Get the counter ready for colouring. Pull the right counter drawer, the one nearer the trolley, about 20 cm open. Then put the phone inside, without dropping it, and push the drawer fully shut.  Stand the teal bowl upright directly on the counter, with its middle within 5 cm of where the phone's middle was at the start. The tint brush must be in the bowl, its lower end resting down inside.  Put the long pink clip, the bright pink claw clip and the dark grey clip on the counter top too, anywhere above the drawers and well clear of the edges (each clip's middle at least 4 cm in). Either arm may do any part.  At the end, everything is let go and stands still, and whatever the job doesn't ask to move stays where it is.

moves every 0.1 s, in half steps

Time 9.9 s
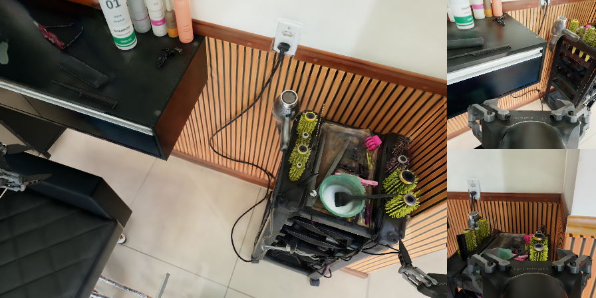C561 R613680296509535593600498491102e579681140 L393676337561559553566500425102e368644214

L505502512505506510460
L510506523512512519460
L524508538519520532460
L528510548524524542460e486464521
L537508553526528546464e486460525
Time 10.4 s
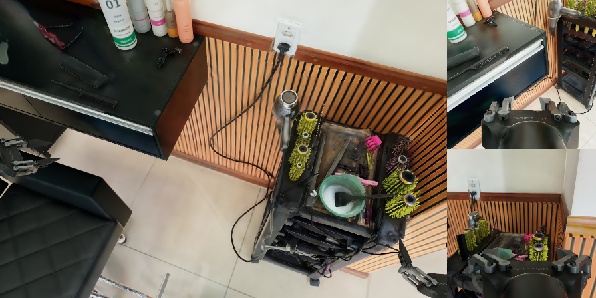C561 R613680296509535593600498491102e579681140 L396679346552566555550528418041e366640218

L533512549526528548477
L535510551526528546491
L537512551524528546500
L537510551526528546500
L537510551526528546500
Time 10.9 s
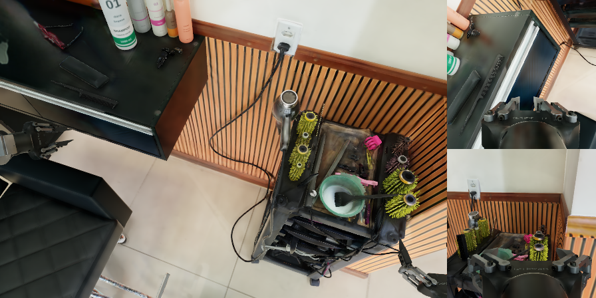C561 R613680296509535593600498491102e579681140 L401683360534571561510562422026e364635226

L539518555524526544500
L544522558524526544500
L537532553517522533500
L534536547510516521500
L518540545505506512500
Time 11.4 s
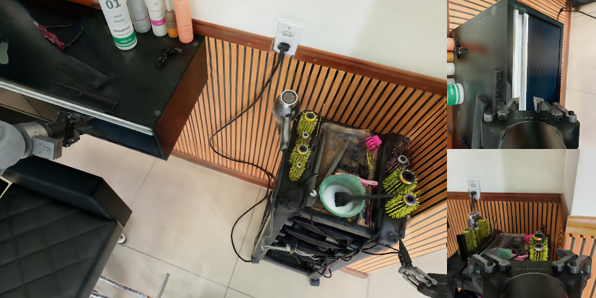C561 R613680296509535593600498491102e579681140 L409691375525569568476572435026e363631238

L514542541
L504526524
L499510506
L496500502
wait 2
L500504504
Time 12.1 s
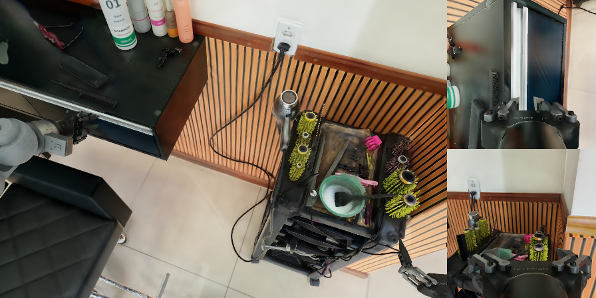C561 R613680296509535593600498491102e579681140 L410695379524569568475572435026e363629243

L503506506
L503508508
L501508508500502502500
L501508508
L503508508
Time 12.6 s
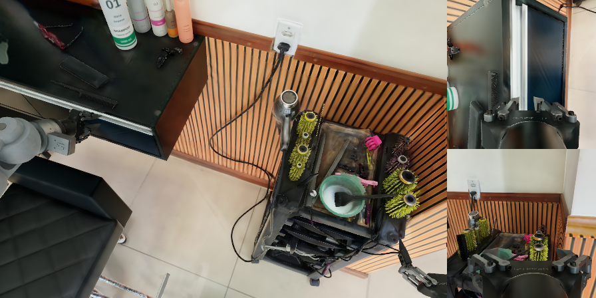C561 R613680296509535593600498491102e579681140 L411697380524569568474572436026e363629246

L503508508
L501510508
L501508508
L503508508
L500500500
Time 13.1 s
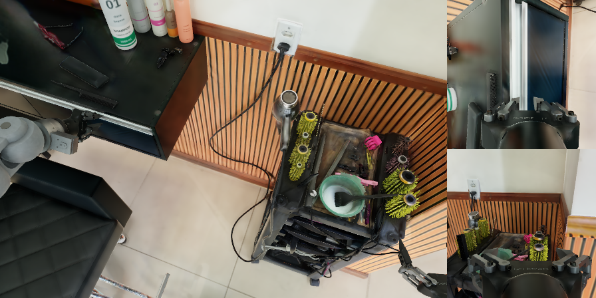C561 R613680296509535593600498491102e579681140 L411698382524569568474572436025e363628247

hold
L500500498
L500498496
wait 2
L498500498
L498504496
L492508479
L488510461
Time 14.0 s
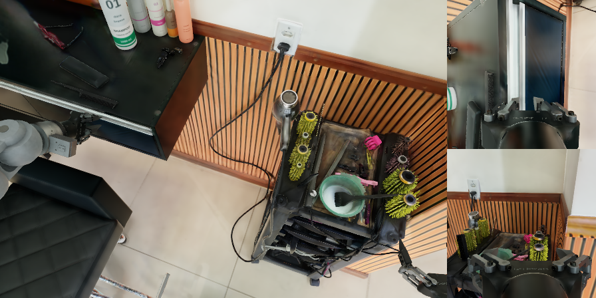C561 R613680296509535593600498491102e579681140 L410698379524569569474573436025e363629244

L483512441
L477514430
L483514443
L483514441
L480512432
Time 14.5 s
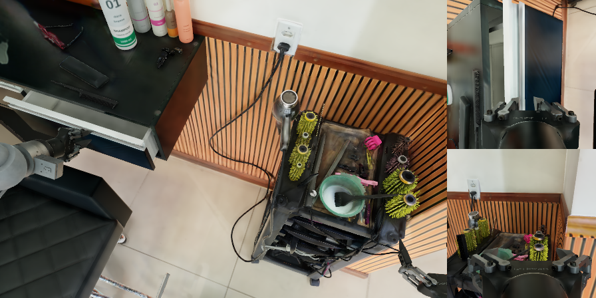C561 R613680296509535593600498491102e579681140 L405699366524568569474573437026e363630228

L477512426
L477512426
L477514424
L477514426
L480514432
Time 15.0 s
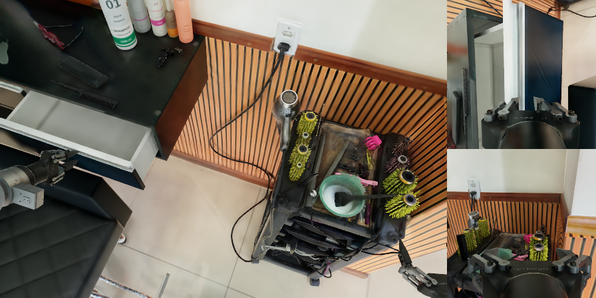C561 R613680296509535593600498491102e579681140 L399699349525568569474574437026e367631209

L482514439e525512440
L485514447e523516450
L488514455
L491514469
L493514472
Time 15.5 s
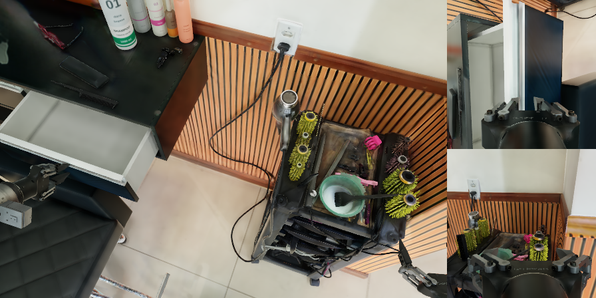C561 R613680296509535593600498491102e579681140 L396699340524568569474574437026e372633199

L493512472
L493514472
L494514476e510510483
L494512478e511512485
L496514480
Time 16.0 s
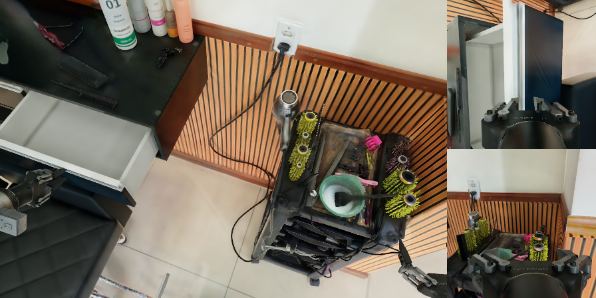C561 R613680296509535593600498491102e579681140 L395699336524568569474573437026e374634195

L496514480
L494514478
L496514482
L497512488
L499512490
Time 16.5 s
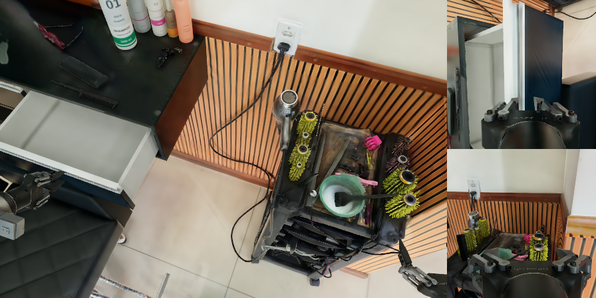C561 R613680296509535593600498491102e579681140 L395699334524568569474574437026e375634193

L499512490
L499514490
L500500500500500500500
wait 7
L497478488500500500540
L492456479500500500540
L488426499494498499540
L492404527492498497523
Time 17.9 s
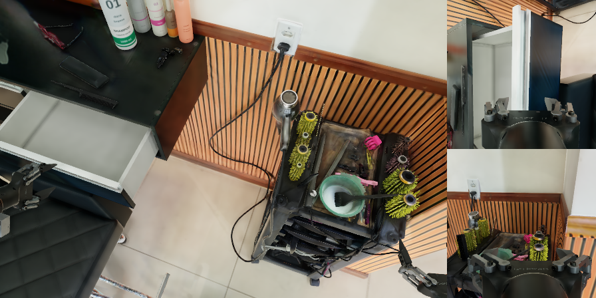C561 R613680296509535593600498491102e579681140 L393689332525571566476571434071e374631194

L489410555488498503511e455494582
L486418572484498505500e450502613
L501430596493506513500
L498450607500510522500
L506472606503514528500
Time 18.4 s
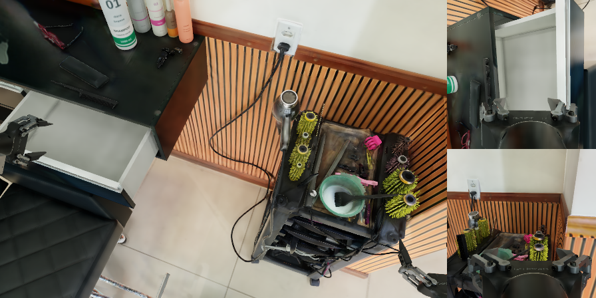C561 R613680296509535593600498491102e579681140 L392673353517579559464561430077e364627222

L510478610505514532500e485502624
L514486607501512532500e494504635
L518486611497510530500
L514492609491504531500
L514496611489500531500
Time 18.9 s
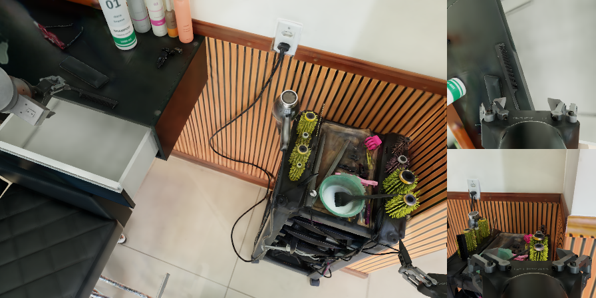C561 R613680296509535593600498491102e579681140 L394670380497583555441543432077e366625258

L514502609485494530500
L512506607478488528500
L511506601478486528500
L509508594478484526500
L503508580482486522500e605454613
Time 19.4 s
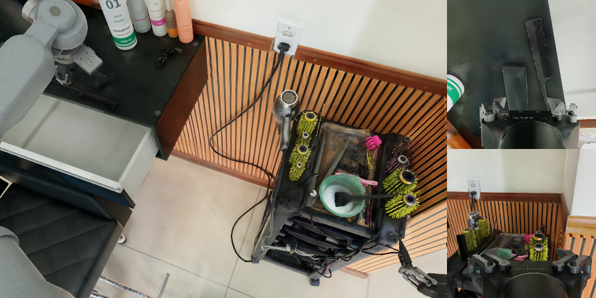C561 R613680296509535593600498491102e579681140 L398672405469587538440513421077e386620296

L499504574484486522500e607448593
L492502541491490511500
L495498512
L490498501
hold
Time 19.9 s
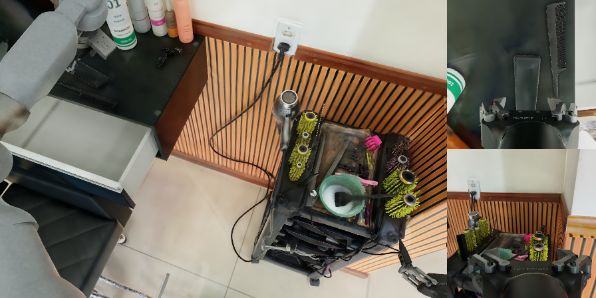C561 R613680296509535593600498491102e579681140 L397672412461587531443504418077e397614307

L504500504
L504500504
L506500503
L504500502
hold
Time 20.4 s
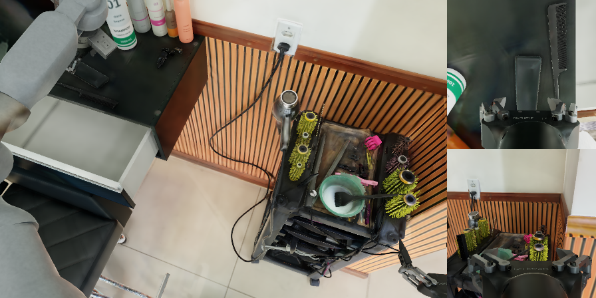C561 R613680296509535593600498491102e579681140 L397672412462587531443504418077e398614307

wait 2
L489520507500500500495
L477540514500498502495
L467554515
L469554517
L479532508500498500460e504494502
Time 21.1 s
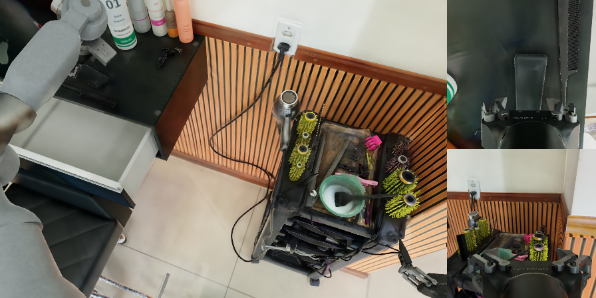C561 R613680296509535593600498491102e579681140 L393682415461587531444505417068e399616308

L488510501500498500460e502486500
L496496502500500502460
L498500500500500502460
L500500500500500500460
L500500500500500500460
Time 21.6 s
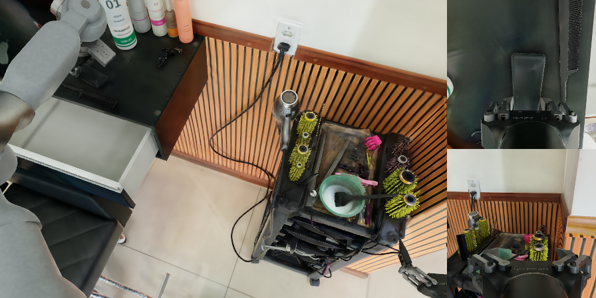C561 R613680296509535593600498491102e579681140 L392683416461587531444505417049e398615307

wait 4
L497476492
L495454484
L482444453506504495490
L473450422511506493490
L464472397515508491490e384512378
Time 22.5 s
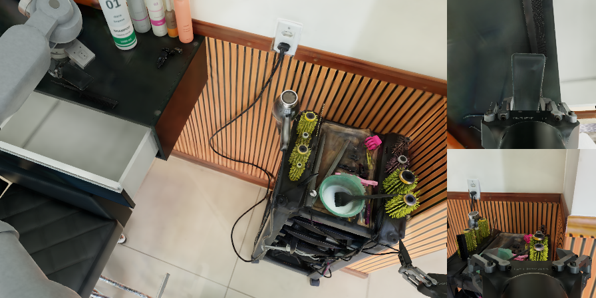C561 R613680296509535593600498491102e579681140 L385672404464586536444511418049e385615294

L480490391517514490490e393532363
L479502383515514491490
L479502385517512490490
L485528401511508493490
L486560413506502497490
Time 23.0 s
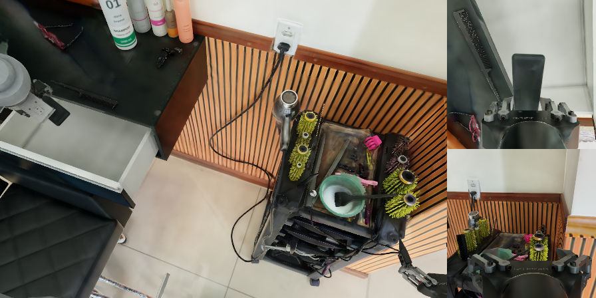C561 R613680296509535593600498491102e579681140 L377677376473583549440525424049e366628262

L495594448494496505490
L502616476487490507490
L505622493483488510490
L495624494483484510490
L494618497483486510490
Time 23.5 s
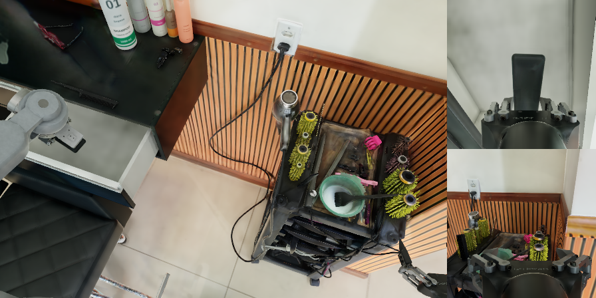C561 R613680296509535593600498491102e579681140 L377706371464586536447513416049e367625266

L492612497483486510490
L492586499489490507490
L492562499494494505490
L492546499
L496540498
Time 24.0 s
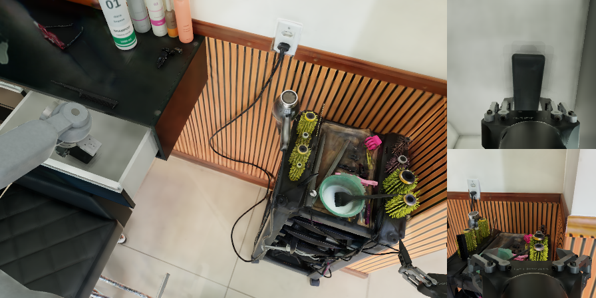C561 R613680296509535593600498491102e579681140 L377724371459587528452505413049e372622278

L496522498
L498508498
hold
hold
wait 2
L500500502500500500518
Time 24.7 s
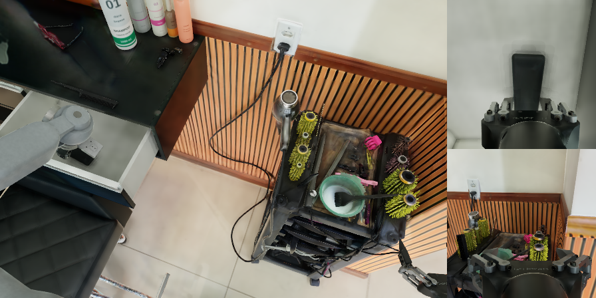C561 R613680296509535593600498491102e579681140 L376726370458587527452505412049e373622279

L500500502500500500518
L500500500500500500515
L500500500500500500505
hold
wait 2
L504478498504500496500
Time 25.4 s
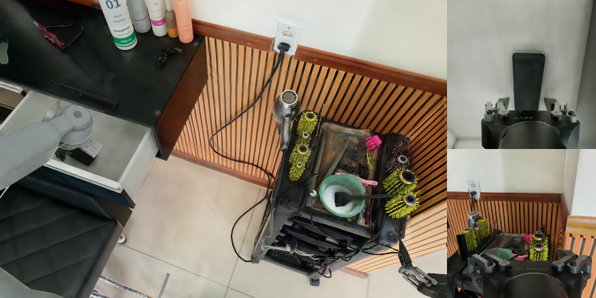C561 R613680296509535593600498491102e579681140 L376726371459587528452505412065e372622278

L508454495505500491500
L513418491510498483500
L519394490514498477500
L521380488514492475460
L527376483512488473460
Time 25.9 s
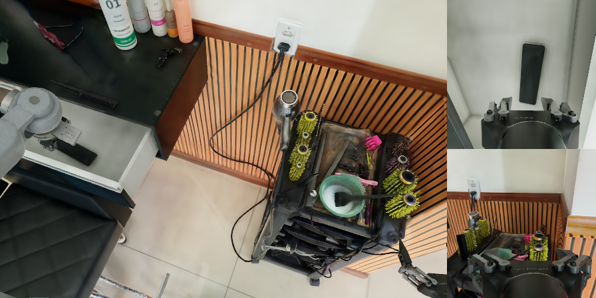C561 R613680296509535593600498491102e579681140 L380702367473590534459521411045e366626262

L528374479507480471460
L524378472505472471465
L513404443511474469476
L500432408515480466491
L485470383518486472500
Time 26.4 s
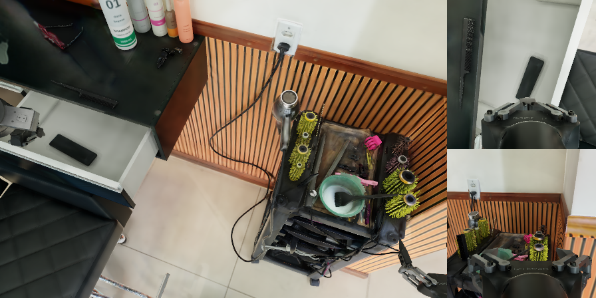C561 R613680296509535593600498491102e579681140 L384678352492592539487538408000e364630243

L491496380522494476500
L497524380524500478500e529522292
L504538387526504480500e555512290
L510566417523514490500
L526592453524524496500
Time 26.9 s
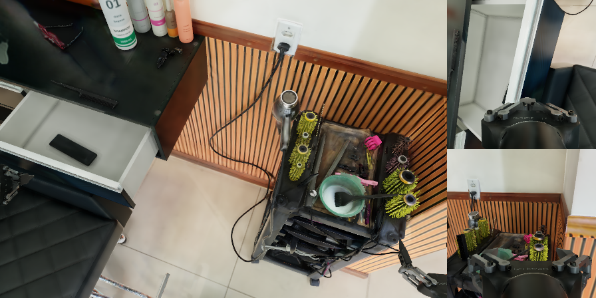C561 R613680296509535593600498491102e579681140 L383688328509580559490560420000e373639198

L537594485520524500500
L536586503516520501500
L539552531510514501500
L528530544502506500500
L526508560
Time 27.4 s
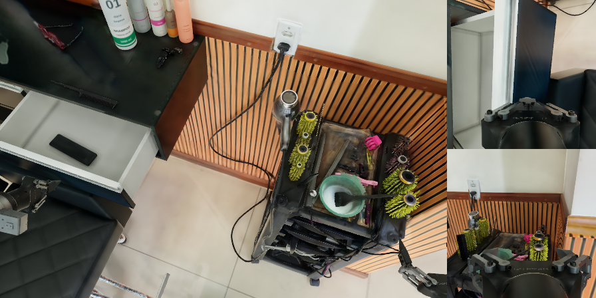C561 R613680296509535593600498491102e579681140 L391703334517574565479567429000e376646196

L519504558
L520502560
L522500566
L530500584
L535500597
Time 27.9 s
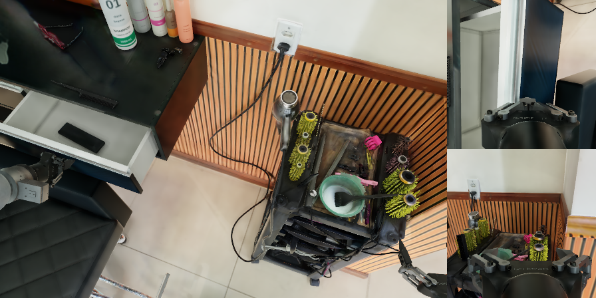C561 R613680296509535593600498491102e579681140 L397704352516575565479567428000e368645216

L538498605
L536498603
L533498597
L529498592
L520500568
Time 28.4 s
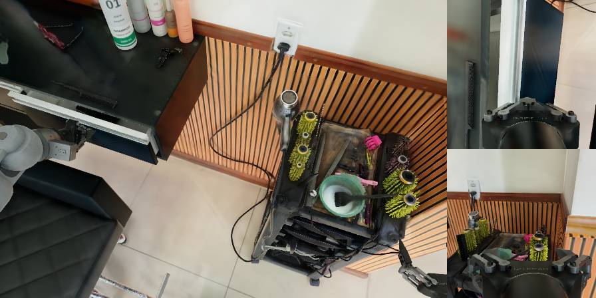C561 R613680296509535593600498491102e579681140 L406703376517574565479567429000e364639243

L512500545
L505504532
L507502532
L504498522
L499498508
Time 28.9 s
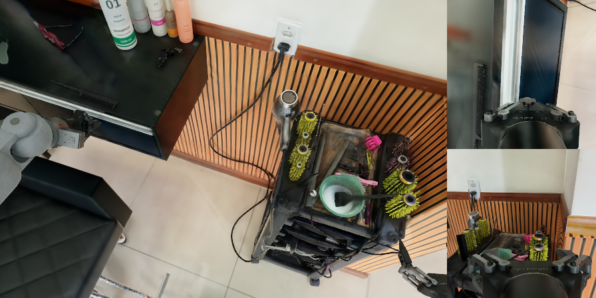C561 R613680296509535593600498491102e579681140 L408704383517575564479566428000e364635251

L500494504
L500494504
L500494504
L500494504
L500494504
L500494504
L508490477500504500500
L518486450498506500500
L555488419492510497528
L588488404488514497528
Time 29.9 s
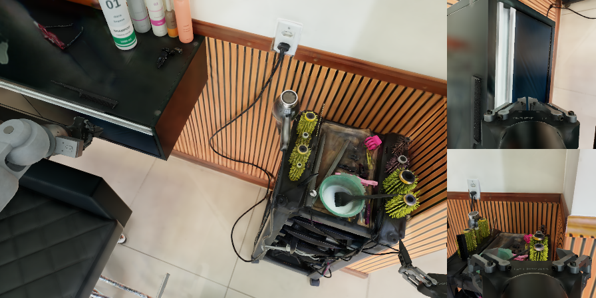C561 R613680296509535593600498491102e579681140 L414701372520577561476564427013e364637246

L619486419488514495522
L636492433487512493507
L643494441488514495500
L643496441486514495500
L641494443486512495500
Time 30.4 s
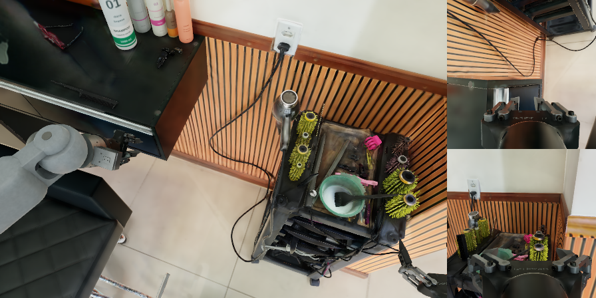C561 R613680296509535593600498491102e579681140 L448698357530581550473557423027e365632255

L639496443488512495500
L639496443488516495500
L637498441488518497500
L634496448490520501500
L634500446490522503500
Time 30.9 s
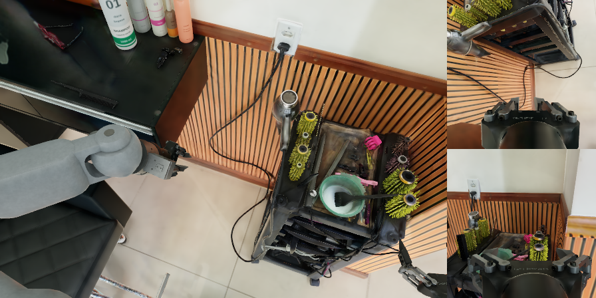C561 R613680296509535593600498491102e579681140 L484696344538585537464550421027e375617281

L634498448490522503500
L632500450492524503500
L631500456494526505500
L631500456492528505500e619442590
L633496460492528505500e630442578
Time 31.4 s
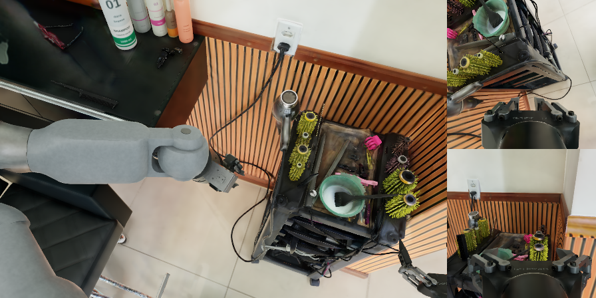C561 R613680296509535593600498491102e579681140 L519695330543588520444543429027e402603306

L627496466495526507500
L631498462494526505500
L631498460494526505500
L629508466492522505500e643476531
L628518474492520505500e647484521
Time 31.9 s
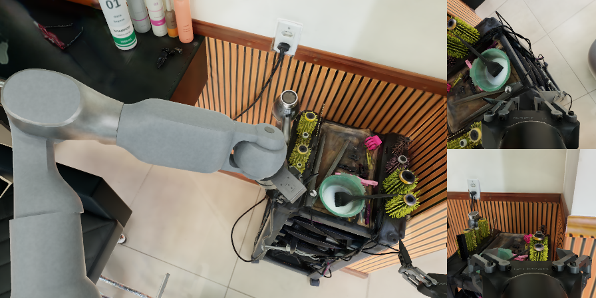C561 R613680296509535593600498491102e579681140 L554695319542590505427537443027e437596319

L610540492494512505500
L597554501490502505500
L575558505490498505500
L561550510492496503500
L529530507
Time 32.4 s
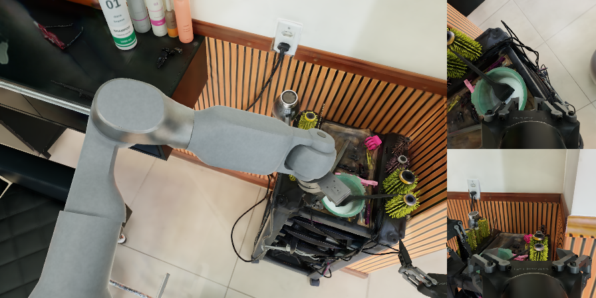C561 R613680296509535593600498491102e579681140 L575707319540592498424532443027e462602321

L506510503
L496502502
L496502498
L496502496
L496504496
L496502498
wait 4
L506518501500500500495
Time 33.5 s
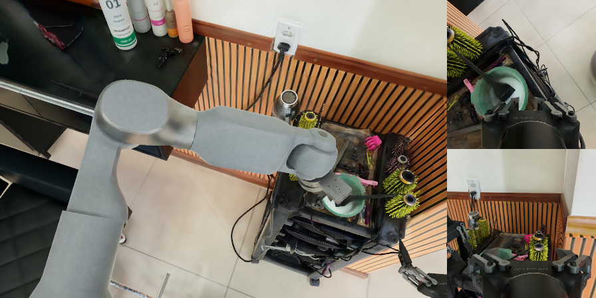C561 R613680296509535593600498491102e579681140 L575708319540592498425531442027e463603321

L514534503500500500495
L518544504
L521544506
L521542506
L520540504
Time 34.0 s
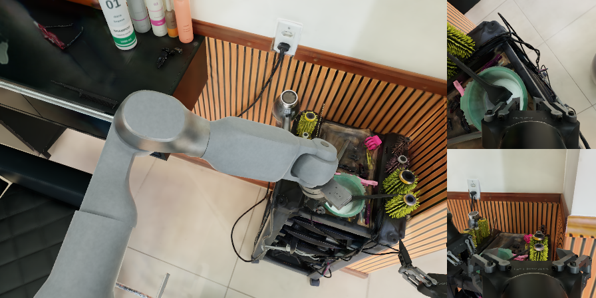C561 R613680296509535593600498491102e579681140 L579718319539592497425531442023e468610321

L514522505502500500495
L507506505502500500495
L503498506502500500494
L502500504502500500494
L502500504502500500494
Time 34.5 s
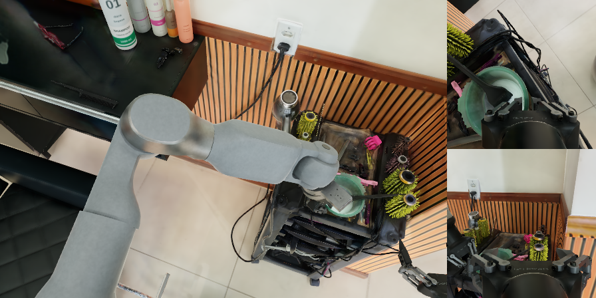C561 R613680296509535593600498491102e579681140 L580720319539592498425531442015e470611321

L502498502502500500494
L502498502500500500495
L502498502500502500495
L500500500500500500495
L500500500500500500495
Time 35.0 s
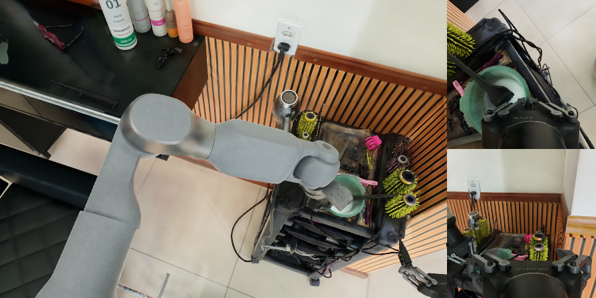C561 R613680296509535593600498491102e579681140 L580720320539592498425531442005e470611321

L500500498500500500495
hold
hold
hold
L500500498500500500507
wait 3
L504478498500500500490
L506458495
Re520470482 L511428493
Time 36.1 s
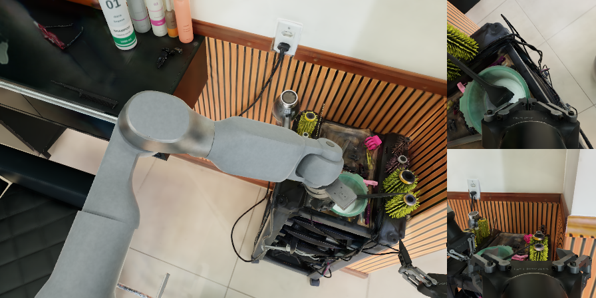C561 R614680296510534593600499490102e579681140 L581715319539592498424531442003e470607320

Re528462477 L511416489
R498506498 L510398481
L508390473
Re524464482 L501384470500498498498
Re532456479 L495384468
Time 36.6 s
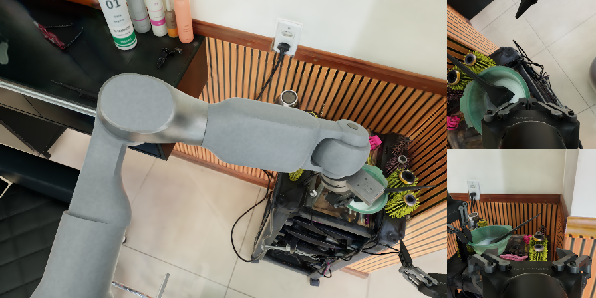C561 R614680296509535593600498490102e583675137 L582688312539592498425531441003e466594318

R498504500 L462394483500494500498
L434404498502492500498
L400442523502490500498
Re527460483 L384474531500492500498
R500496518499502508460e546466500 L373496540498490500498e383468477
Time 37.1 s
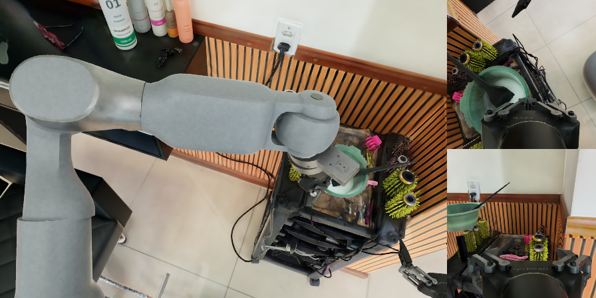C561 R614680297509535593599500490097e588671136 L560672316540592501430531435003e444584314

R499498532495504514460 L377496541500490500498e386464466
R497488551498506520460 L375494544502490502498
R498484560496508524479e581494551 L377496541500490500498
R498482566496508526491e593478556 L377496541500490500498
R498488566494506525500 L377496543500490500498e395506453
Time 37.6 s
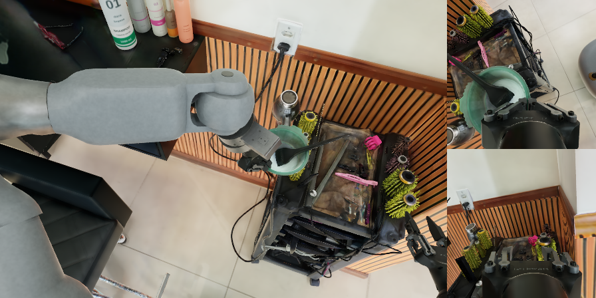C561 R612677310507541591596520483052e604670148 L528670328539592505437531429003e414582305

R498490568494508527500 L379494543500490500498e401510449
R501488572494510527500e585466575 L378494545500488500498
R501492574494512527500e595440576 L379494543500488500498
R505498572490514523500 L379494543500488500498
R503506572486516521500 L380492545500490500498
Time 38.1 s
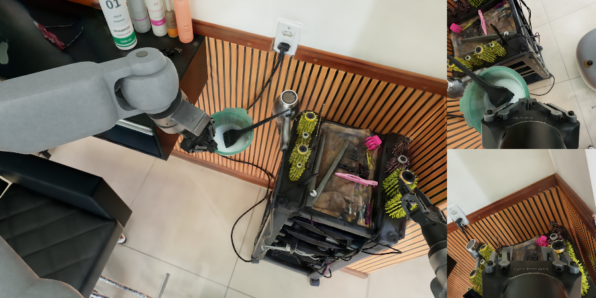C561 R611674329505548588586542472052e622666170 L497669339538592509444531423003e391589292

R503504576488518519500e542502611 L380492547500488500498
R501506576488520517500e523520620 L380492553502486498498
R501514572483522516500 L380492553502488498498
R497518573481524514500 L379494555500486498498
R497524573481524512500 L379492559500484498498
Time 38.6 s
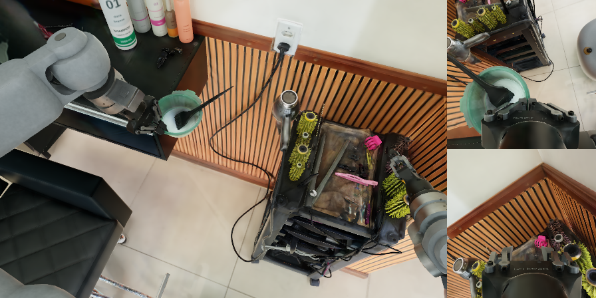C561 R611677348515560578574546451052e624673203 L466668351537592513452531418003e376603281

R494532571479524508500 L379494563500484500498
R498538566476526506500e476496633 L382494567500484500498
R496542565474528504500e473482627 L382496571500482498498
R500546560472528501500 L382498573500482498498
R499548554472524501500 L382500575500482500498
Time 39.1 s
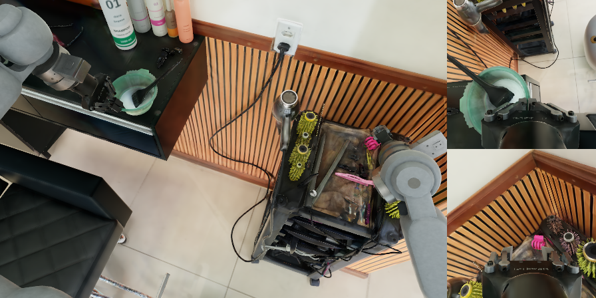C561 R610684366529575560560535428052e616671237 L437667368536592518463531413003e373609277

R503550550474524502500 L383502577500480500498
R510558545472524501500e494422585 L381502579500480502498
R512566541468522501500e505396580 L383500581500480500498e524454526
R533566531467518495500 L387500581500480500498e533450533
R532572525468516497500 L383500579500480502498
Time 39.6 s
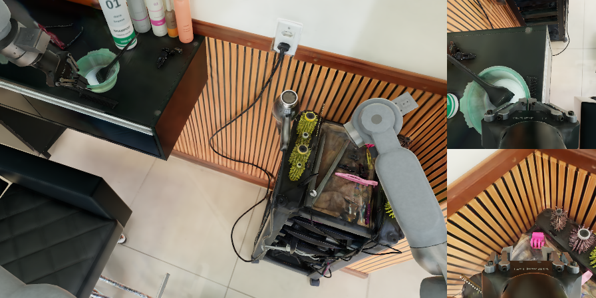C561 R612697379538585536549515414052e609656259 L411668387533592522476531408003e379601283

R531586513466512499500e454460563 L404510567500484502498
R535586507466510499500e451458557 L421518559502486502498
R542580500470508497500 L448526545502492500498
R536576497472506499500 L465530535
R527550489482506502500 L480528520e522498524
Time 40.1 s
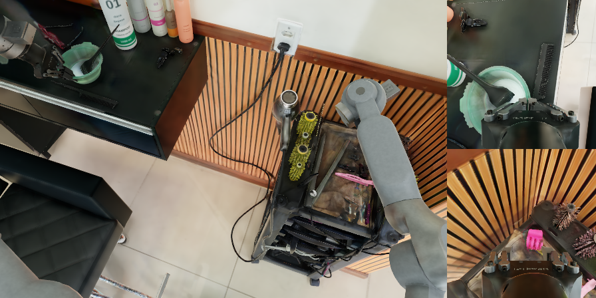C561 R617714383541590515548493412052e596647273 L398674398532592525482531407003e387600293

R519524484492508501500 L487524511e511496511
R512514483496506502500e510490497 L490514503
R505514486e512492497 L496504500
R515510485
R513512485498506500500
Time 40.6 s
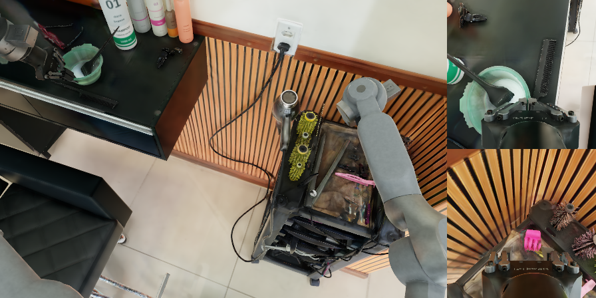C561 R618715382541590513546492412052e595645274 L397676399531592525482531407003e388599294

R507512487
R501506494 L496502500
R502504496
hold
hold
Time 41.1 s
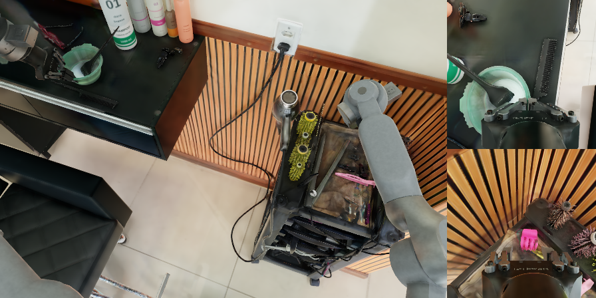C561 R619716381541591512545491411052e596646274 L397676399531592525482532407003e388599294

hold
hold
R504516498 L498504500
R508530495 L498506500
R516544495 L500506498498500500522
R520546498 L500506498498500500522
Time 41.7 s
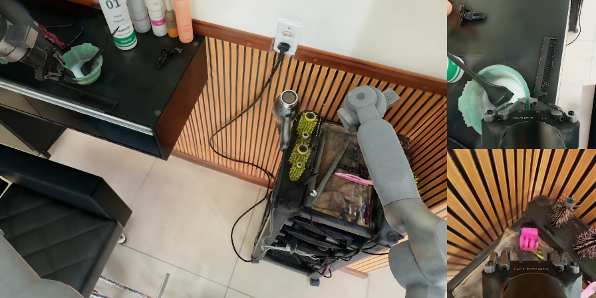C561 R621722381541591512545492411052e595648273 L396677399531592525483531407013e388599294

R522544502 L502502498500500500517
R517540507 L504496502500500500505
R510524501e495492507 L502486498e504484500
R504510498e504490502 L495474494e504480496
R508496501502500498460 L487462493
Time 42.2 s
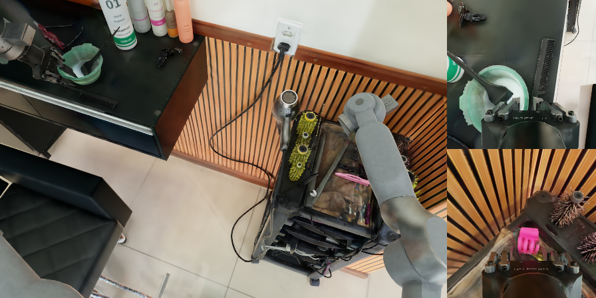C561 R623729381541591512545491411046e594647274 L396674398531592524483531406023e388597294

R504496502502500500460 L487460491
R500500500500500500460 L487456491
R498502500500500500464 L483456490
R498500502500500500464 L489474495
R500500500500500500464 L496490500
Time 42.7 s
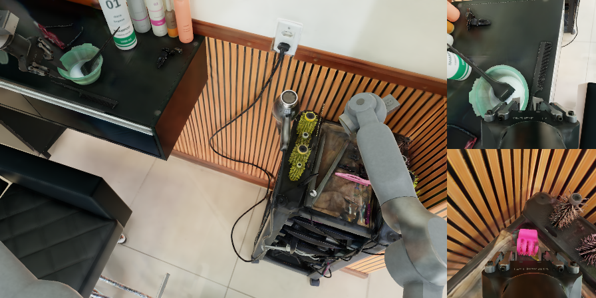C561 R624728381541591512545492411036e594647274 L393666396531592525483531407023e387595292

L498500498
hold
hold
hold
R496474498 L523498486500502496531
R490450497 L545496470499502492530
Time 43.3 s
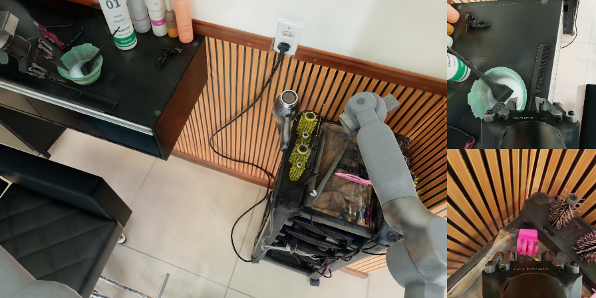C561 R623726380541591511544491411036e596647273 L395665394532592525483531406040e385596289

R476416498506488497490 L584494452499504486521
R465400495509476493490 L613492437499506484506
R457410494513460489490 L632492432496508482500
R447426493515450487490 L640492431496508480500e466524455
R449448487515446485490e582478430 L638496433498506480500e472528462
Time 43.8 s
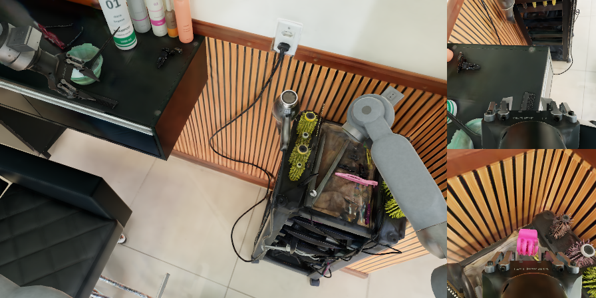C561 R614706379542585532568493427036e613644261 L423663379546586522487531406053e375601277

R449460487516446482490e574472429 L638498433496506480500
R456458484516448482490 L640500431496508480500
R452460482514446483490 L639498435498508480500
R454460482514448483490 L639496435498508480500
R452462482513448485490 L637494435496506480500
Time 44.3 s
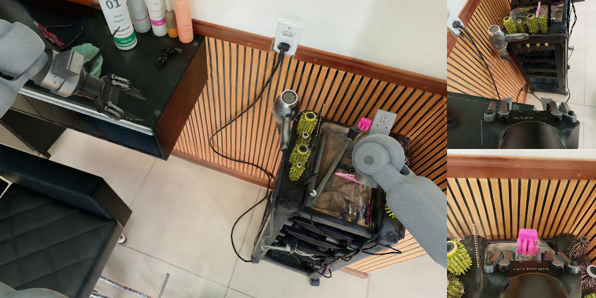C561 R602696376532572561593488466036e628639243 L457662364562577517489531405053e371609273

R452464480513448485490 L634496433496506480500
R454464480512450483490e535456441 L632500432496506482500
R450468477508448483490e529448447 L632500432496506482500
R450464478508448483490 L632500432496506482500
R450466477507450483490 L631504436496506482500e517478527
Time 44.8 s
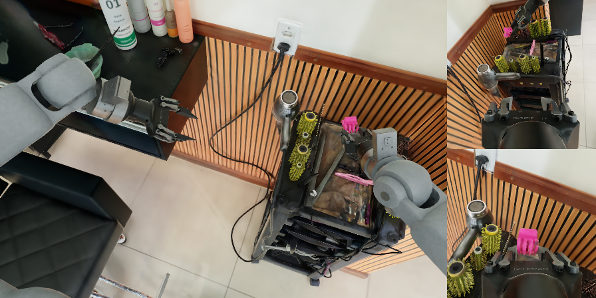C561 R588687370507563578596475512036e635629230 L492661349575564513492530405053e373607276

R443472473505450484490 L627508438497506484500e525470536
R439472471500450482490e508448481 L620518453497506484500
R437474472498450482490e501442494 L613528465497506486500
R429474472496450480490 L590534478497504488500
R427482469490452479490 L575530485499504490500
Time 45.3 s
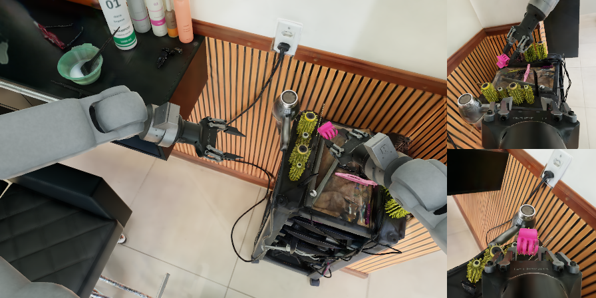C561 R570683361480566573574462555036e636617227 L520666340584553509492529405053e382598287

R417486467486452477490 L539518492
R413486468484454475490 L512506497
R411490468482456476490e460420564 L502498502
R411488468482456476490e448414569
R415490468483454473490
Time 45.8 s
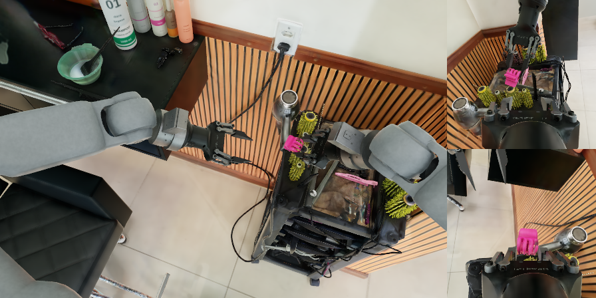C561 R548682348470582548535463586036e627601241 L523668339585552508492529405053e385597290

R413490468483454473490
R423492475484462477490
R436490482488470483490
R469494495495484490490
R492496503e483480508
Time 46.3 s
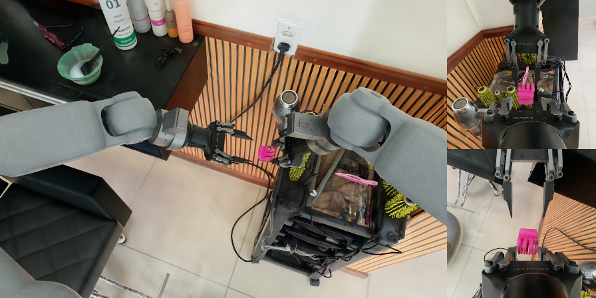C561 R534681341472591531506470595036e614590254 L523667339585552508492529405053e385597290

R502498504e494486499
R500498504
hold
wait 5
L516514505
L535528507
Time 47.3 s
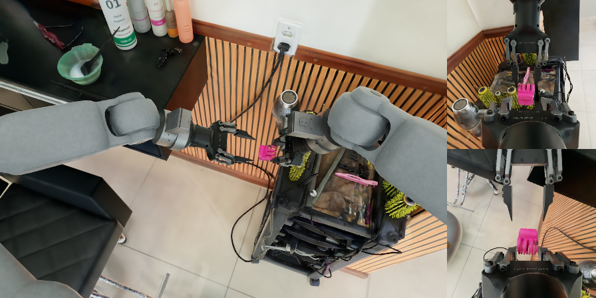C561 R534681342472591531506469595036e614589254 L525669340585552509492529405053e387596292

L543534504
L543532504
L524518504498500500460
L506506501498500500460
L500500502500500500460
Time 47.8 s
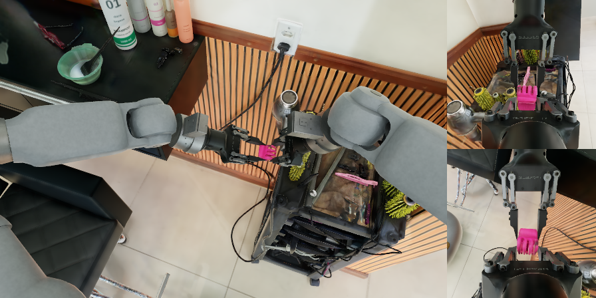C561 R534681342472591531506470595036e614589254 L532674341585552509492528404036e394594299

L500502498500502500465
L500502498500502500465
L500500498500500500465
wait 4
R500500500500500500516
R500500500500500500516
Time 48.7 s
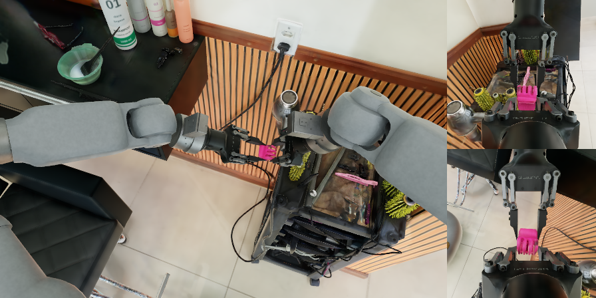C561 R534681342472591531506469595042e614589254 L532674341585552508492528404036e394594298

R500500500500500500513
hold
hold
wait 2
R520484494 L476490502
R537470489 L454480500
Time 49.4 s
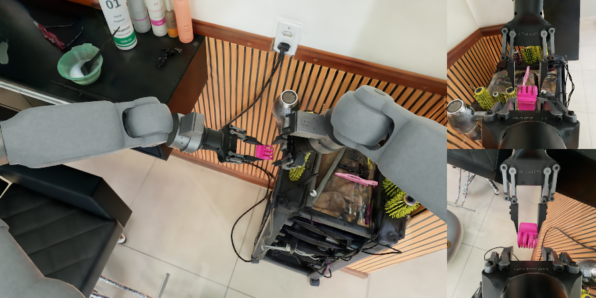C561 R536679341472591531506470595050e614588252 L529672341585552508492528404036e391596295

R572474493498506496477 L430474506498492500490
R594490497495508492477 L417472510496488500490
R617504505493512489485 L398476529494476497490
R627514508491514489500 L386482545492464497490
R631516510491514489500 L380488551492460497490
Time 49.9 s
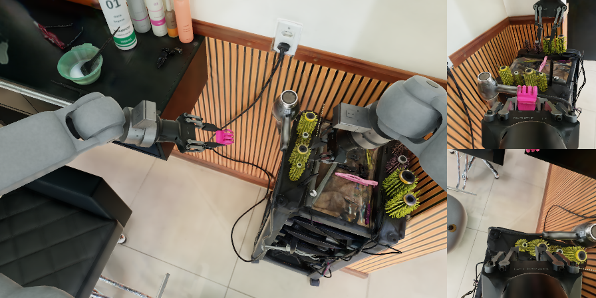C561 R563678341482595527511475596028e618586246 L502667350581553525514523404036e373613276

R633516510491516489500 L386484551491462495490
R631520510491516487500 L389486558491460495490
R629526510491516487500 L390484570491458495490
R618544511491516487500e507528513 L391486582491456495490e495534468
R609564510489516487500e504538524 L392490592491456495490e495498484
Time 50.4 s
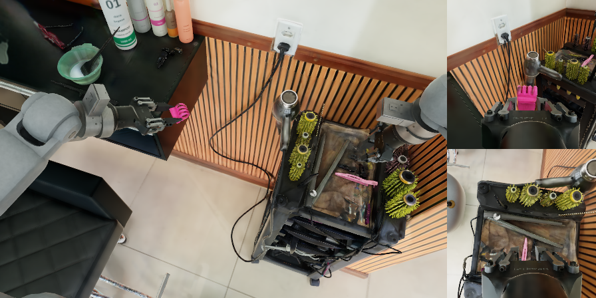C561 R595685343497598520521481596028e620589246 L474665368569553549550514415036e367637262

R581582507489516489500 L399496600492458497490
R567592508491514487500 L405498607492456499490
R545604506489512489500 L414500612490456499490
R535610505489512489500 L420502616490458499490
R522596504491510491500 L419502620492458499490
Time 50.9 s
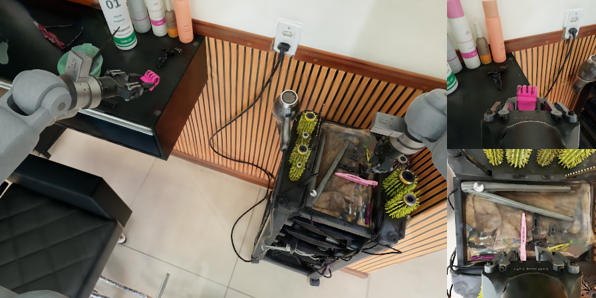C561 R609709344509599512530486594028e617599255 L452664397547557567579506439036e369626269

R516578503493508493500 L419504620492458499490
R510542501496504496500 L431518599492468501490
R504516498 L441528580494476503490
L459546552496486502490
L475554532
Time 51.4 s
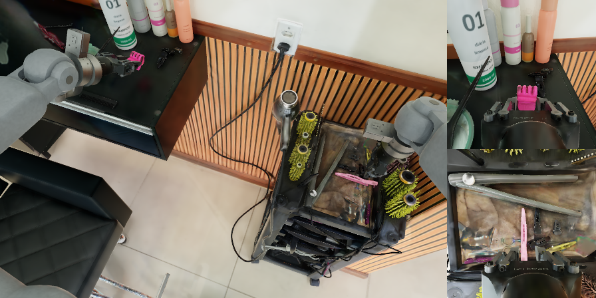C561 R611716345512599509533487594028e615603259 L439670418532559574591503458036e375609281

L487552515
L495538507
L500518502
L502506502
hold
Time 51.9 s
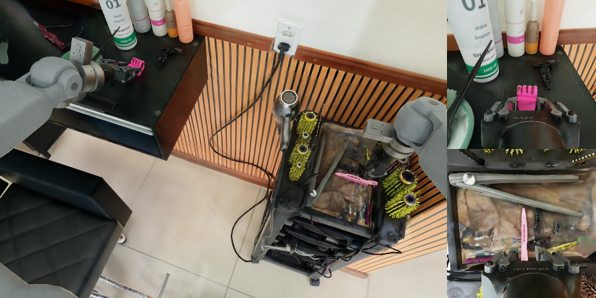C561 R611716344512599509532487594028e615603259 L438677420532560573591503458036e377608283

hold
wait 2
R496516500 L502500500500500500516
R494530499 L502500500500500500516
R494544497 L502500500500500500513
R494550499500498500500 L500500500500500500505
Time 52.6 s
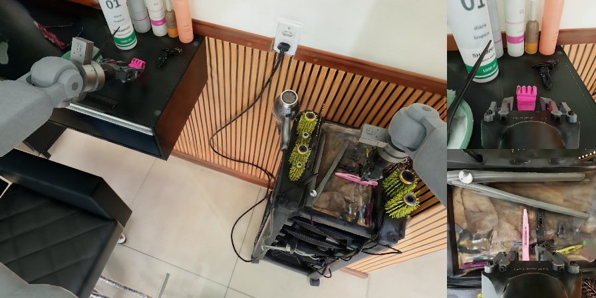C561 R610723344512599509532487594028e615606260 L438677420532560573591503458050e377608283

R496550500 L497486494
R500546504 L495472488
R502526504 L493460485
R500508502 L494454482
R500498502502500500471 L494450480e486506475
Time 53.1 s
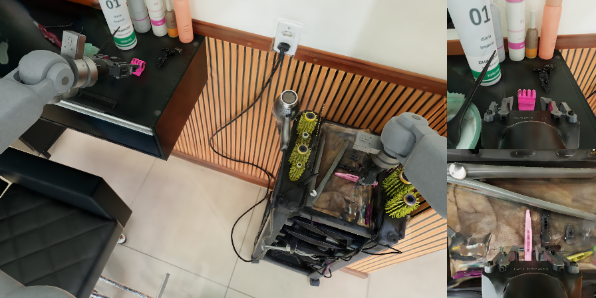C561 R610730345512599509531488594023e615611262 L436669416532560573591503458051e374610279

R500498502502500500471 L494448480e486506475
R500498500500500500483 L495472486
R500498502500500500488 L500492496
R500498502500500500488 L500504498
R498500500500500500488
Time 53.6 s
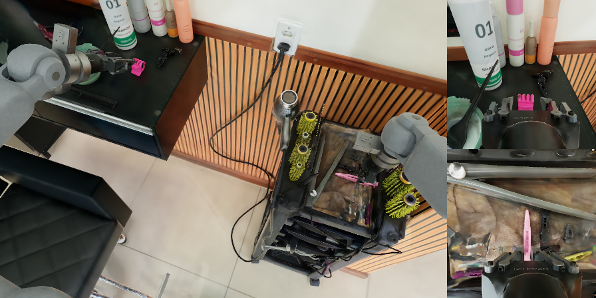C561 R610730345512599509531487594012e615610262 L436663414532560573591503458051e372613275

hold
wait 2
R500476500 L504500476506506501481
R500454498 L506498451510514503481
R496426498 L518500428514520503487
R490412497502498502490 L523488422520522502500
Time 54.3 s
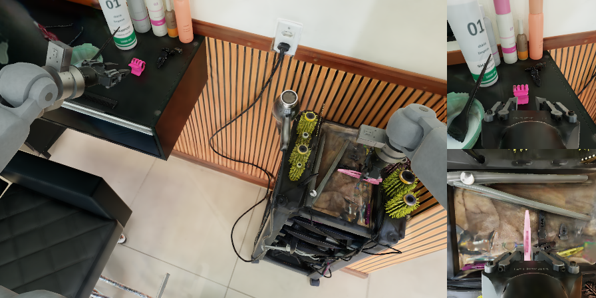C561 R609719344512599509531487594012e615605260 L436664404537555575586511450033e368631266

R464402499504494504490 L532484411520526502500
R445400495506490503490 L529484403523530508500
R421402493509486505490 L546488391521536508500
R409406492509484507490 L560490384519540510500
R399416491509482507490 L581488394511542511500
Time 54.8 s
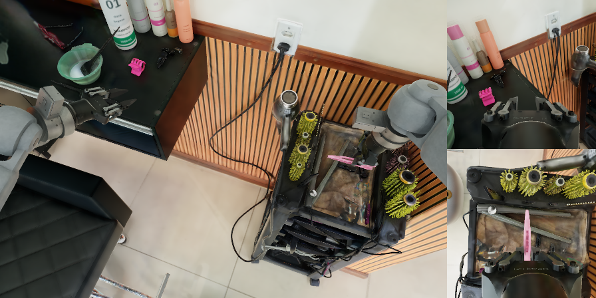C561 R592695344506598517521482596012e615591253 L447662376556546569565527429033e367648247

R393422492509482505490 L596494403503544514500e489464487
R385438492509480505490 L611494420497544516500e487436529
R377450493509480507490 L620498429492542517500
R371470490509482507490 L623498435488542517500
R369480490509482505490 L621500437488542517500
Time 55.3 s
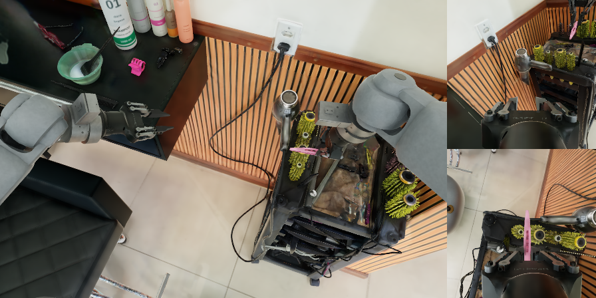C561 R561682344497597526508475596012e612585253 L476662355571558540529528408033e366634258

R370490486507480505490 L617502441488540517500
R375492489507482505490 L613504445487538515500
R401498491505486506490 L612506454493532509500
R423500491504490504490 L609510460498526502500
R463502495 L602516469501516492500
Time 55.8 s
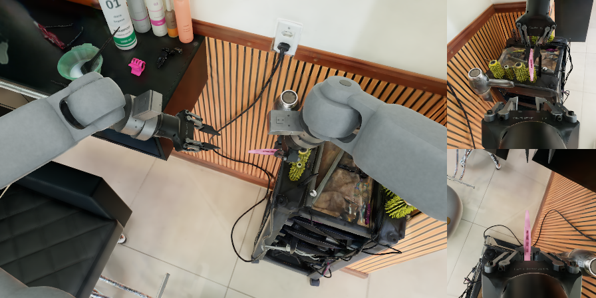C561 R537680343491595530497469595012e606584259 L506663342575565515499524403033e374614281

R485504493e484478499 L600518477505508486500
R500504498e484472495 L584522478507502483500
R506502499 L572518477507502485500
L537514485501502492500
L513504491
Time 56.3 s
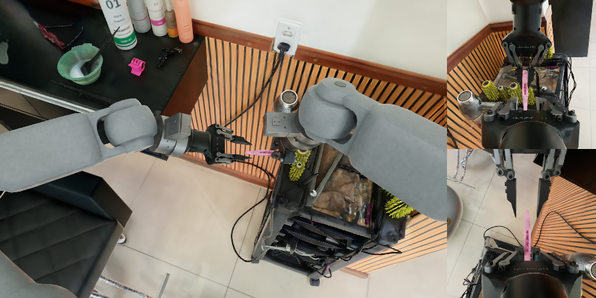C561 R536680342490595531497469595012e604581258 L522666338582555516500528404033e379611288

hold
hold
hold
hold
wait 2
L513508507
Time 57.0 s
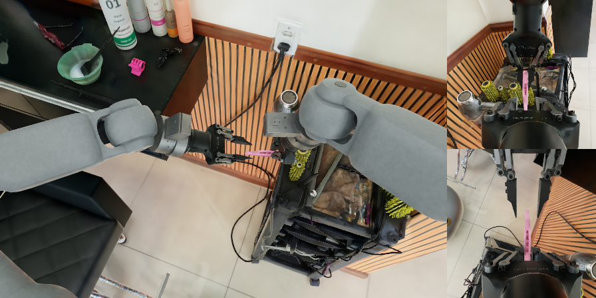C561 R536680342490595530497469595012e604581258 L523667339582555516500528404033e380611289

L523518510
L529524507
L529526507
L529524507
L527524508
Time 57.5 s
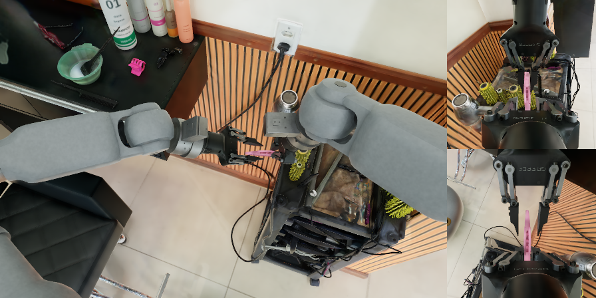C561 R536680342490595530497469595012e604581258 L531672341582555516500528404033e386609295

L514514505500500502467
L502506502500500502467
L498502502500500500479
L500500502500500500490
L498500502500500500490
L498500502500500500490
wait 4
R500500500500500500516
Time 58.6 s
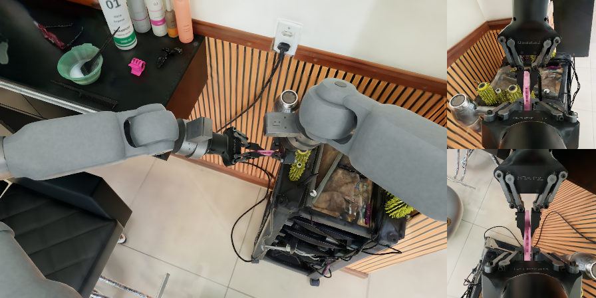C561 R536680342490595530497469595013e604581258 L532673341582555516500528404011e388608297

R500500500500500500516
R500500500500500500513
hold
hold
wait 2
R516482497 L479492494
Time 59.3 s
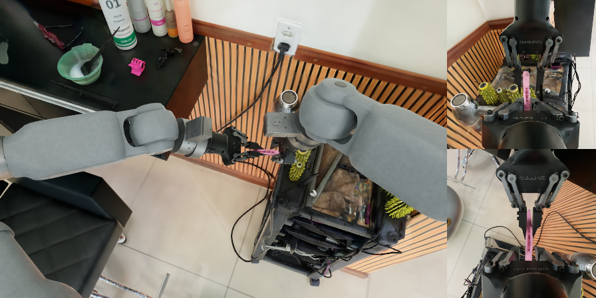C561 R536680342490595530497470595027e604580258 L531673341582555516500528404011e386609295

R532464493498502500500 L459484494
R566470500496520498500 L434478502500494498490
R593486510492534499500e508476473 L418476507500490496490
R612506512488544497500e504480480 L400480527495478492490
R624510519489550495500 L391486542493468491490
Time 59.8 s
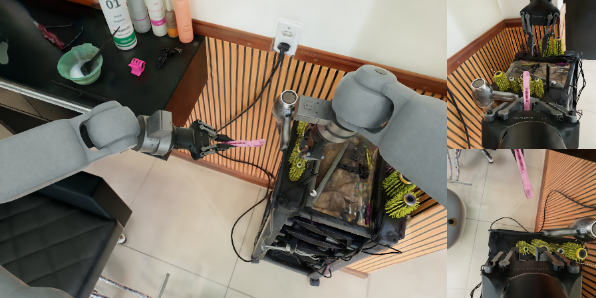C561 R555677341499597524521476595027e605576253 L510668346581552526513526404011e373618279

R624516517488552497500 L384490551495464488490
R624518519486552497500 L386488553495464488490
R624520521488552495500e439454514 L387488555493464489490
R627518523489554493500e428456523 L387486559495464488490
R624528519493552491500 L386492571493462489490
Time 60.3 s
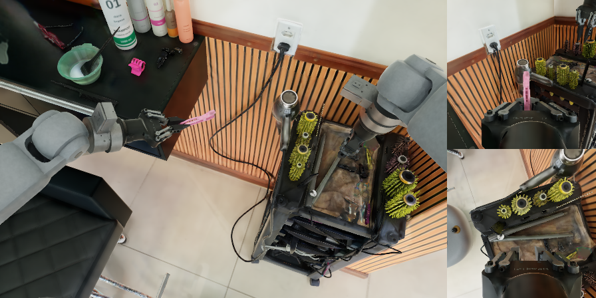C561 R583683344508599510562487577027e596571255 L481665361574547549546518413011e365632257

R614536520495548492500 L389494578493460487490
R596550513497544494500 L396500590495460486490
R587558512501544492500e450512541 L402508597495460488490e498490500
R573568505503542492500e459516538 L411512601493462489490e500478518
R565574504505538491500 L417514600493464491490
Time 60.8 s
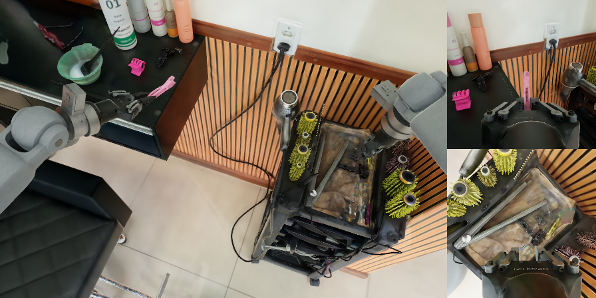C561 R603697348515599507587483546027e586573264 L456666385558542570575506434011e365633255

R552584499507536493500 L433524582495474494490
R542588498509534493500 L452536563498482496490
R530584495508530495500 L468548543498490498490
R524576496506526497500 L480556528
R512542499504514500500 L489548515
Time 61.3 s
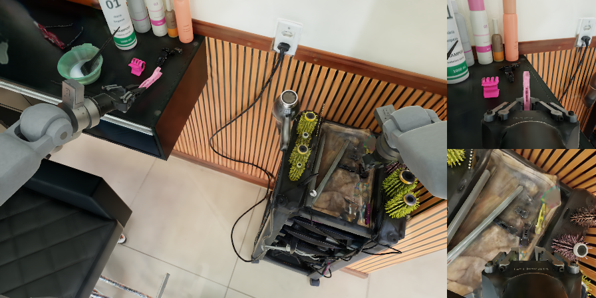C561 R612716348522597509595477519027e588581269 L447675398550542576582503443011e366629261

R502514498e512508499 L495538507
L500520502
L502508502
hold
hold
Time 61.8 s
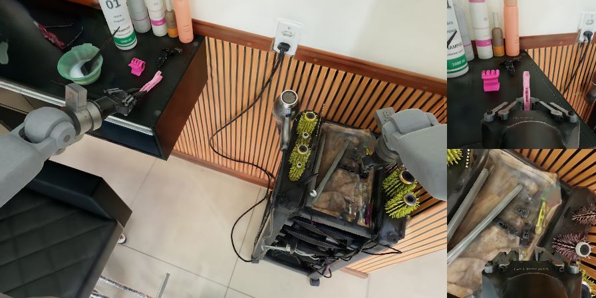C561 R612717349522597510596477518027e589583269 L447679398550542575582503443011e366628262

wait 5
R500516504500506500500 L500500500500500500516
R501530506500512500500 L500500500500500500516
R501544508500510500500 L500500500500500500513
R503548512500508498500
R505548512 L495488494
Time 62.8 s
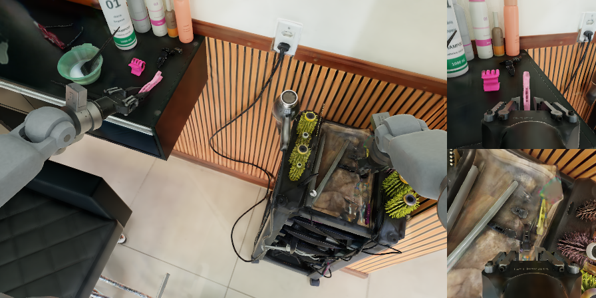C561 R613726350523597508597476510027e590589272 L447679398550542575582503443025e366628262

R505546510e519544510 L491476489
R505526508e520528502 L490460483
R500508504 L492454479
R500500504500500502472 L492450479
R500500502500500502472 L490450477
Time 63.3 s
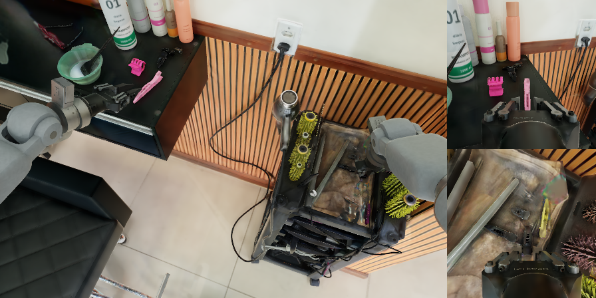C561 R613730351523597508597477510019e592594273 L443670394550543575582503444025e365632256

R502500502500500500481 L495468486
R500500502500500500481 L502488496
R500500502500500500481 L504500496
L502500496
L502500498
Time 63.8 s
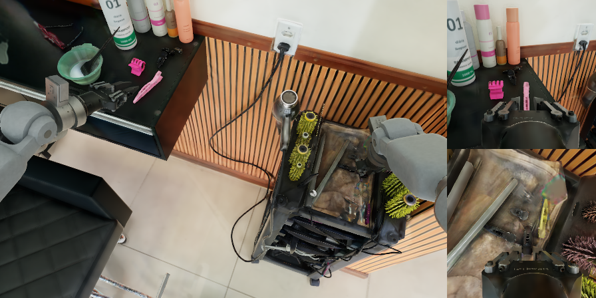C561 R613730351523597508597477510019e592593273 L443667393550542575582503443025e364633254

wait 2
R498474498 L514494481500506502506
R496448496 L525490464500512504506
R488416497502494500490 L549478439503520508500
R481402494504488500490 L565474420503526510500
R455396490506470503490 L586474410503530512500
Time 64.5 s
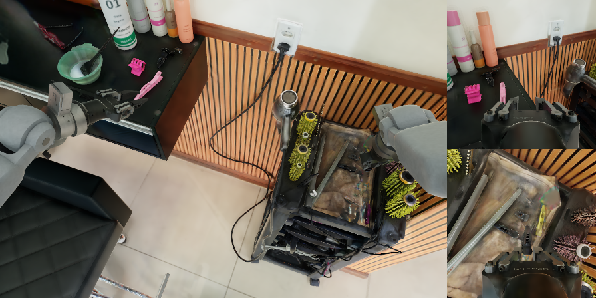C561 R609714350521597511596477517019e589581268 L454664379559545567572509431031e364635250

R433400488509456507490 L592476409505532514500
R419410487511450509490 L604478412505534514500e499478508
R417418488511448509490e518442436 L607484418503534514500e500470524
R412428486511448509490e523456440 L615488423503536516500
R407434488511448511490 L614490429503534514500
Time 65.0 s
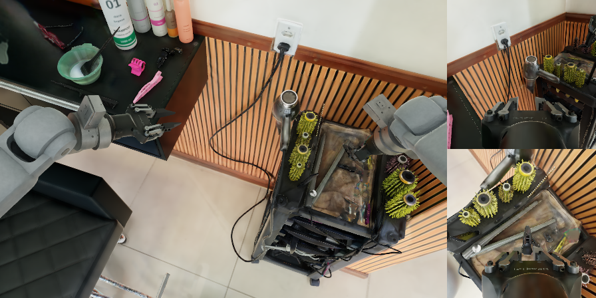C561 R589693348505596527579480558019e591565254 L480660357570551549547519414031e365630256

R402444487511448509490 L616492429503534514500
R403450489511448509490 L614490429503534514500
R396462485511446509490e539502470 L615496435503534514500
R396470485511448509490e550516477 L613504443503532514500
R384480485509448513490 L605518462503530514500
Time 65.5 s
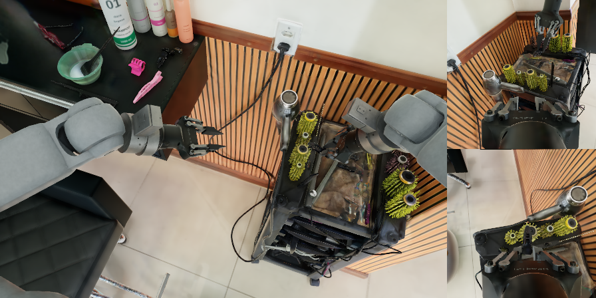C561 R564682345483593533544477587019e596563247 L509660341575559529516526405031e372620276

R382490485511446511490 L598532477503528512500
R384494485511446509490e520528516 L576534495503520510500
R384496483509446507490e522536522 L558532503501516508500
R398492487507456509490 L531518507500508504500
R417492492507464509490 L509506507
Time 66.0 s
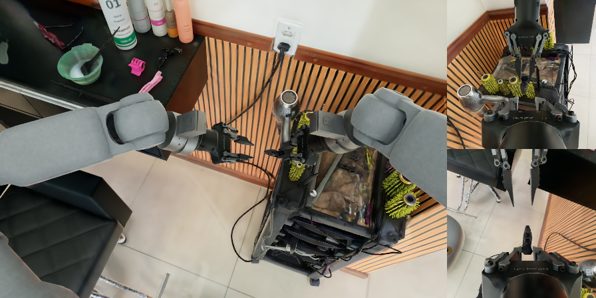C561 R537681342462588528503471596019e599568251 L524666338575564518500528404031e383612292

R456496498504480504490 L500500504
R488500499e510512503
R500498502e514510499
hold
hold
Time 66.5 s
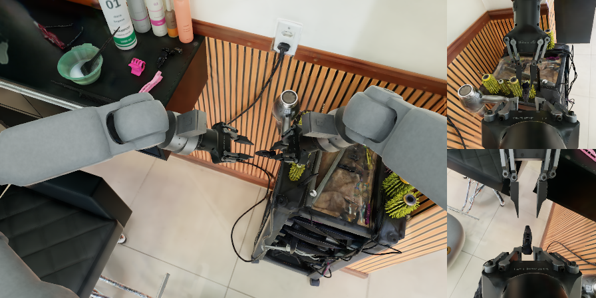C561 R533681342460588527498470595019e599570253 L524667339574564519500528404031e383612293

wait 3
L510510503
L521518506
L527526506
L529528507
L529528505
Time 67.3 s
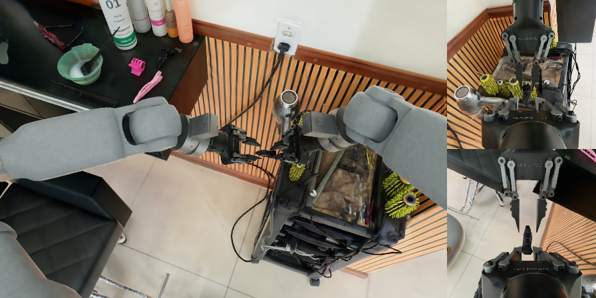C561 R533680342460588527498470595019e599570253 L530672340574564519500528404031e388612298

L527526506e528478524
L514516505500500500469e517480512
L502504504500500502469
L498498502500500500480
L500498500500500500484
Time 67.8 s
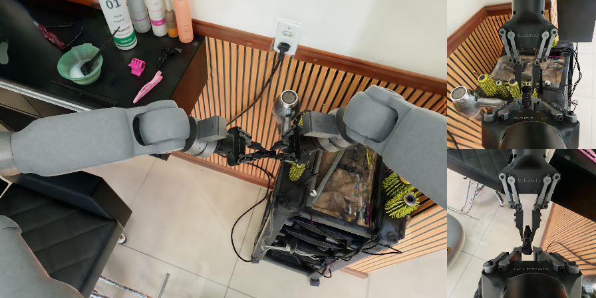C561 R533680342460587527498469595019e600570253 L532674341574564519500528404017e391609300

L500498500500500500484
L498498500500500500484
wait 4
R500500500500500500516
R502500500500500500516
R502500500500500500513
hold
hold
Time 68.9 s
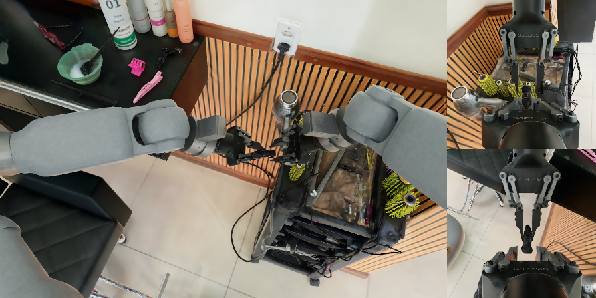C561 R533680342460587527498469595034e600570252 L532674341574564519500528404017e390609299

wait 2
R520486494 L482488496
R539470488 L461476494
R562460470 L436468502500494496490
R574462449e562498426 L420466505499490494490
R580466434e572506411 L400478527499480492490
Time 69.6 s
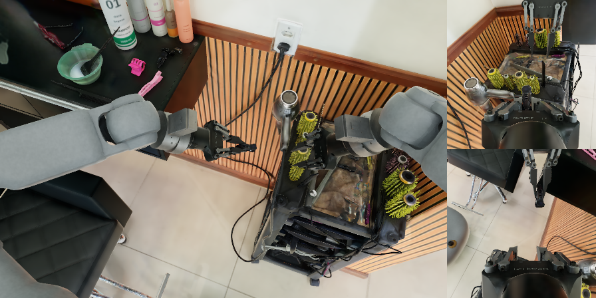C561 R548673334460588527498470595034e608569241 L517667343575562523507528404017e379614287

R576466429 L389486542499472488490
R564470436 L382494551497468486490
R555476445 L382494553497468486490
R527488469e526512459 L383496559497466486490
R507496491e515512485 L381496565497466484490
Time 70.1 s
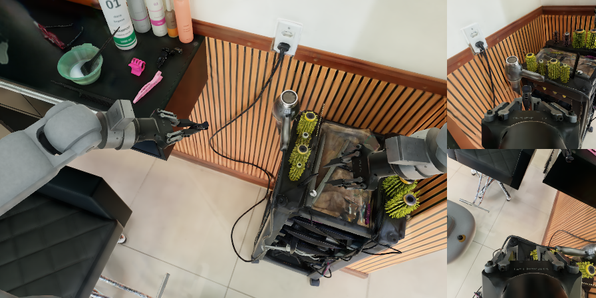C561 R561668322460588527498469595034e619570225 L487665357572554543537523410017e367627264

R494498499 L382498569499466484490
R496500498 L382500573497464486490
L385504577497464486490
L385506581497464484490
L385512585497464484490
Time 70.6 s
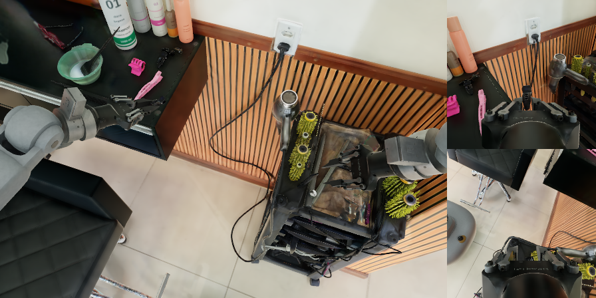C561 R561668322460587527498469595034e619571224 L458665377563545563565513426016e364633252

L388514589497466486490
L391514586497466486490
L391514586497466486490
L416526572499474490490
L435536560499482494490
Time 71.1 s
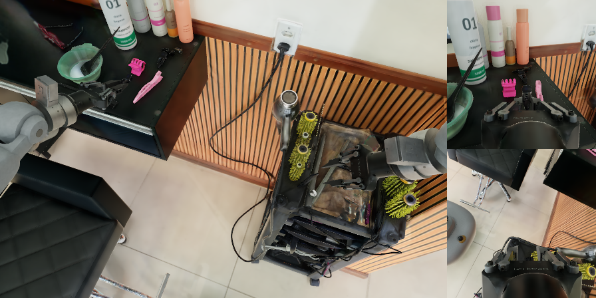C561 R561668322460587527498469595034e619571225 L435669397549540578584503445016e364633254

L463550540498490498490
L476554528
L489550513
L493540507
L498522504
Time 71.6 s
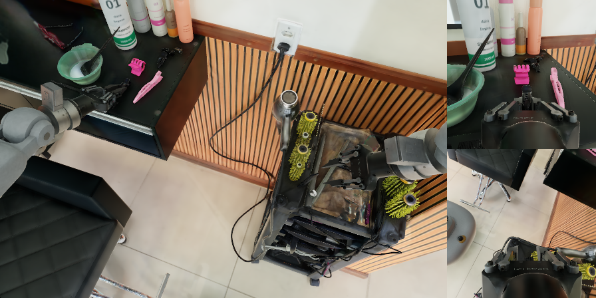C561 R561668322460587527498469595034e619571225 L430680402547540579585503448016e365630258

L500508502
hold
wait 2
L500500502500500500514
L500500502500500500514
L500502500500500500511
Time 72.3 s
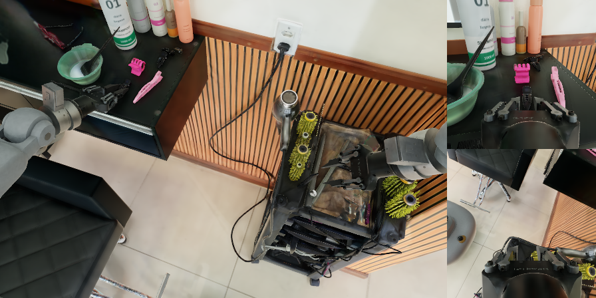C561 R561668322460587527498469595034e619571225 L430680402547540579585503448027e365629259

hold
hold
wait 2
L495486492
L491474485
L488462475500500500531
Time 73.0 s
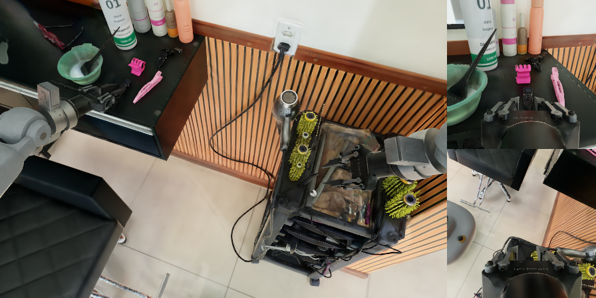C561 R561668322460587527498469595034e619571225 L429678400546541579586503448033e365631255

L489460469500502500531
L483450451502502498522
L476444434502500498507
L473442426
L477438426
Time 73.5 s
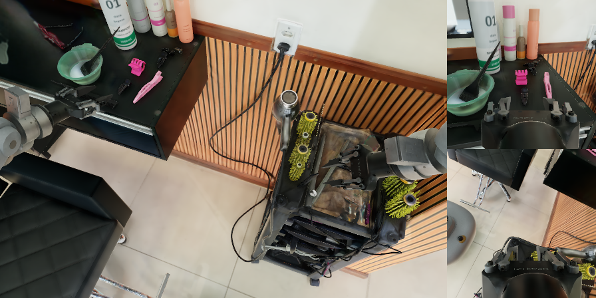C561 R561668322460587527498469595034e619571225 L422666386546541579586502448059e364639239

L480450438
L483460449e499490448
L493480470e497482472
L499494490
L504498498
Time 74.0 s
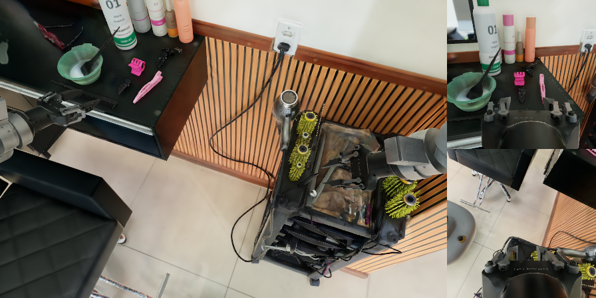C561 R561668322460587527498469595034e619571225 L419660378546540579586502448059e364639230

L502498498
L502498498
hold
hold
hold
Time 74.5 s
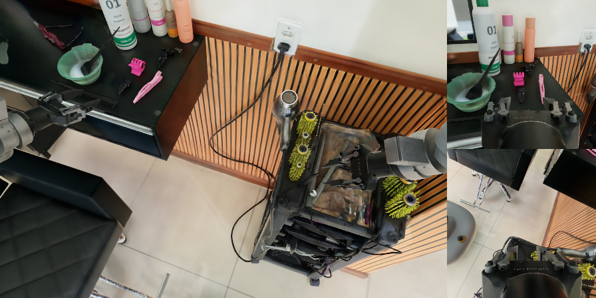C561 R561668322460587527498469595034e619571225 L419659377547540579585502448059e364639230

hold
hold
hold
hold
hold
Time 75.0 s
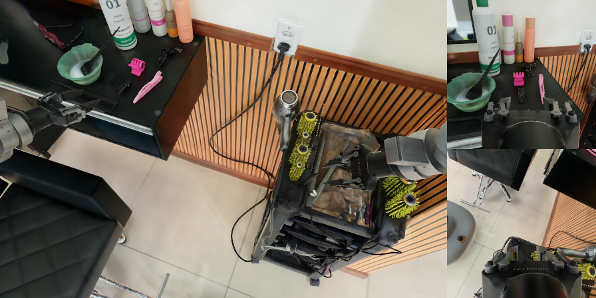C561 R561668322460587527498469595034e619571225 L419659377547540579585502448059e364639230

done
